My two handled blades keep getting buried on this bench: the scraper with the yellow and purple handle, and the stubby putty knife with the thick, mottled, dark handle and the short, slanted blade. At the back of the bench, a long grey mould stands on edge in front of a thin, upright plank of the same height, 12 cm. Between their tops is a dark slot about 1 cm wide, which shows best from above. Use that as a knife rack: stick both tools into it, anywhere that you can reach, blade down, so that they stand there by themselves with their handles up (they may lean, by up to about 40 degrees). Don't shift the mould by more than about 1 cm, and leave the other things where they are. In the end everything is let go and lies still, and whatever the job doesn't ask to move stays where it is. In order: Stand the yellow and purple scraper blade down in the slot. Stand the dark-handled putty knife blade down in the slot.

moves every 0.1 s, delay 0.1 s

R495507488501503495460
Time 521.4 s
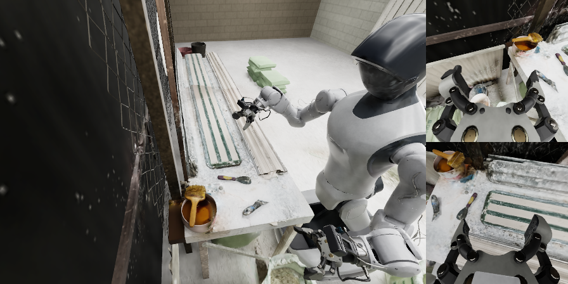C541 R532663475426559469460498592121e639674510 L561658305405529512513502599121e674684335

R490515476501505490460
R488516468502504489460e467479512
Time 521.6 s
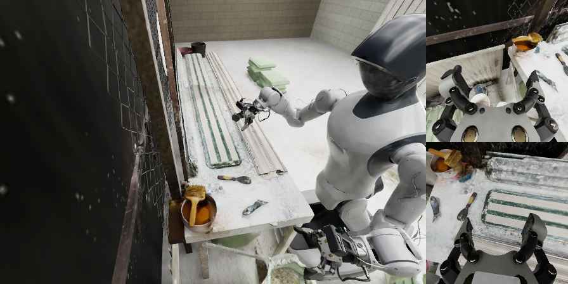C541 R531667471429565472465501594089e634672511 L561658305405529512513502599121e674684335

R492509481502502494479e480477518
R492510484503502494491
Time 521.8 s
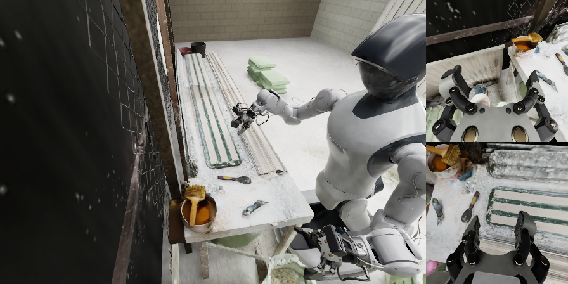C541 R529669467432568474467503594074e630670512 L561658305405529512513502599121e674684335

R490516478502505490500
R489518469502505488500e462484492
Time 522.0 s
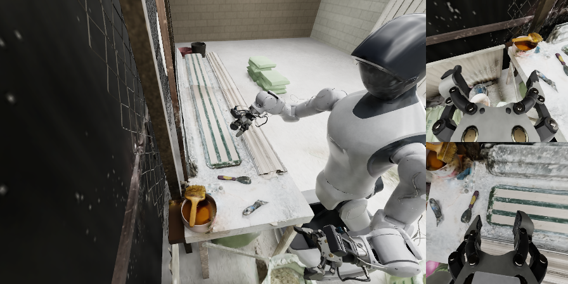C541 R527673463436574478471503596069e624666513 L561658305405529512513502599121e674684335

R493509479501503494500e475482502
R493510483502503494500
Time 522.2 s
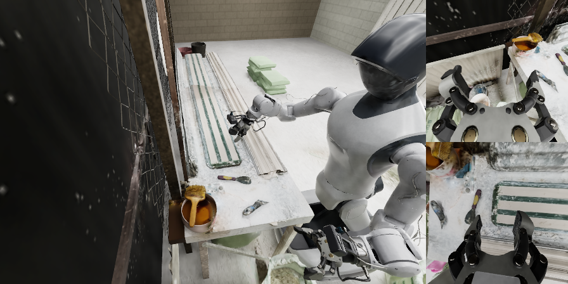C541 R526676457440578480473504596069e618664511 L561658305405529512513502599121e674684335

R492517478502505490500
R491520469502505488500e465484483
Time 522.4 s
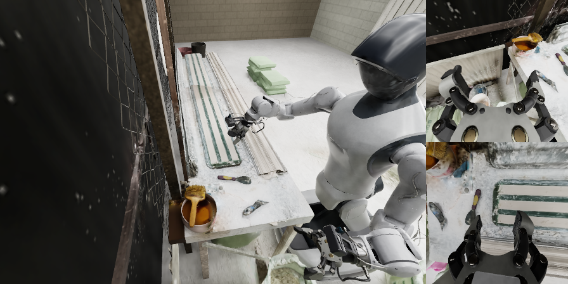C541 R525678455444581483477504597069e615662510 L561658305405529512513502599121e674684335

R493510479501503494500e477481496
R493511483502503494500
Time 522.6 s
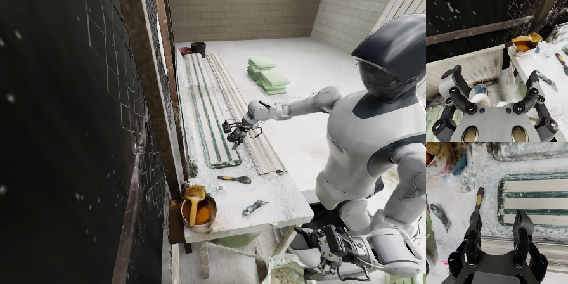C541 R523682449450585485481506598069e609659507 L561658305405529512513502599121e674684335

R493518480502505490500
R493522471502505488500
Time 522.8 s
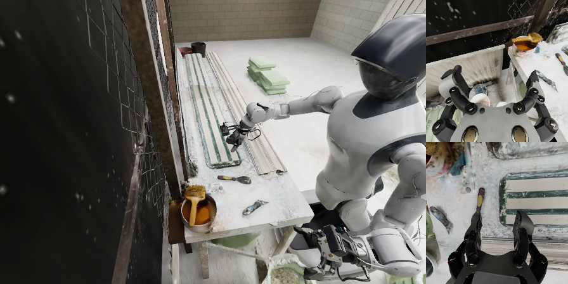C541 R522685446454588488484505599069e604656505 L561658305405529512513502599121e674684335

R495511482501503494500
R495512482501503494500
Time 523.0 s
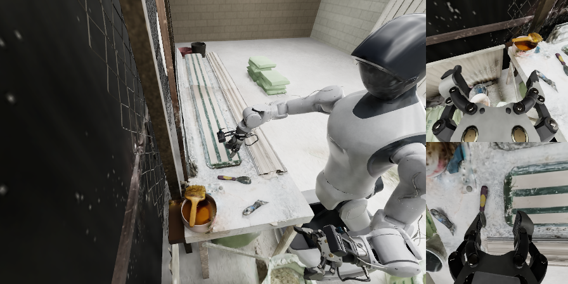C541 R521689441460591490488505599069e599653501 L561658305405529512513502599121e674684335

R495520477501505490500e479486476
R496522472502505489500e477485470
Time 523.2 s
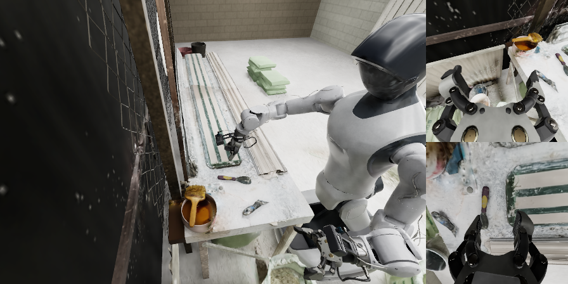C541 R520693438465593492492506599069e596651498 L561658305405529512513502599121e674684335

R495512483502503494500
R497510485501502494500
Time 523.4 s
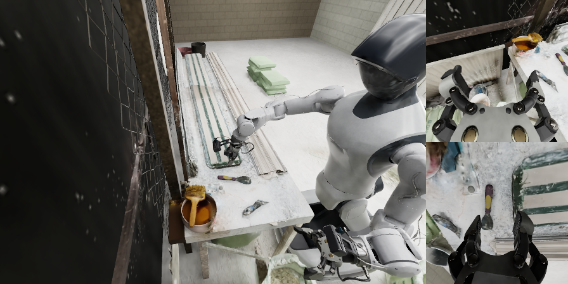C541 R520697433471596494495505600069e592649492 L561658305405529512513502599121e674684335

R498512486501503494500
R499512485501502494500e490489484
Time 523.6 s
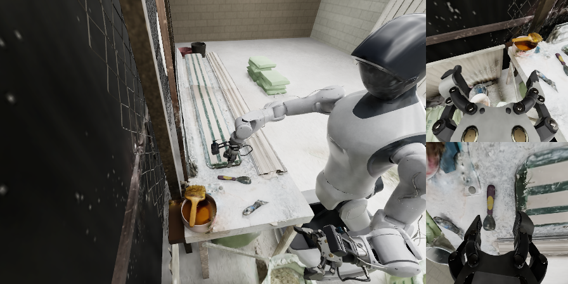C541 R519699431475597495498504600069e590648489 L561658305405529512513502599121e674684335

R500510487500502495500e490487488
R497506493501502498500
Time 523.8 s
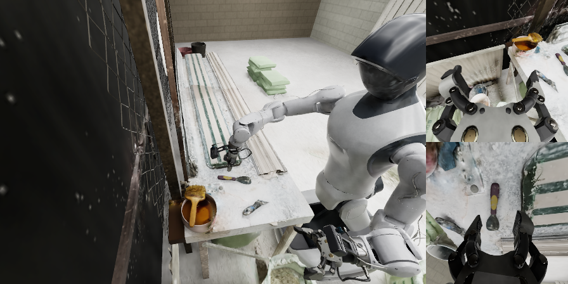C541 R519702427480598495499505600069e588646485 L561658305405529512513502599121e674684335

R498505494501501498500
R499505494501501498500
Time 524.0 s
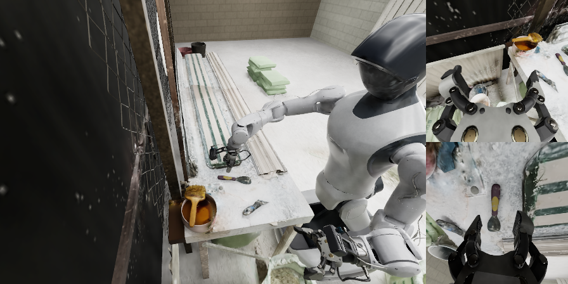C541 R519703426481598497501504600069e587645483 L561658305405529512513502599121e674684335

R500504494500501498500e495490494
R500504494500501498500e494488495
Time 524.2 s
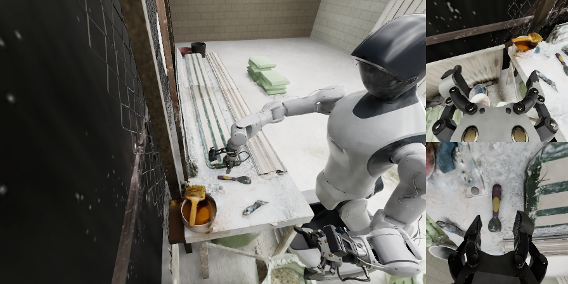C541 R519704425482598496501504600069e586644482 L561658305405529512513502599121e674684335

R497503498502501498500
R498503497
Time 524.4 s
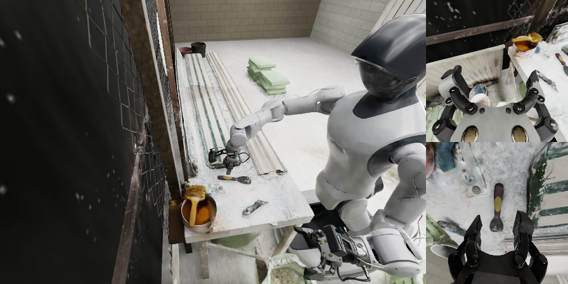C541 R519705424484599497502503600069e586642481 L561658305405529512513502599121e674684335

R501502496
R501501498
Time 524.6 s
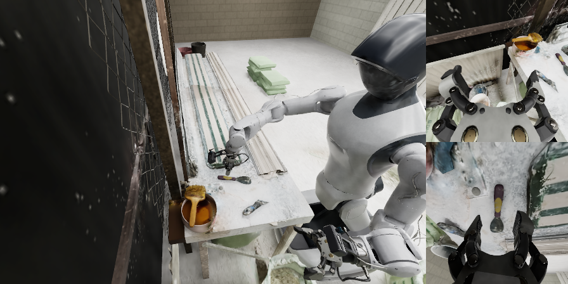C541 R518705424485599498503503600069e585642479 L561658305405529512513502599121e674684335

hold
hold
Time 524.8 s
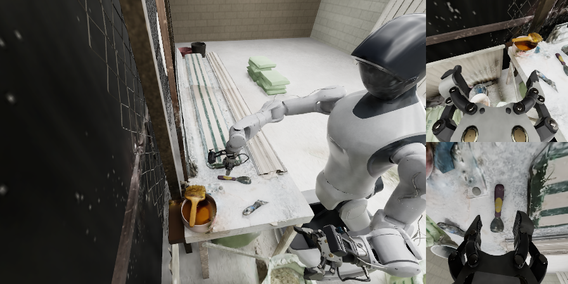C541 R518705424485599498503503600069e585642479 L561658305405529512513502599121e674684335

R501514499500503495485
R502527499501505490485
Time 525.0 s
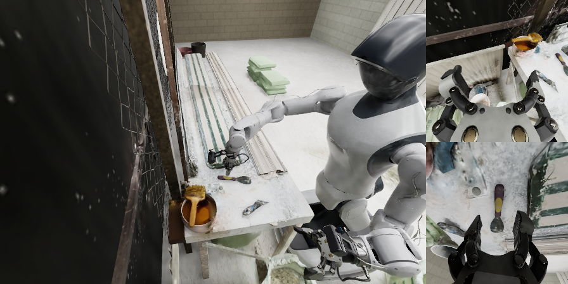C541 R518706424486599498503503600066e585642478 L561658305405529512513502599121e674684335

R503533499502506488491
R503533497502507488500
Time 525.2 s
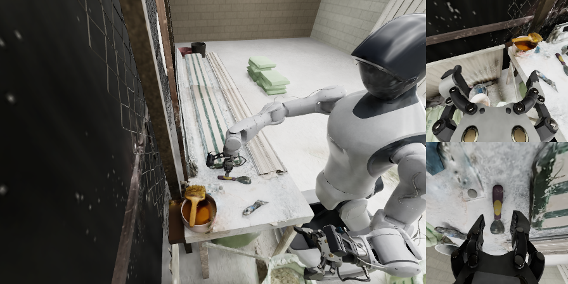C541 R518712424493600499508501600055e584642473 L561658305405529512513502599121e674684335

R502526497501504493491
R501517497500501498491
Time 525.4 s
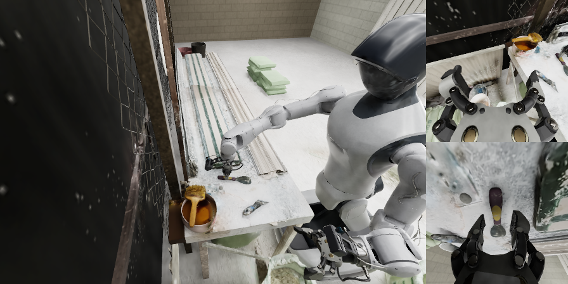C541 R519719424501600501512499599052e584643465 L561658305405529512513502599121e674684335

R501511498500500499490
R502508499500500499495e499496497
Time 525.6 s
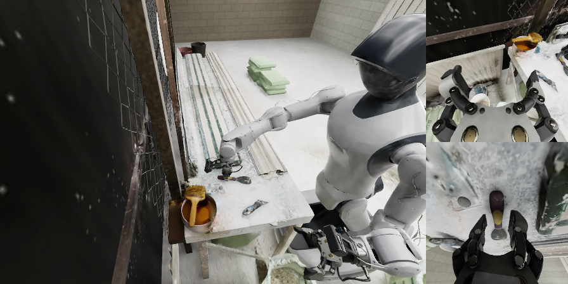C541 R519721424501600501512499599046e584643462 L561658305405529512513502599121e674684335

R501503498500500500460e498496500
R497500504502500501460
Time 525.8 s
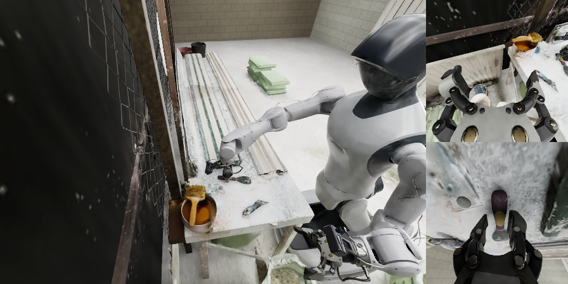C541 R520723422503600499512500599036e584643462 L561658305405529512513502599121e674684335

R498499503500500501471
R499499501500500500476
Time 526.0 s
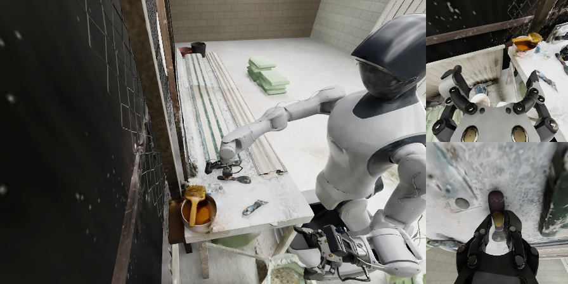C541 R519723423502600500512499599025e584642462 L561658305405529512513502599121e674684335

R499500501500500500476
R500500500500500500476
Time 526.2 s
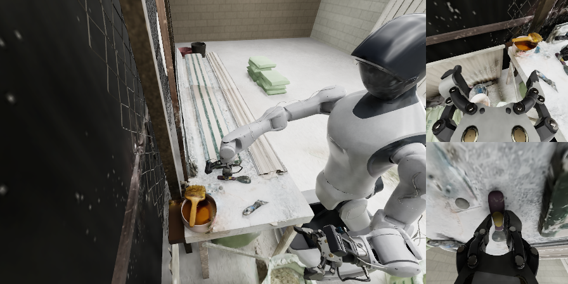C541 R519723423502600500512499599025e584642462 L561658305405529512513502599121e674684335

R500493499
R499487501
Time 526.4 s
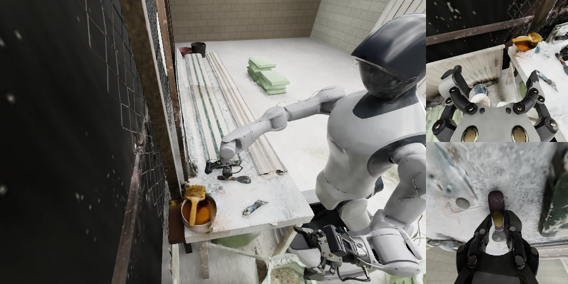C541 R520722423502600500512500599025e584642462 L561658305405529512513502599121e674684335

R497474502500500503490
R496465503500500506490
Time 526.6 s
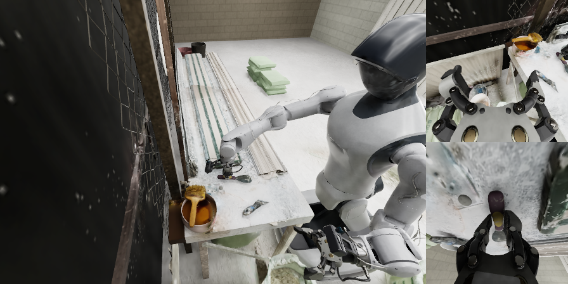C541 R519718423501600500512500599025e584641465 L561658305405529512513502599121e674684335

R491458505500498513490
R487456508500497518490
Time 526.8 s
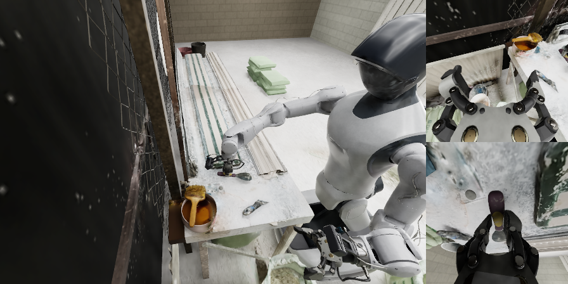C541 R518712423496600500512500599025e583639470 L561658305405529512513502599121e674684335

R492473506499497511490e500488529
R497491504499499503490e499491511
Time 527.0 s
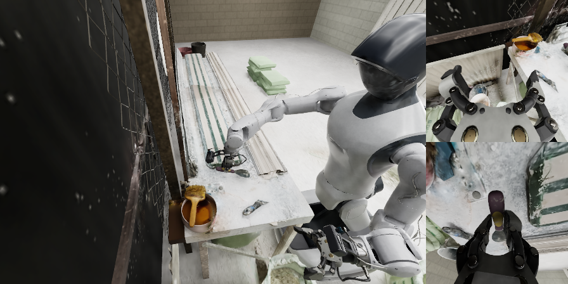C541 R516703424483599498509503600025e583637478 L561658305405529512513502599121e674684335

R499499504
hold
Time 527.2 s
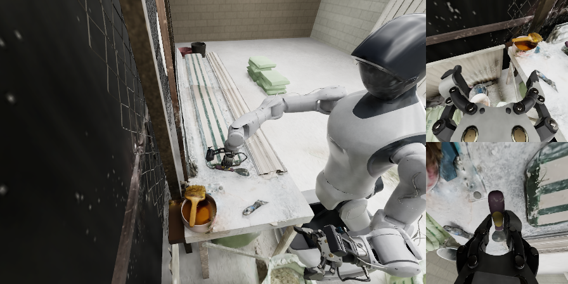C541 R516703424483599499509502600025e583636479 L561658305405529512513502599121e674684335

hold
hold
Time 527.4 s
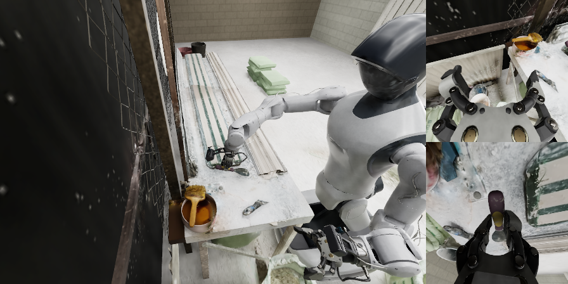C541 R516703425483599499509502600025e583636480 L561658305405529512513502599121e674684335

hold
R492486505500499508490
R485471510500498516490
R482463514499497519490
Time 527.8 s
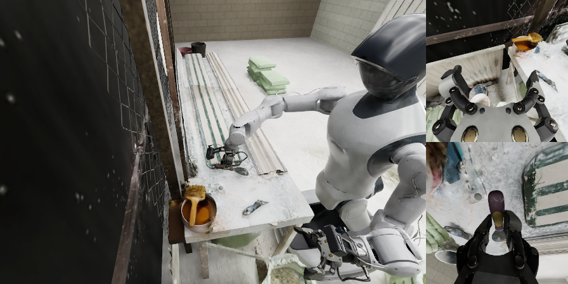C541 R514699426476597499508503600025e584635483 L561658305405529512513502599121e674684335

R483463515499497519490
R483464516499498519490
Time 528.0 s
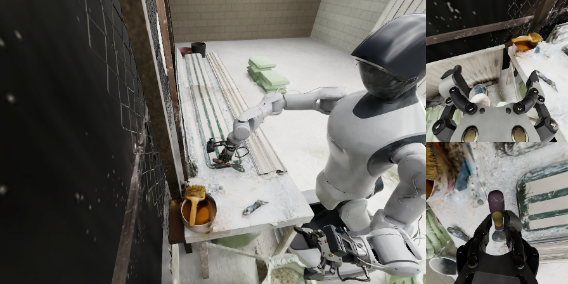C541 R510691428463593498505504600025e585635489 L561658305405529512513502599121e674684335

R483465516499497519490
R483467517499497519490
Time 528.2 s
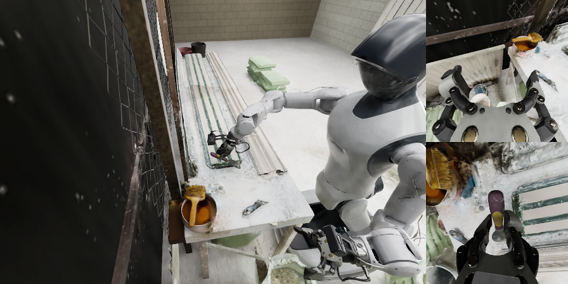C541 R506684431450586497503506600025e587634494 L561658305405529512513502599121e674684335

R482467517499498518490
R481469517499498518490
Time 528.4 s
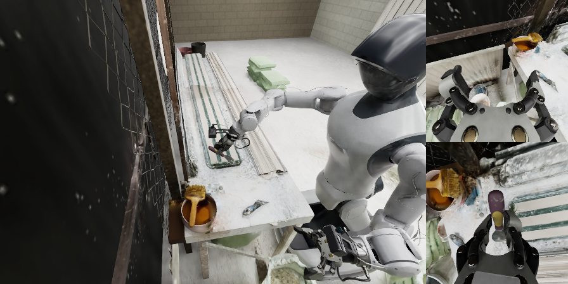C541 R502677434438579495500506600025e590635499 L561658305405529512513502599121e674684335

R480469517499497519490e514515516
R479472518499497518490e514517514
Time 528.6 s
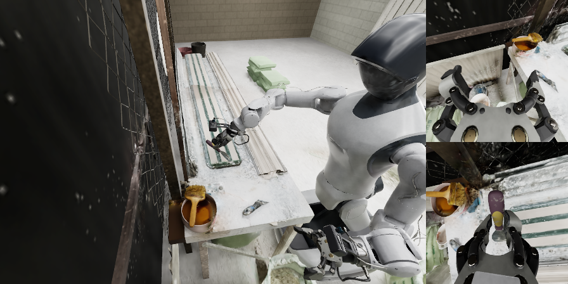C541 R498669437428569493497507600025e592636503 L561658305405529512513502599121e674684335

R477474517498498518490
R473476517499498518490
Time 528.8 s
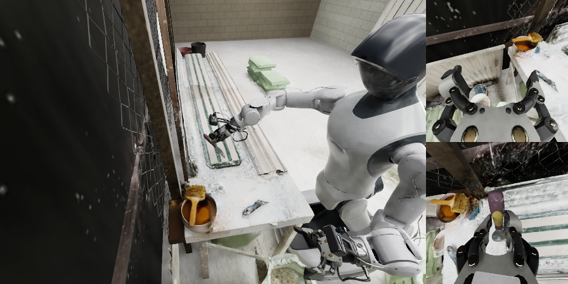C541 R493663441419559491493507600025e595639505 L561658305405529512513502599121e674684335

R472479517499498518490
R469484516499499517490
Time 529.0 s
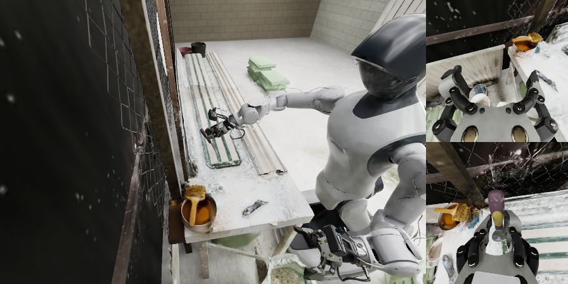C541 R487657443412547488490507599025e597641507 L561658305405529512513502599121e674684335

R468489515499499516490
R479495509499499510490
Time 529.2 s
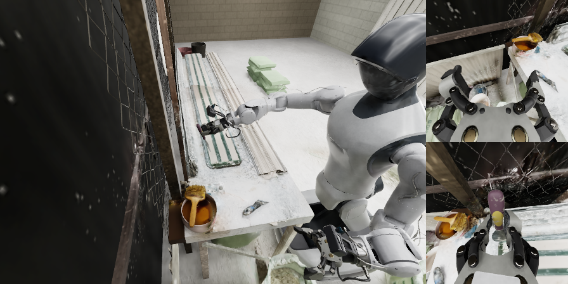C541 R479652447406532486488506599025e598644507 L561658305405529512513502599121e674684335

R479499506500499509490e500514491
R475497503500498512490e498515486
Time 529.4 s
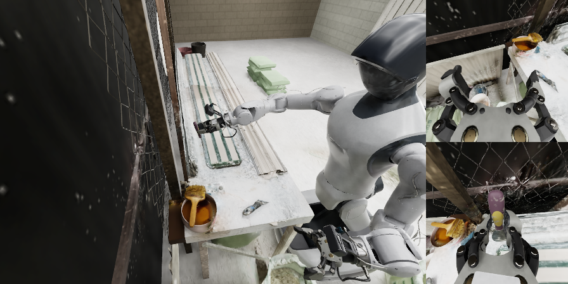C541 R476652449405527486487505599025e598645506 L561658305405529512513502599121e674684335

R476502504498499510490
R487504502499500505490
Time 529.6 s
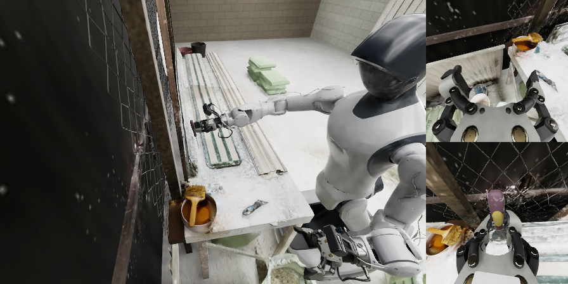C541 R471651449403519485485504599025e598648504 L561658305405529512513502599121e674684335

R489503500500500505490
R488501498500499506490
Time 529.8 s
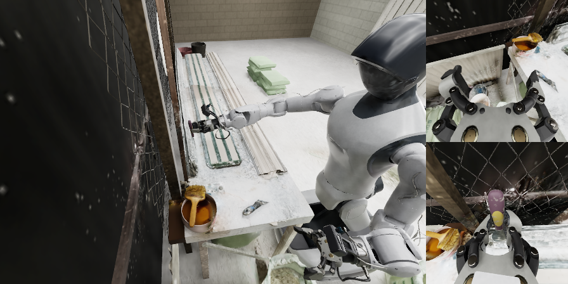C541 R468651450402515484485504599025e597649502 L561658305405529512513502599121e674684335

R488504500500499505490
R490502500500499504490
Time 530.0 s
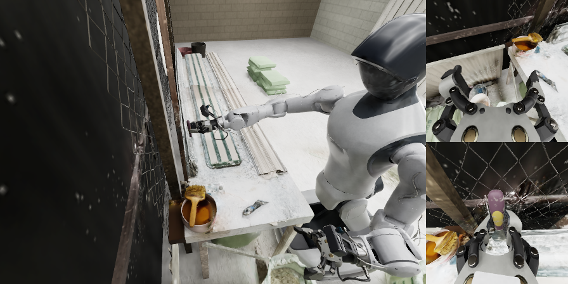C541 R465651450402511484484503599025e596650500 L561658305405529512513502599121e674684335

R492502500499500503490
R493500499499500503490
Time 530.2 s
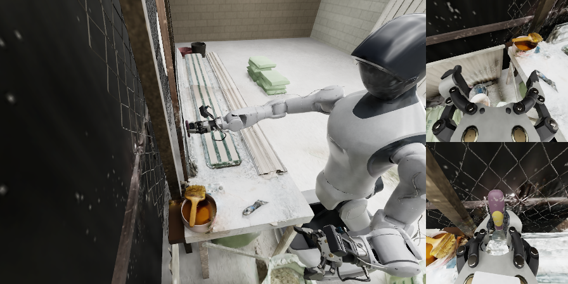C541 R464652450402508483484503599025e596650499 L561658305405529512513502599121e674684335

R494500498500499503490
R494500499500499503490
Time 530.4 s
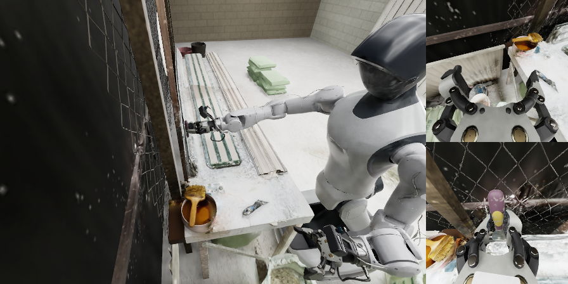C541 R462652450402506483483503599025e595650498 L561658305405529512513502599121e674684335

R494500499500499503490
R495500499500500503490
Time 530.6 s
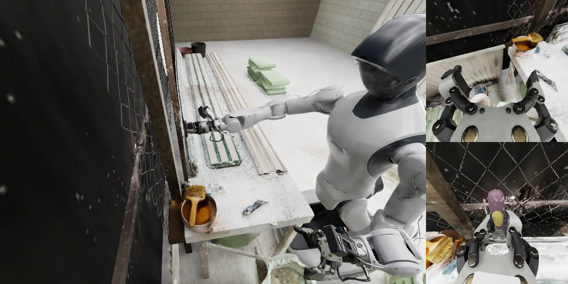C541 R461652451402504482482503598025e595651496 L561658305405529512513502599121e674684335

R498499498
R500500497
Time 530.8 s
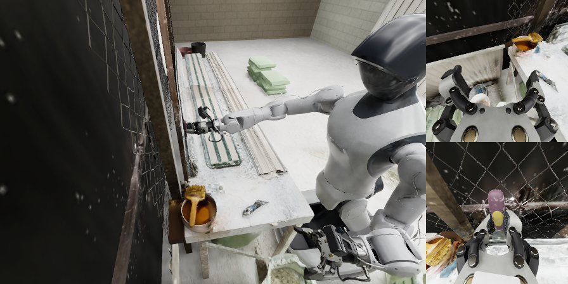C541 R460652451402503483483503598025e595651496 L561658305405529512513502599121e674684335

R500500498
hold
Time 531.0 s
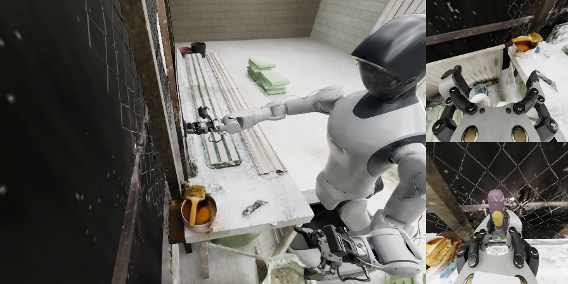C541 R460652451402502483483503598025e595651496 L561658305405529512513502599121e674684335

hold
hold
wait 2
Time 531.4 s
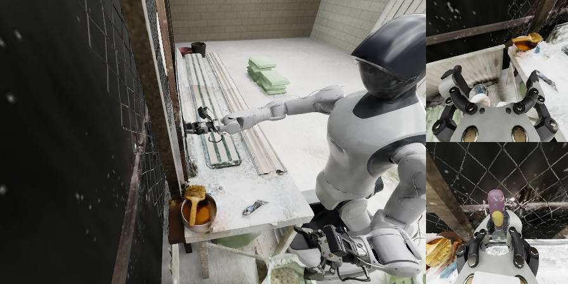C541 R460652450402502483483502598025e595651495 L561658305405529512513502599121e674684335

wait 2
R500504500
R500509500500498500490
R500513500
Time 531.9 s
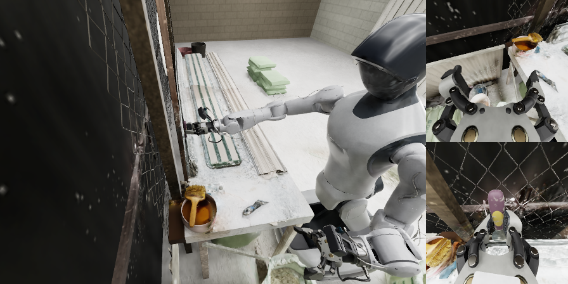C541 R460653450402502482482502598025e595651495 L561658305405529512513502599121e674684335

R499514502
R499515500
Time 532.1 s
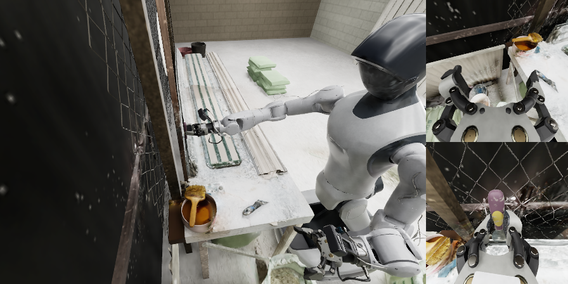C541 R460656450402502481481502598025e595652495 L561658305405529512513502599121e674684335

R500516499
R500519499
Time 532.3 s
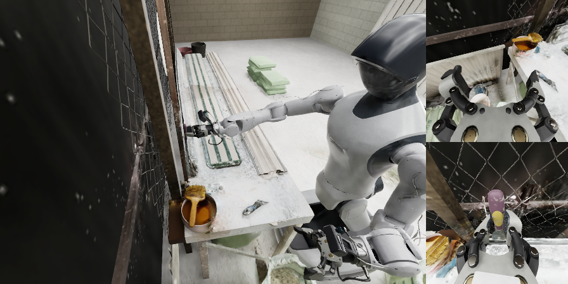C541 R460658450402502481481502598025e595653494 L561658305405529512513502599121e674684335

R500522499
R500527499
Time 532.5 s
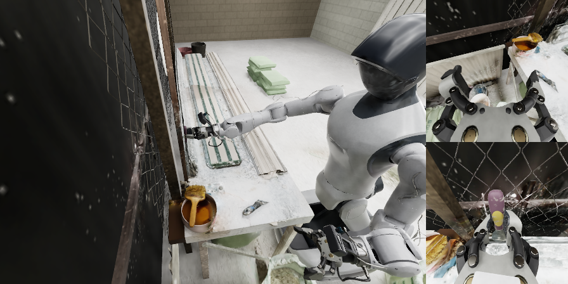C541 R460662450402501481481503598025e595654493 L561658305405529512513502599121e674684335

R499529499
R499529499
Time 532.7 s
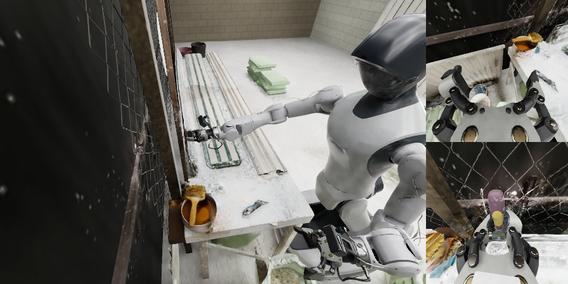C541 R460667450402501481481502598025e595655492 L561658305405529512513502599121e674684335

R500524499
R500518500
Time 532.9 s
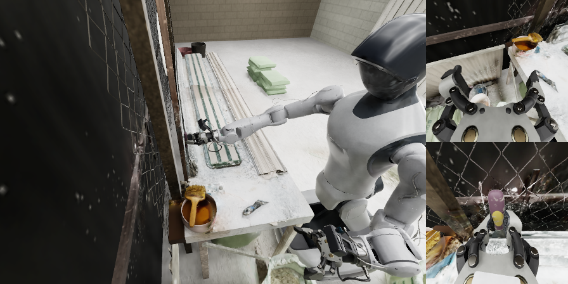C541 R459672450402502481481502598025e595656490 L561658305405529512513502599121e674684335

R500514500
R500512500
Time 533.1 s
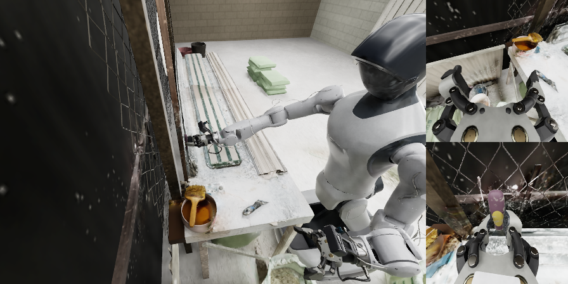C541 R459675450402502481481503598025e595657488 L561658305405529512513502599121e674684335

R501511499
R501509499
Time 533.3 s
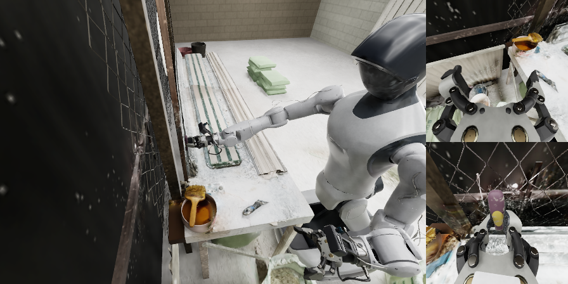C541 R459678450402502481481503598025e595657487 L561658305405529512513502599121e674684335

R500507499
R500506499
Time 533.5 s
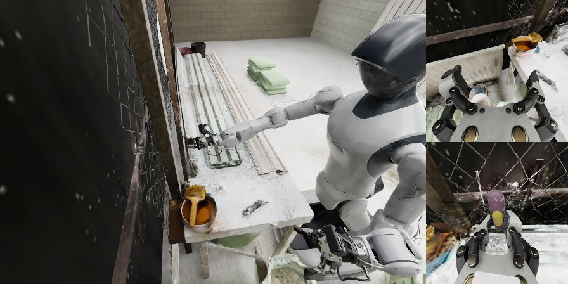C541 R459679450402502481481503598025e595658487 L561658305405529512513502599121e674684335

R500506499
R500506499
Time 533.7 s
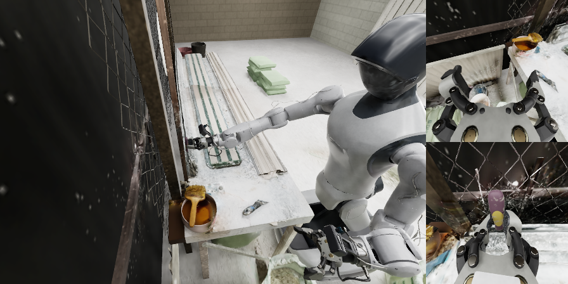C541 R459680450402502481481503598025e595658486 L561658305405529512513502599121e674684335

R500506500
R500504500
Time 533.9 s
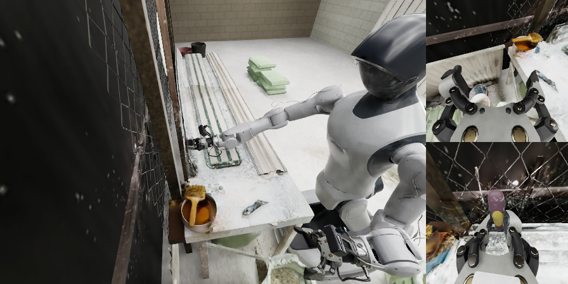C541 R459681450402502481481503598025e595658485 L561658305405529512513502599121e674684335

R500502500
hold
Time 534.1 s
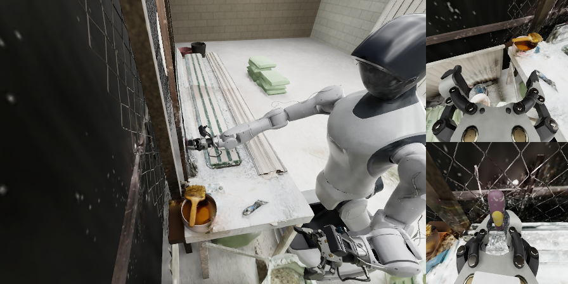C541 R459682450402502481481503598025e595658485 L561658305405529512513502599121e674684335

hold
hold
R500500499500500500540
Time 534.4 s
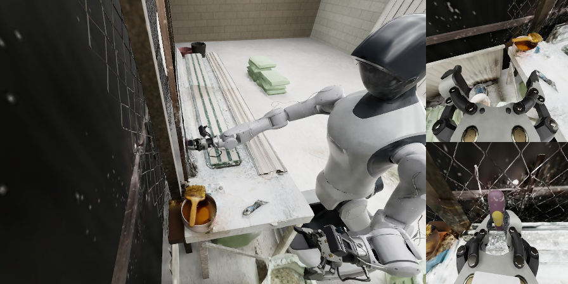C541 R459682450402502481481503598025e595658485 L561658305405529512513502599121e674684335

R500500500500500500540
R500500500500500500533
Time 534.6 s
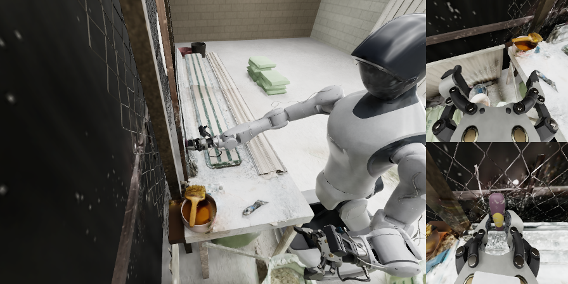C541 R459682450402502481481503598040e595658485 L561658305405529512513502599121e674684335

R500500500500500500513
hold
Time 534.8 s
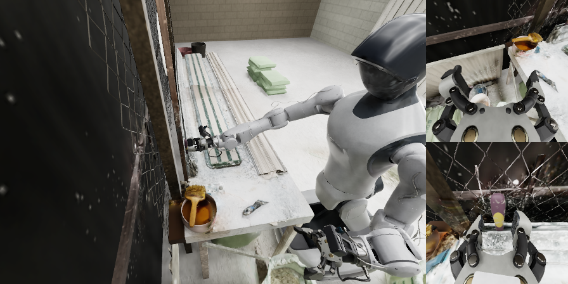C541 R459682450402502481481503598063e595658485 L561658305405529512513502599121e674684335

hold
hold
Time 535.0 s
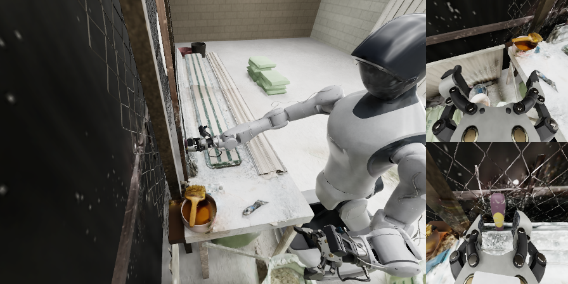C541 R459682450402502481481503598063e595658485 L561658305405529512513502599121e674684335

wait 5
R514499503500500500505
R528498505500500500505
R536501503502499494500
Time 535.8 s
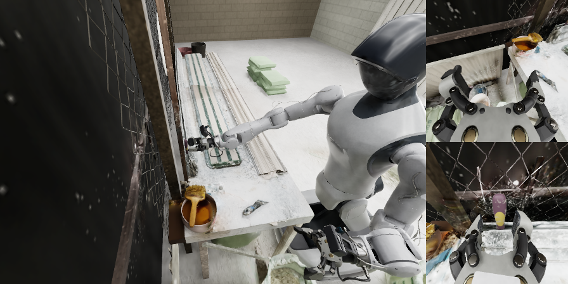C541 R464680450402501481481502598067e598660491 L561658305405529512513502599121e674684335

R537502499505498489500
R537497495505496489500
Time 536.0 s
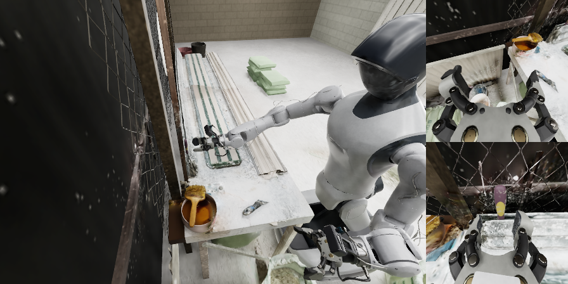C541 R470681450402508481481501598067e602660497 L561658305405529512513502599121e674684335

R524498497503497493500
R522500493504498493500
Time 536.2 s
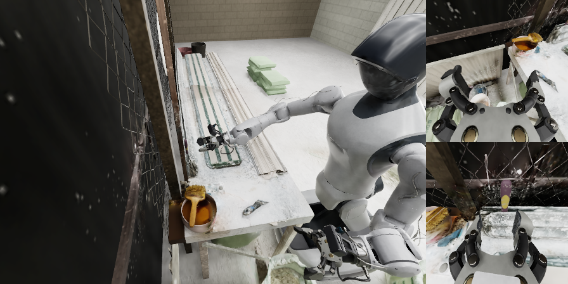C541 R476681449404515478478500598067e605659503 L561658305405529512513502599121e674684335

R528503486505498490500
R533500480505497489500
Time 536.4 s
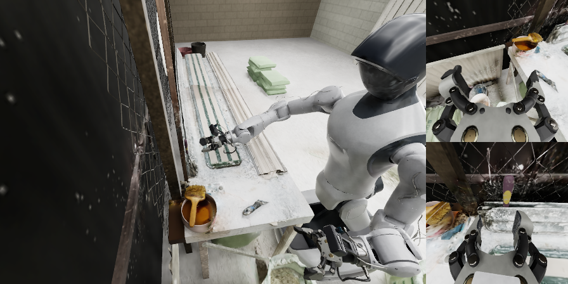C541 R481681447405522478477498597067e606657506 L561658305405529512513502599121e674684335

R521498487503498493500
R519497485503498494500e502499503
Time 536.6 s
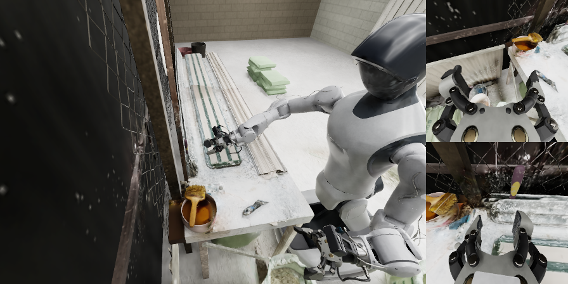C541 R487682443407530477475497597067e607656508 L561658305405529512513502599121e674684335

R524502482505498491500e499498501
R528500475504497489500
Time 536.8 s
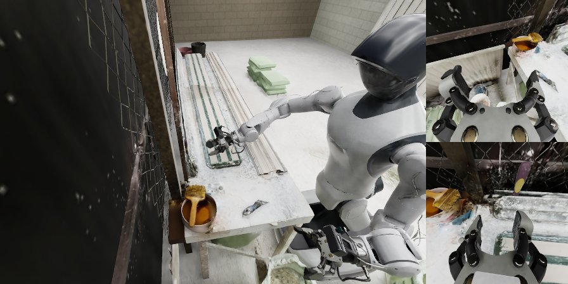C541 R491682440409536478474496597067e607655509 L561658305405529512513502599121e674684335

R518498484503497493500
R517497483503497494500
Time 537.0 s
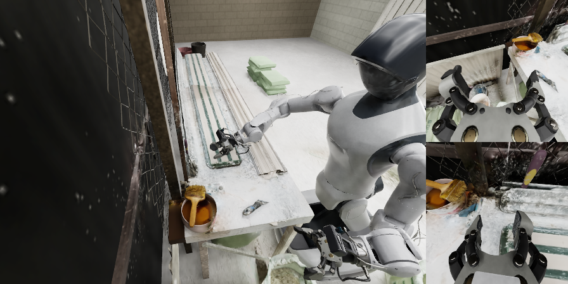C541 R497683436413543477472495596067e606654509 L561658305405529512513502599121e674684335

R522503480505498490500
R526501472505497489500
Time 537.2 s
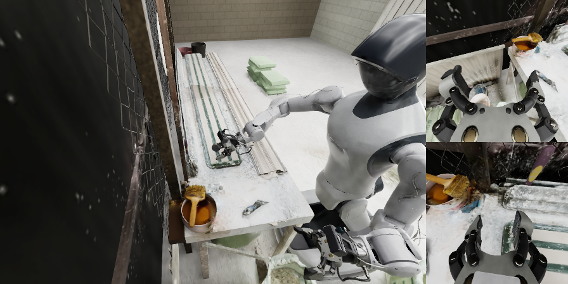C541 R500684433416549477471494595067e605653508 L561658305405529512513502599121e674684335

R517497479503498494500
R516498479503497494500
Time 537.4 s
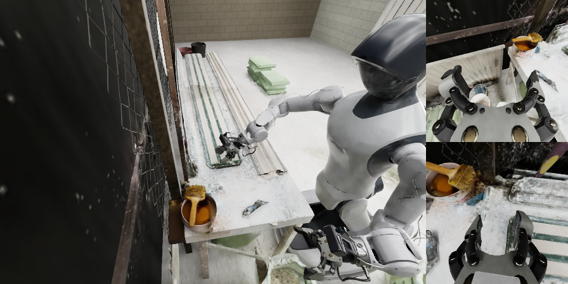C541 R505684428420556478469493595067e602652507 L561658305405529512513502599121e674684335

R521503476504497490500e490501485
R524501470504497489500e487501480
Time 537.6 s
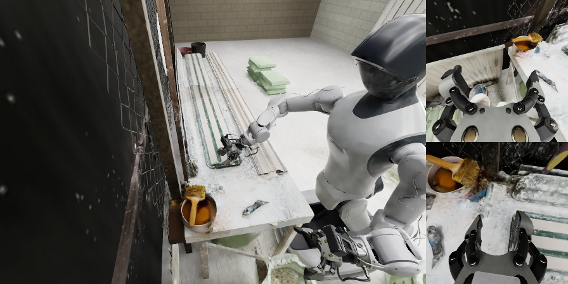C541 R509685425424561478467492594067e600651504 L561658305405529512513502599121e674684335

R516499478502498493500
R516500478503497494500
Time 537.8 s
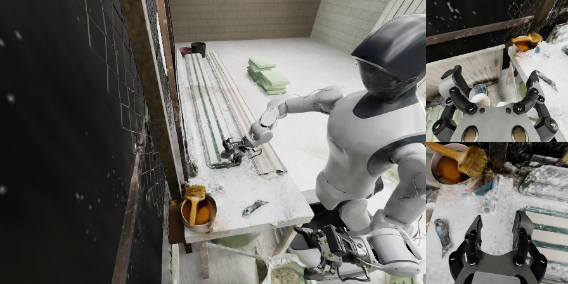C541 R513686419429567479464492593067e598651501 L561658305405529512513502599121e674684335

R521504476504498490500
R524503469504497489500
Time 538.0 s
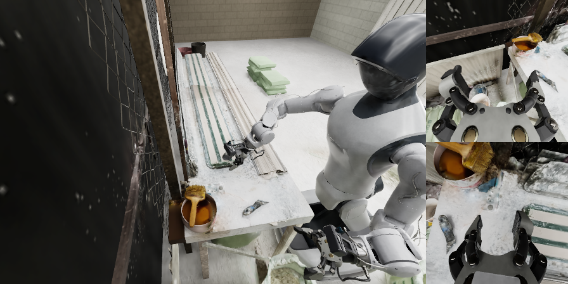C541 R517687416433572480463492592067e596650498 L561658305405529512513502599121e674684335

R514500478503498494500e491500481
R514501478503498493500e491499479
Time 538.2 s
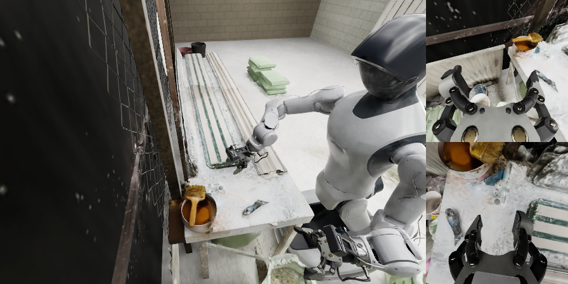C541 R521687410439577481461492592067e593649494 L561658305405529512513502599121e674684335

R520506474504498489500
R523505469504496489500
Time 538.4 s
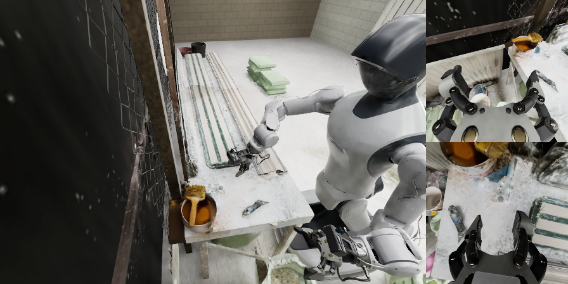C541 R525689407444581482459492591067e591649489 L561658305405529512513502599121e674684335

R515502478503497493500
R515503479503498493500
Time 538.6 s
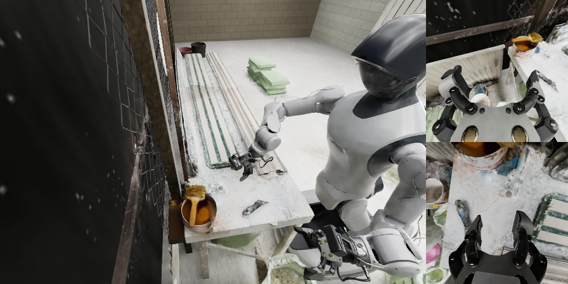C541 R529690401450585483456492590067e589648484 L561658305405529512513502599121e674684335

R519507475504498490500
R523507469505497488500e488482468
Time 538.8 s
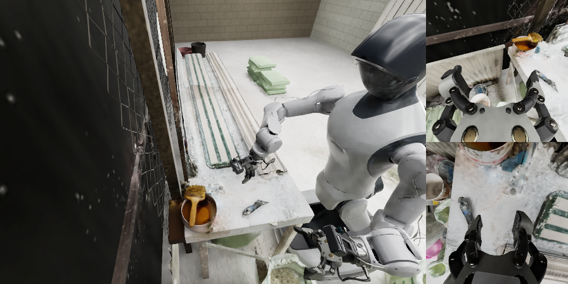C541 R533691396457589486455493589067e586646478 L561658305405529512513502599121e674684335

R515504478503498492500e490481478
R512503480504498494500
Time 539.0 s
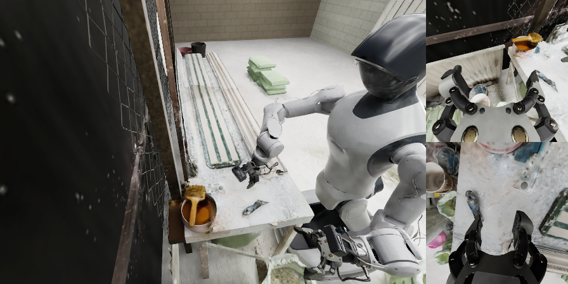C541 R537693391464592487452494588067e585643473 L561658305405529512513502599121e674684335

R517508476505498491500
R521510471505497489500
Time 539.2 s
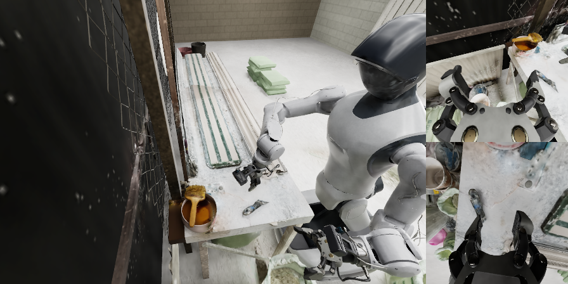C541 R540694387470595490451493587067e584641467 L561658305405529512513502599121e674684335

R515507478503498492500e497485475
R511508484502498494500e497485481
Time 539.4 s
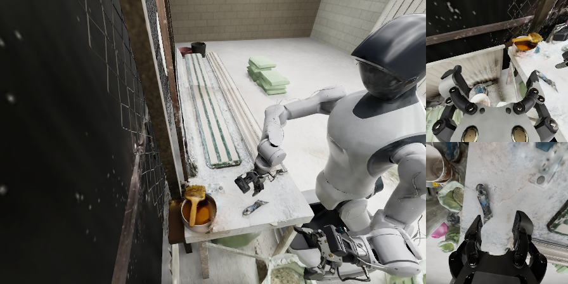C541 R544697381478597492449496586067e583639462 L561658305405529512513502599121e674684335

R505509489503498496500
R507510489503499495500
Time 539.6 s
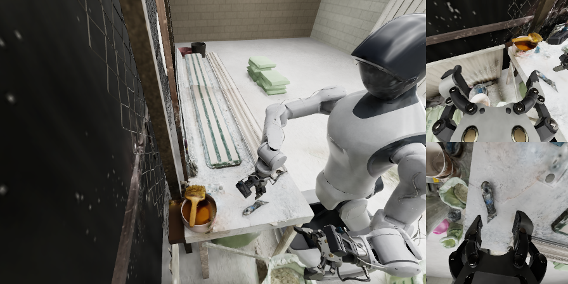C541 R545698380479598493448495585067e583637459 L561658305405529512513502599121e674684335

R508509490502499495500
R507508492502499496500e499489488
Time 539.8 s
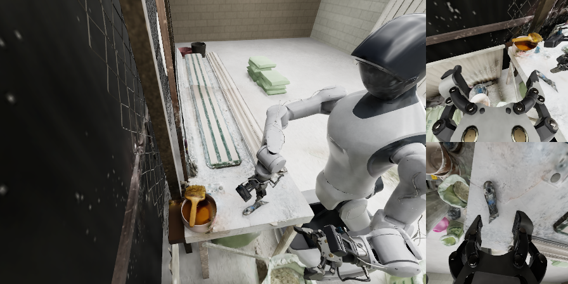C541 R546699378482598495447495585067e583637455 L561658305405529512513502599121e674684335

R506507495502500496500e498486490
R500503497
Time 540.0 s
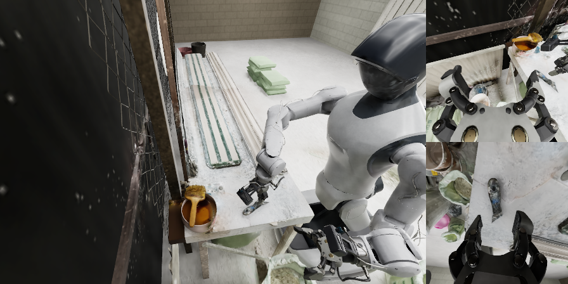C541 R548702376486599495447497585067e583635453 L561658305405529512513502599121e674684335

R501503496501499499500
R504504495501499497500
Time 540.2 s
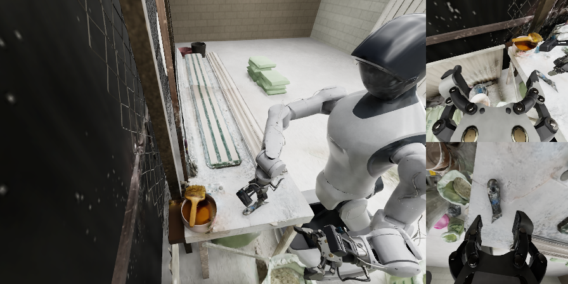C541 R547702376487599497447496585067e583634451 L561658305405529512513502599121e674684335

R505504496501500497500e500490492
R505504496501500497500e499488493
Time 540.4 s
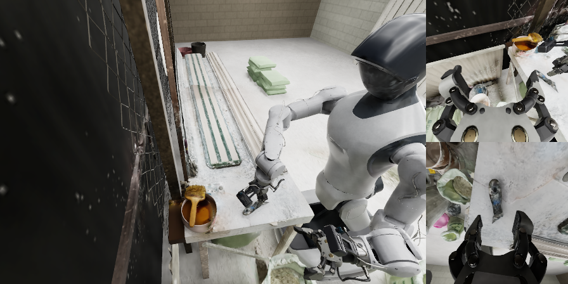C541 R548703375489599497446497584067e584633450 L561658305405529512513502599121e674684335

hold
hold
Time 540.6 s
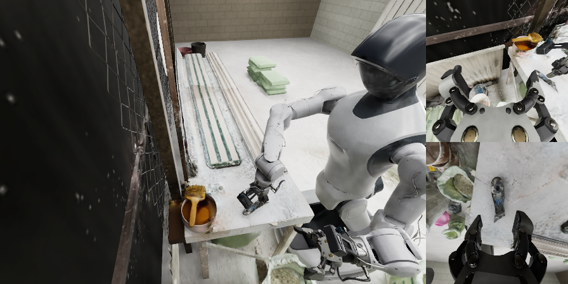C541 R549704374490600498446497584067e583631449 L561658305405529512513502599121e674684335

hold
hold
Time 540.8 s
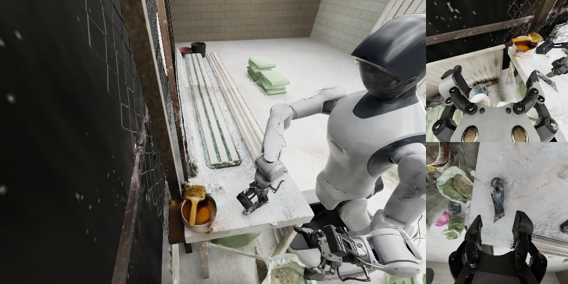C541 R549704374490600498446497584067e584631448 L561658305405529512513502599121e674684335

R501514501501498496500
R501528503503498492500
R502536504505499490500
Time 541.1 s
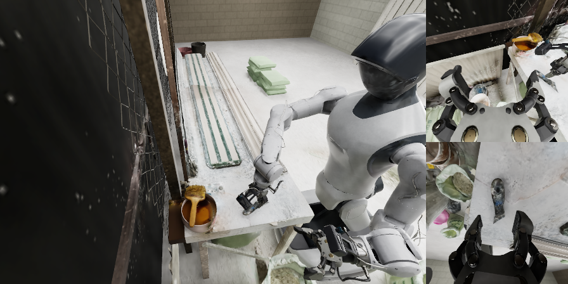C541 R548708375495600499444498583067e585633445 L561658305405529512513502599121e674684335

R503536502505498489500
R503528500503499493491
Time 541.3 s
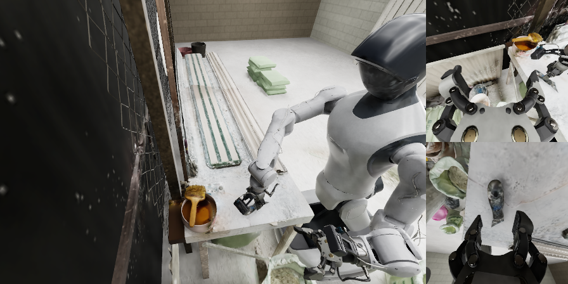C541 R548716376503600503442499581067e588635439 L561658305405529512513502599121e674684335

R504520499502501498491
R503512499500501500490
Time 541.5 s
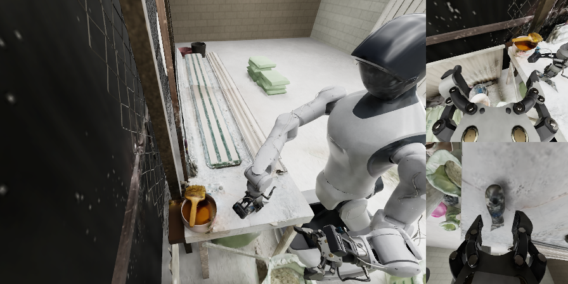C541 R549719376505600504442500582062e590637436 L561658305405529512513502599121e674684335

R502508500500500500494
R500504501500500500460e500496497
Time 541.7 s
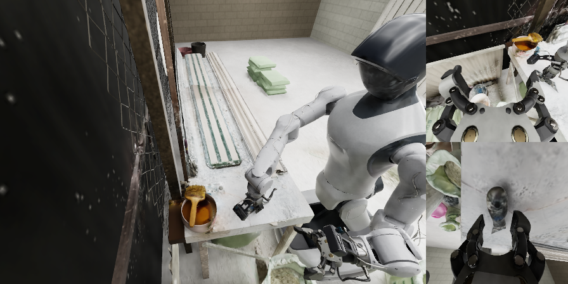C541 R549721375504600504443500582056e591638435 L561658305405529512513502599121e674684335

R500502501500500500460e500495497
R498499503501500501460
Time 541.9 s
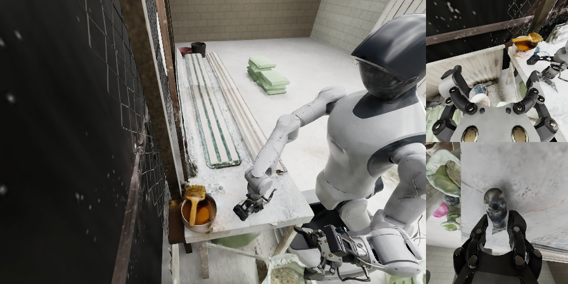C541 R550722375505600503443500582039e590637435 L561658305405529512513502599121e674684335

R499500501501500500464
R499500501501500500464
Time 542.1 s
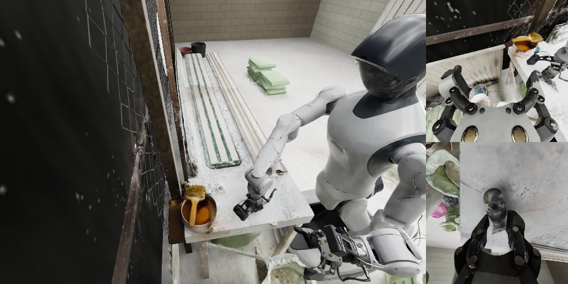C541 R549721375505600504443500582037e590637434 L561658305405529512513502599121e674684335

R501500500500500500464
R501494500
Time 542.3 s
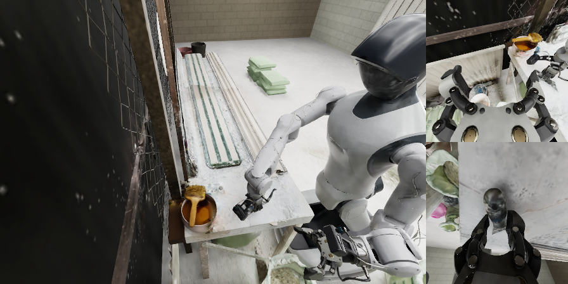C541 R550722375505600504442499582037e590636434 L561658305405529512513502599121e674684335

R499487501
R498474501499501503490
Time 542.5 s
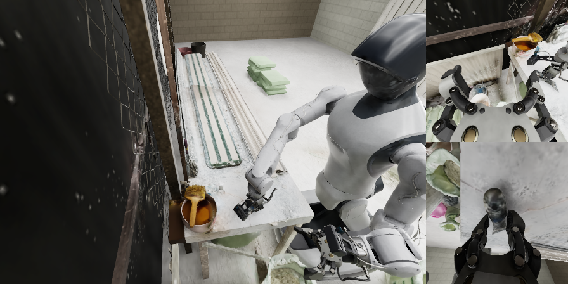C541 R550720375504600504442499582037e590636435 L561658305405529512513502599121e674684335

R497465501498501505490
R492458505495502511490
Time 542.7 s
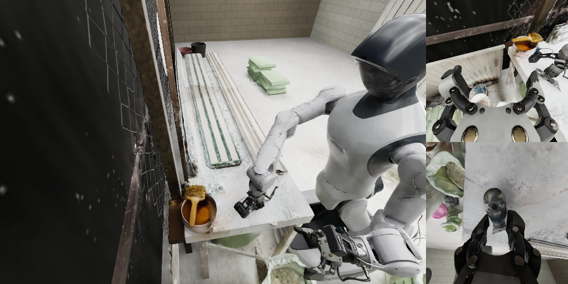C541 R550715375502600503443499582037e587633439 L561658305405529512513502599121e674684335

R489455509493503516490
R492472508496501510490
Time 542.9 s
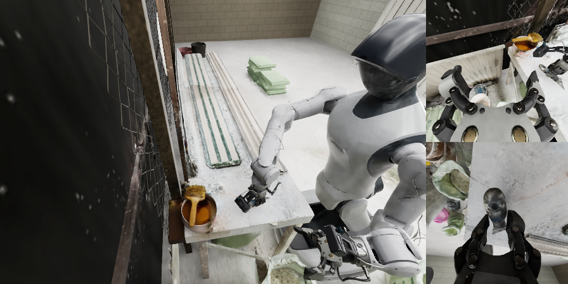C541 R548704376490599498446496584037e583628448 L561658305405529512513502599121e674684335

R496490504e497489508
Re499494500
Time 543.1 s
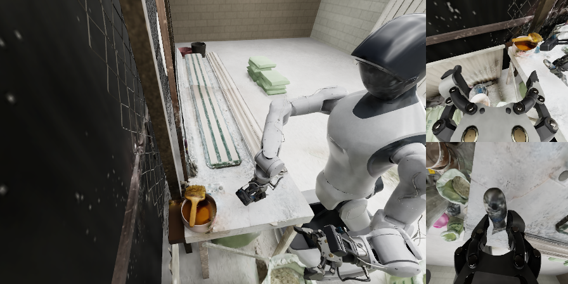C541 R547702377488599497446496584037e582626452 L561658305405529512513502599121e674684335

hold
hold
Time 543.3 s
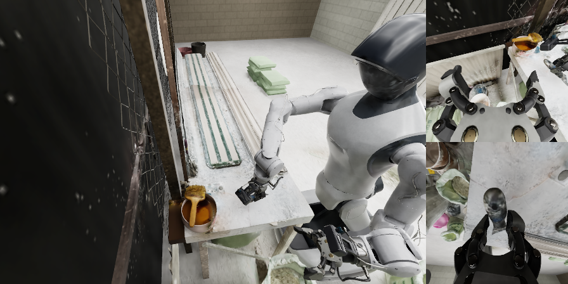C541 R547702378488599497447496584037e582625452 L561658305405529512513502599121e674684335

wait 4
R488488516497501506490
R476475532495502512490
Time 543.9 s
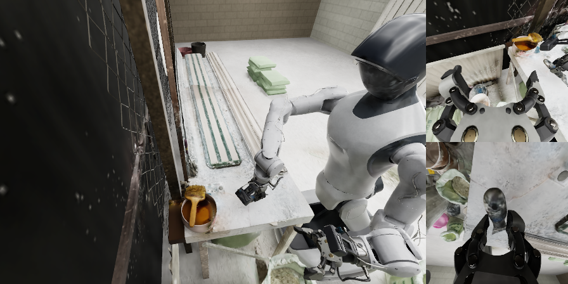C541 R546701378486599496446495584037e581624454 L561658305405529512513502599121e674684335

R472473538495504512490
R477479533495503510490
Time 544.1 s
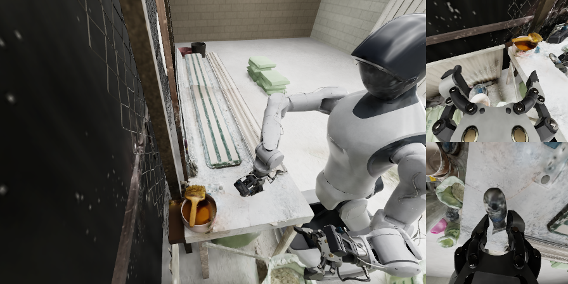C541 R541696384477597493448494585037e580623462 L561658305405529512513502599121e674684335

R480482530496502509490
R486488521498502506490
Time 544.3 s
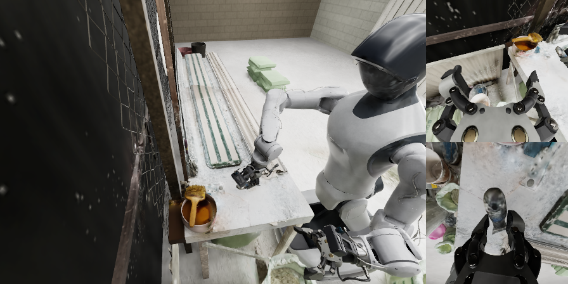C541 R537692390470595490450493586037e580621470 L561658305405529512513502599121e674684335

R485488520497503507490
R483487524496502508490
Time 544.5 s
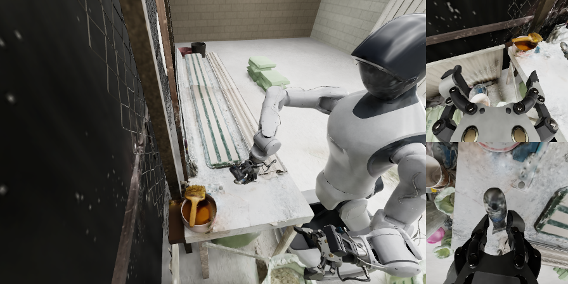C541 R534689395465593489452492587037e581620477 L561658305405529512513502599121e674684335

R480485531496503509490
R486489522497502506490
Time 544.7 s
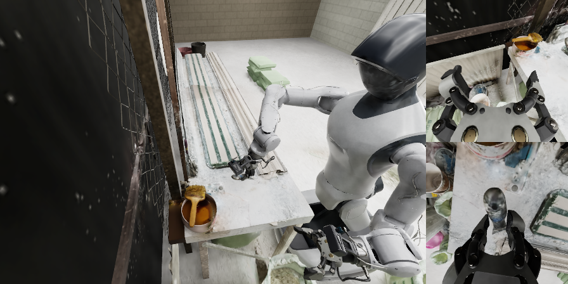C541 R531687399460591487453492588037e581620481 L561658305405529512513502599121e674684335

R486490521497502506490
R482488525497502508490
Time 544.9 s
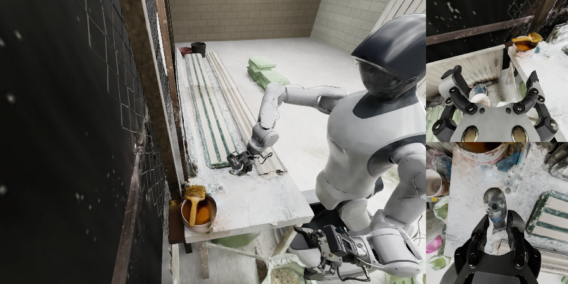C541 R528685403456589486454492589037e583620486 L561658305405529512513502599121e674684335

R480486531496503509490
R487490522497502506490e508507522
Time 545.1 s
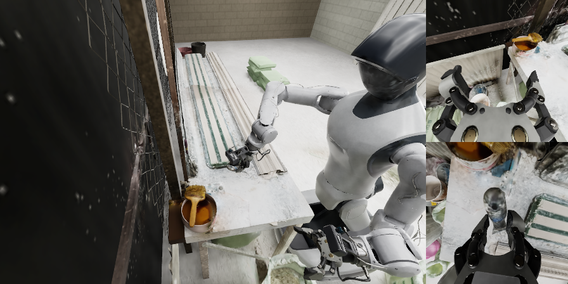C541 R523681410449584484457491590037e585621492 L561658305405529512513502599121e674684335

R486492522497502506490e509509521
R484492525496502507490
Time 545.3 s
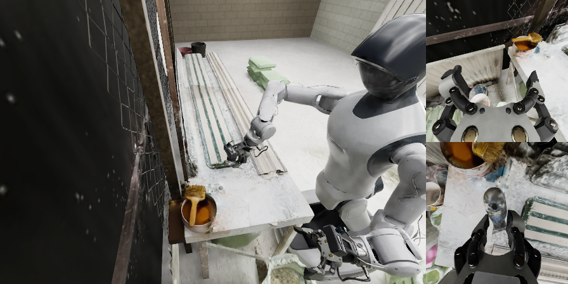C541 R521680412446583483457491590037e586621496 L561658305405529512513502599121e674684335

R480490532496504509490
R487493522498503506490
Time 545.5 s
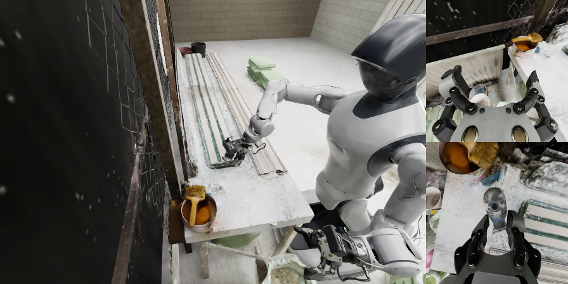C541 R517678417441579482459491591037e588623500 L561658305405529512513502599121e674684335

R487494522498502506490
R482491525496502508490
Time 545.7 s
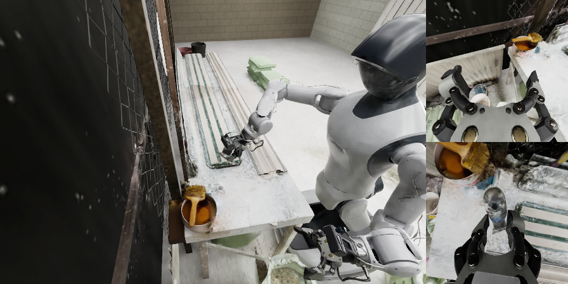C541 R515676421437576481461490592037e590623504 L561658305405529512513502599121e674684335

R479490533496503509490
R487494523498502505490
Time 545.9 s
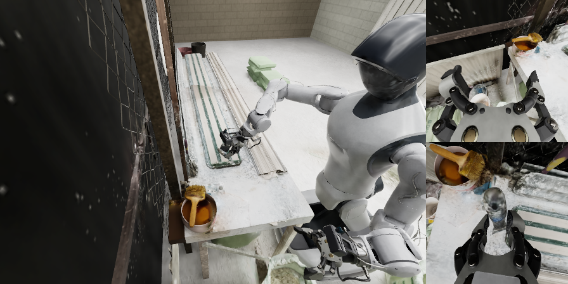C541 R511674426432571480463491592037e593624507 L561658305405529512513502599121e674684335

R486495522498502505490e511510513
R481492525496502508490e513512514
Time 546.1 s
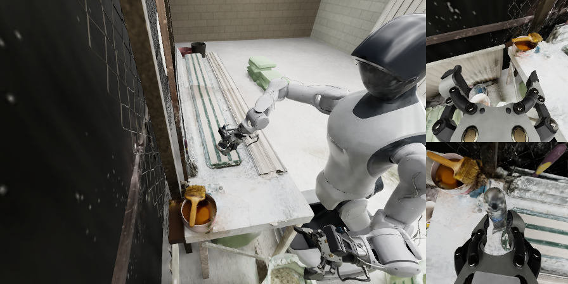C541 R507672431429567479463490593037e596626511 L561658305405529512513502599121e674684335

R478493533495504509490
R486497523498503505490
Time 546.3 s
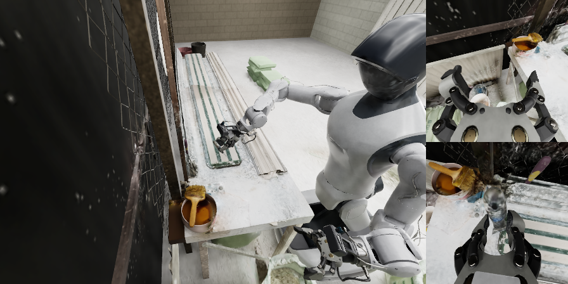C541 R504670435425562478465491593037e597627513 L561658305405529512513502599121e674684335

R485496522498503505490
R480492524496502508490
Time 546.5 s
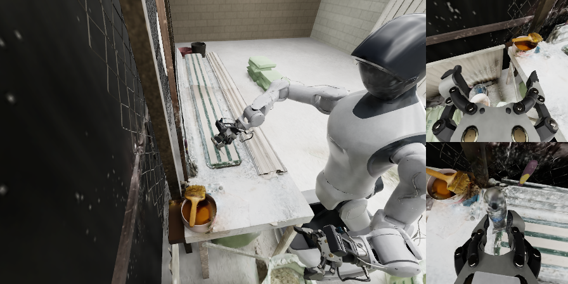C541 R501669439422559478467492594037e599628515 L561658305405529512513502599121e674684335

R476493533496504509490
R485498524498503505490
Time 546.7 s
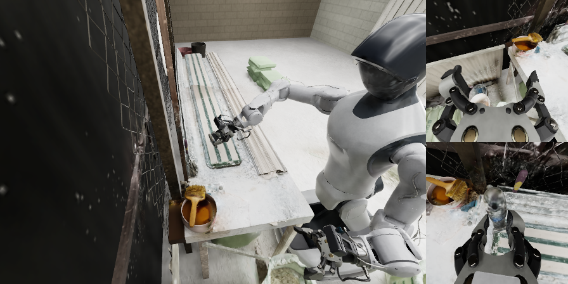C541 R495667446417551478470492595037e601629517 L561658305405529512513502599121e674684335

R485498522498502505490
R479495524496502508490
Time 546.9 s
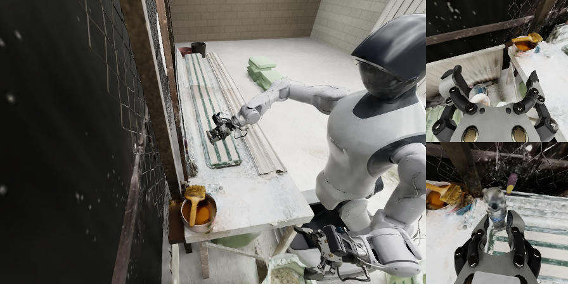C541 R492666448415548477470493595037e603630518 L561658305405529512513502599121e674684335

R474495531496504509490
R484499521498503505490
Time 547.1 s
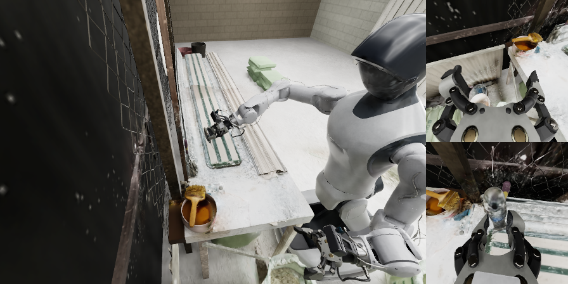C541 R488665453413543477472493596037e603630519 L561658305405529512513502599121e674684335

R483499519498502505490e502510499
R477496522496502508490e501512497
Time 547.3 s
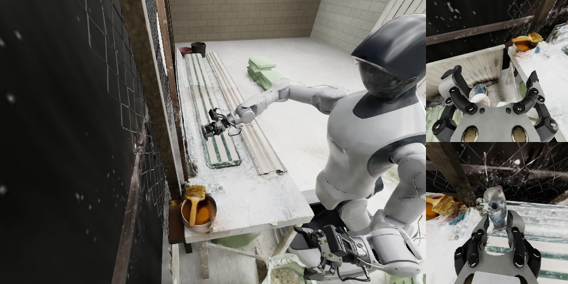C541 R484664457410538478473494596037e604632519 L561658305405529512513502599121e674684335

R472498528496504508490
R483501517498502505490
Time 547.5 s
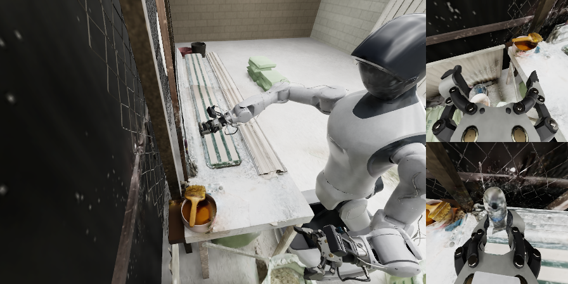C541 R478663463407531479476495597037e604634518 L561658305405529512513502599121e674684335

R481501514497502506490
R473500515496502508490
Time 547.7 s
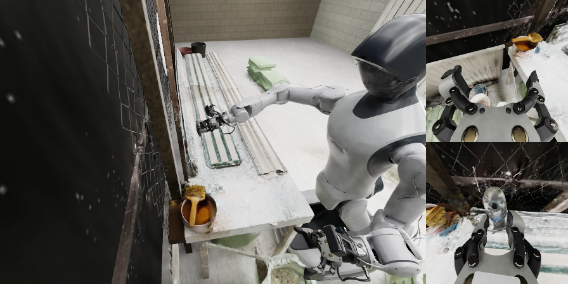C541 R476663465406528479477495597037e603635517 L561658305405529512513502599121e674684335

R471502519496503507490
R480501513497502505490
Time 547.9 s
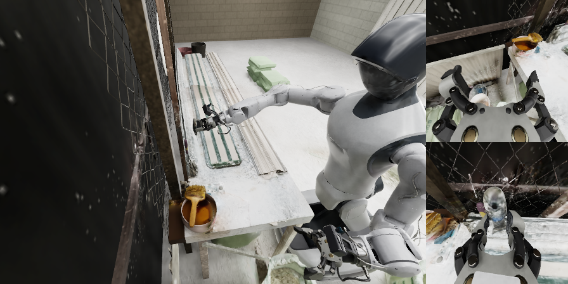C541 R468662469404521480479497598037e601637514 L561658305405529512513502599121e674684335

R482502508498502504490
R482503505498501505490
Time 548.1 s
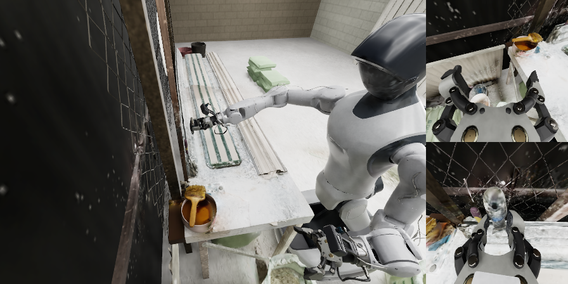C541 R466662471404518481480498598037e600638512 L561658305405529512513502599121e674684335

R483503503498501504490
R486504503499501503490
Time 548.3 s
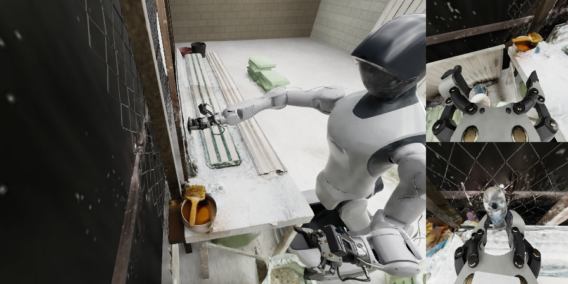C541 R462663472403515481480499598037e598639510 L561658305405529512513502599121e674684335

R489502502499501503490
R491501502
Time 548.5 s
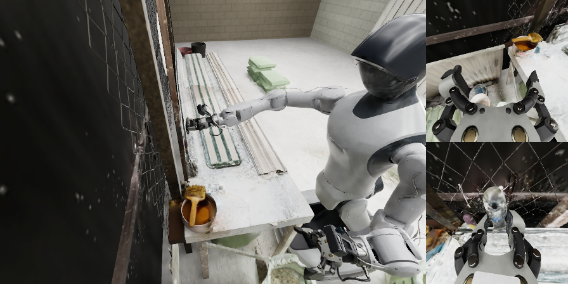C541 R460663472403512481481499598037e596640507 L561658305405529512513502599121e674684335

R493501501499501502490
R494499502
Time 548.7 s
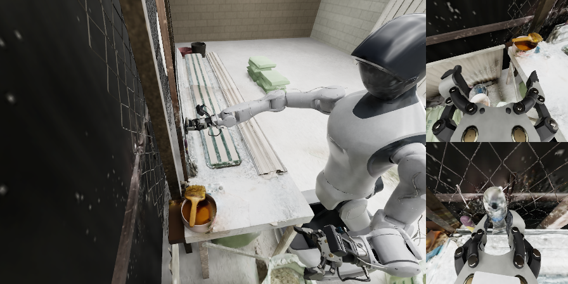C541 R458664473402511482482499598037e595641505 L561658305405529512513502599121e674684335

R494500501499500502490
R494500502
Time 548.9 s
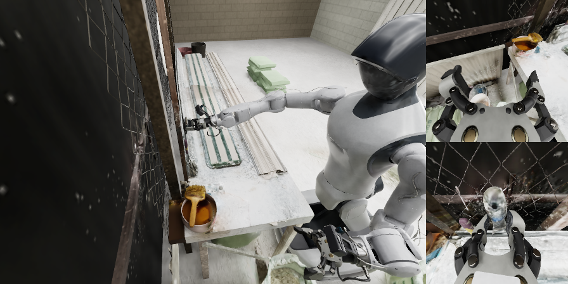C541 R457664473402510482482500598037e594641504 L561658305405529512513502599121e674684335

R494500501499501502490
R496499500
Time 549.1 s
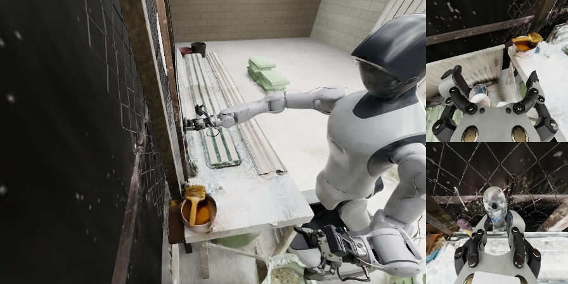C541 R456664473402509482482500598037e594641502 L561658305405529512513502599121e674684335

hold
hold
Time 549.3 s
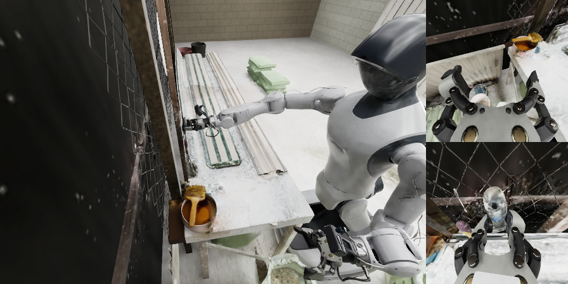C541 R455664473402508483483501598037e593641501 L561658305405529512513502599121e674684335

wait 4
R500505501
R501510500500499500490
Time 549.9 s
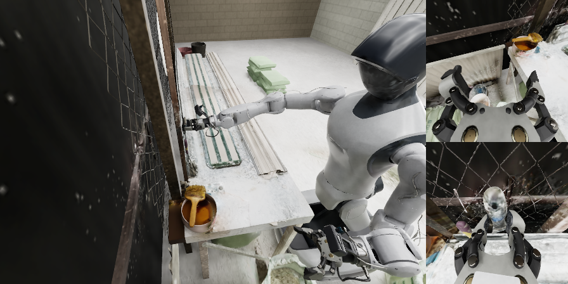C541 R455664473402507483483501598037e593642501 L561658305405529512513502599121e674684335

R501514500
R500514500
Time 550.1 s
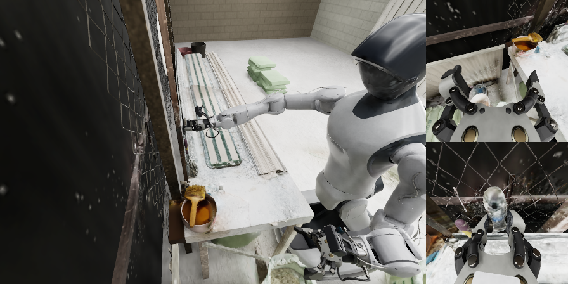C541 R455666473402507482482501598037e593642501 L561658305405529512513502599121e674684335

R500514500
R500515499
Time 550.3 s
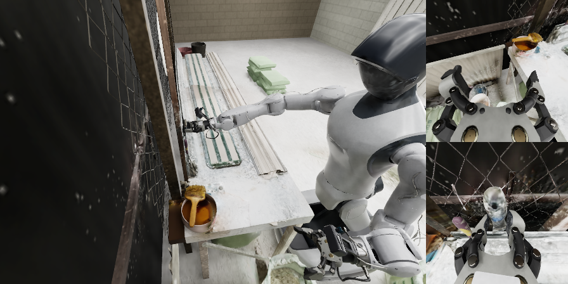C541 R455669473402507482482501598037e593643499 L561658305405529512513502599121e674684335

R500517500
R500518499
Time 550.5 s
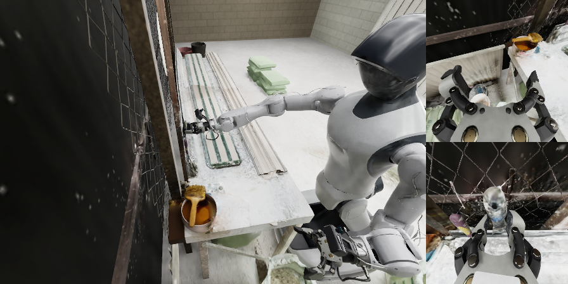C541 R455671474402507482482501598037e592644498 L561658305405529512513502599121e674684335

R500518499
R501516499
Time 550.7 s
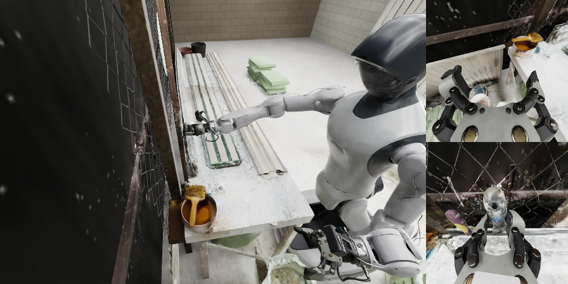C541 R455674474402507482482501598037e592645496 L561658305405529512513502599121e674684335

R501513500
R500510500
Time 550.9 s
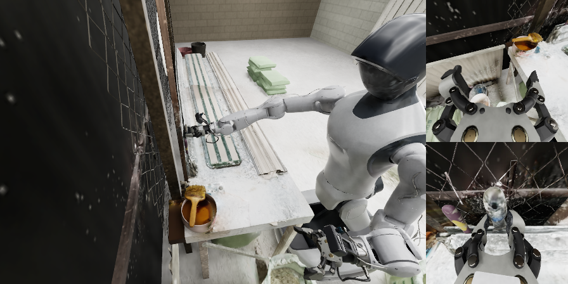C541 R455677473402507482482501598037e592646495 L561658305405529512513502599121e674684335

R500508499
R500507499
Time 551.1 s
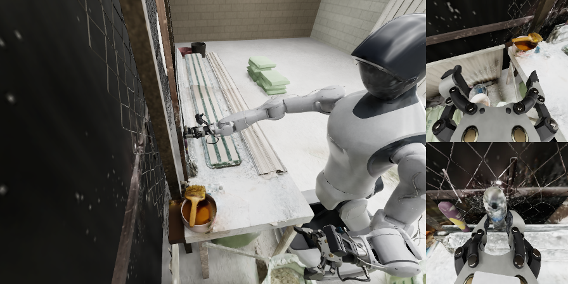C541 R455679474402507482482501598037e592647493 L561658305405529512513502599121e674684335

R500507499
R500507500
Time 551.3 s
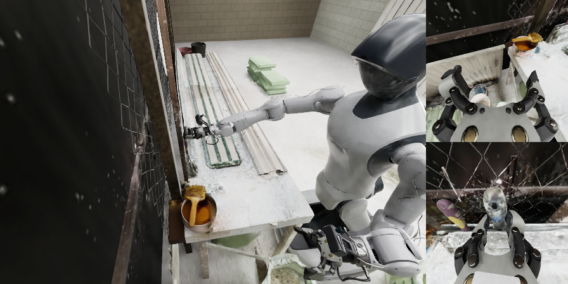C541 R455680473402507482482501598037e591647492 L561658305405529512513502599121e674684335

R500507499
R500505500
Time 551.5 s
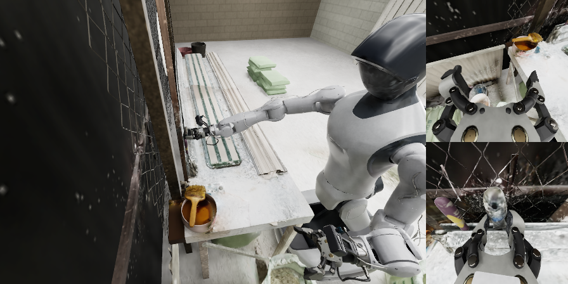C541 R455681473402507482482501598037e591648491 L561658305405529512513502599121e674684335

R500503499
hold
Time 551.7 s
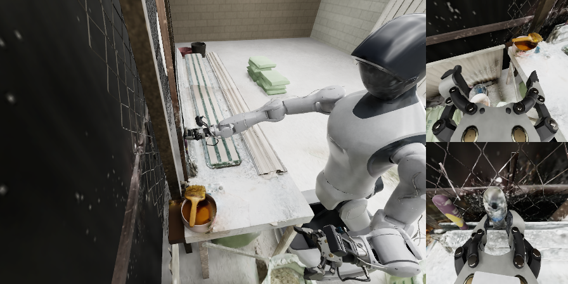C541 R455682473402507482482501598037e591648491 L561658305405529512513502599121e674684335

hold
hold
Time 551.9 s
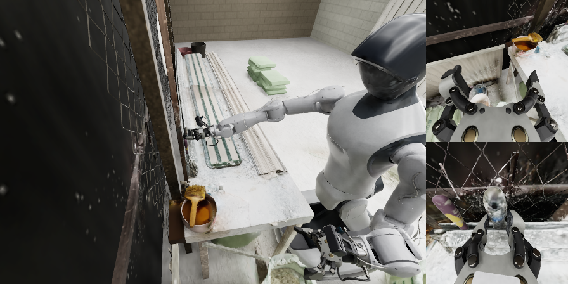C541 R455682473402507482482501598037e591648491 L561658305405529512513502599121e674684335

R501501500501500499528
R501501500501500499528
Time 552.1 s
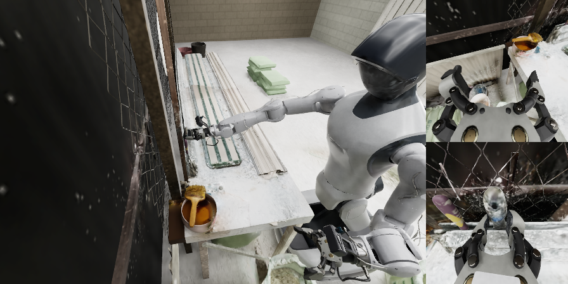C541 R455682473402508482482500598039e591648491 L561658305405529512513502599121e674684335

R500500501500500500524
R500501502500500500507
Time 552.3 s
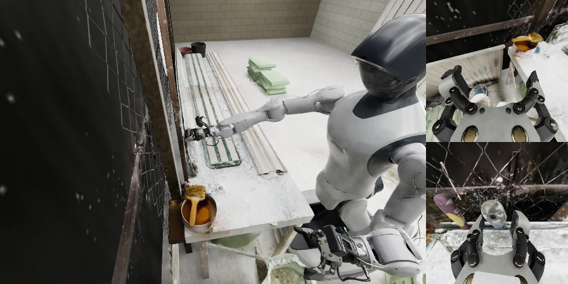C541 R455682473402508482482500598060e591648491 L561658305405529512513502599121e674684335

hold
hold
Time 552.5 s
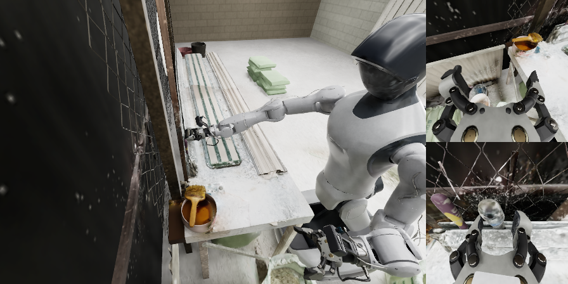C541 R455683474402508482482500598063e591648491 L561658305405529512513502599121e674684335

hold
R514499503500500500506
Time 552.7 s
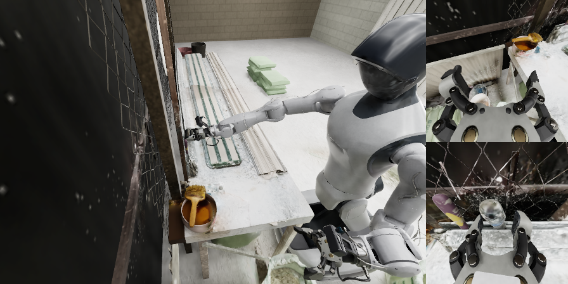C541 R455682473402508482482500598064e591648492 L561658305405529512513502599121e674684335

R527498505500500500506
R535496510
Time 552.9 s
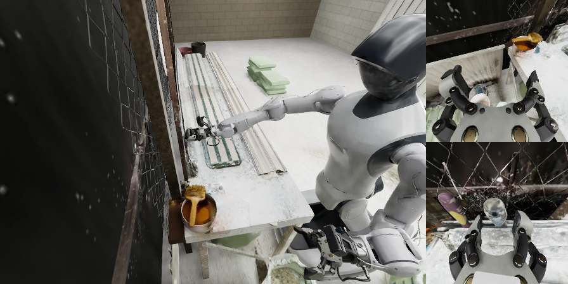C541 R460682473402507482482500598069e595648499 L561658305405529512513502599121e674684335

R536493511
R532492509
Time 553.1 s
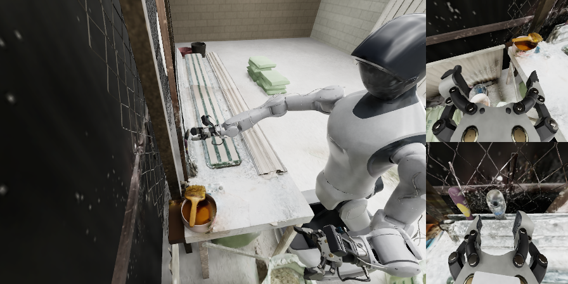C541 R467680475402507482482500598069e600647508 L561658305405529512513502599121e674684335

R521495506
R523483507
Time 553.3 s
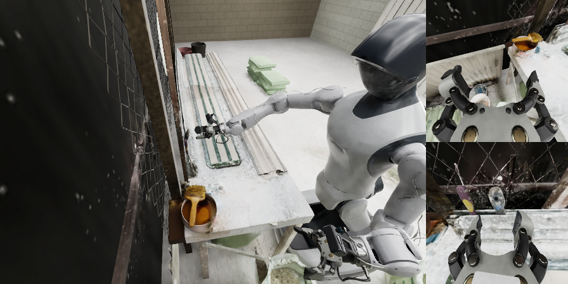C541 R471679475402508481481500598069e604646512 L561658305405529512513502599121e674684335

R531468507
R521475507
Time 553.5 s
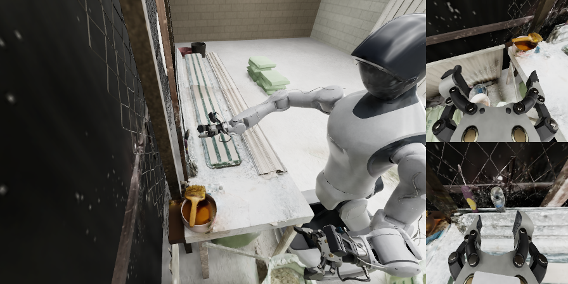C541 R476675476402508482481500598069e607644517 L561658305405529512513502599121e674684335

R507492505
R501501502
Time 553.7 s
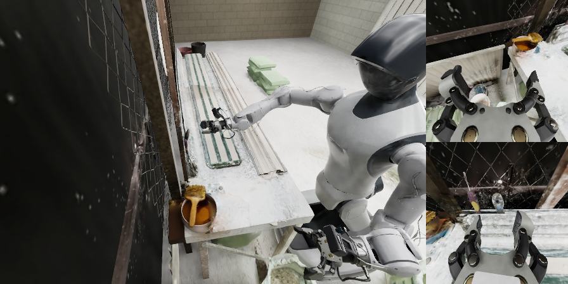C541 R479671477402507481481500598069e610642521 L561658305405529512513502599121e674684335

hold
hold
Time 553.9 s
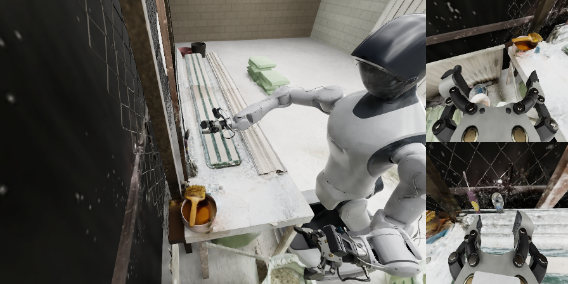C541 R480671477402507481481500598069e610642521 L561658305405529512513502599121e674684335

R500501502
hold
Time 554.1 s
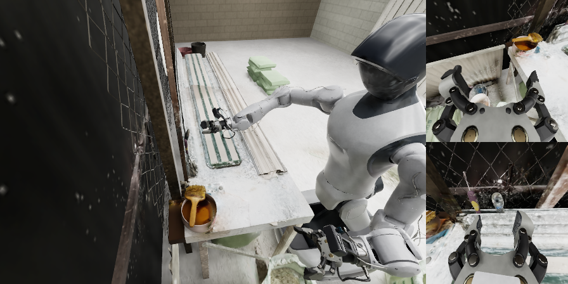C541 R480671477402507481481500598069e611642521 L561658305405529512513502599121e674684335

hold
hold
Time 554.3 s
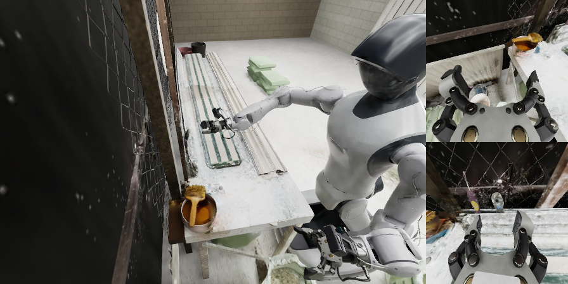C541 R480671477402508481481500598069e611642521 L561658305405529512513502599121e674684335

hold
hold
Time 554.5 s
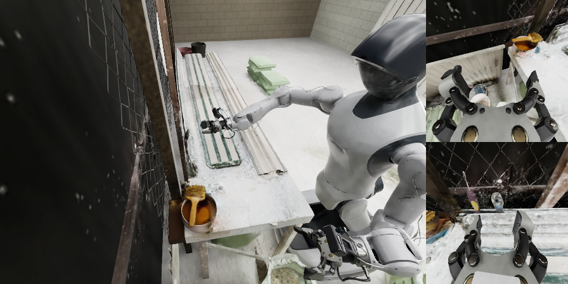C541 R480671477402508482481500598069e611642521 L561658305405529512513502599121e674684335

hold
hold
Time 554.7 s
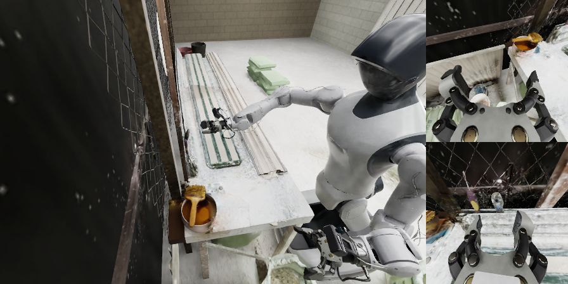C541 R480671477402508482481500598069e611642521 L561658305405529512513502599121e674684335

hold
hold
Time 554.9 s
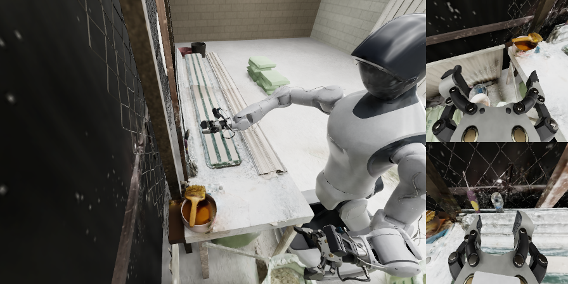C541 R480671477402508481481500598069e611642521 L561658305405529512513502599121e674684335

hold
hold
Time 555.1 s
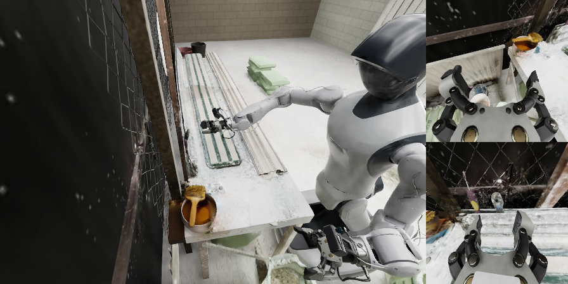C541 R480671477402508481481500598069e611642521 L561658305405529512513502599121e674684335

done
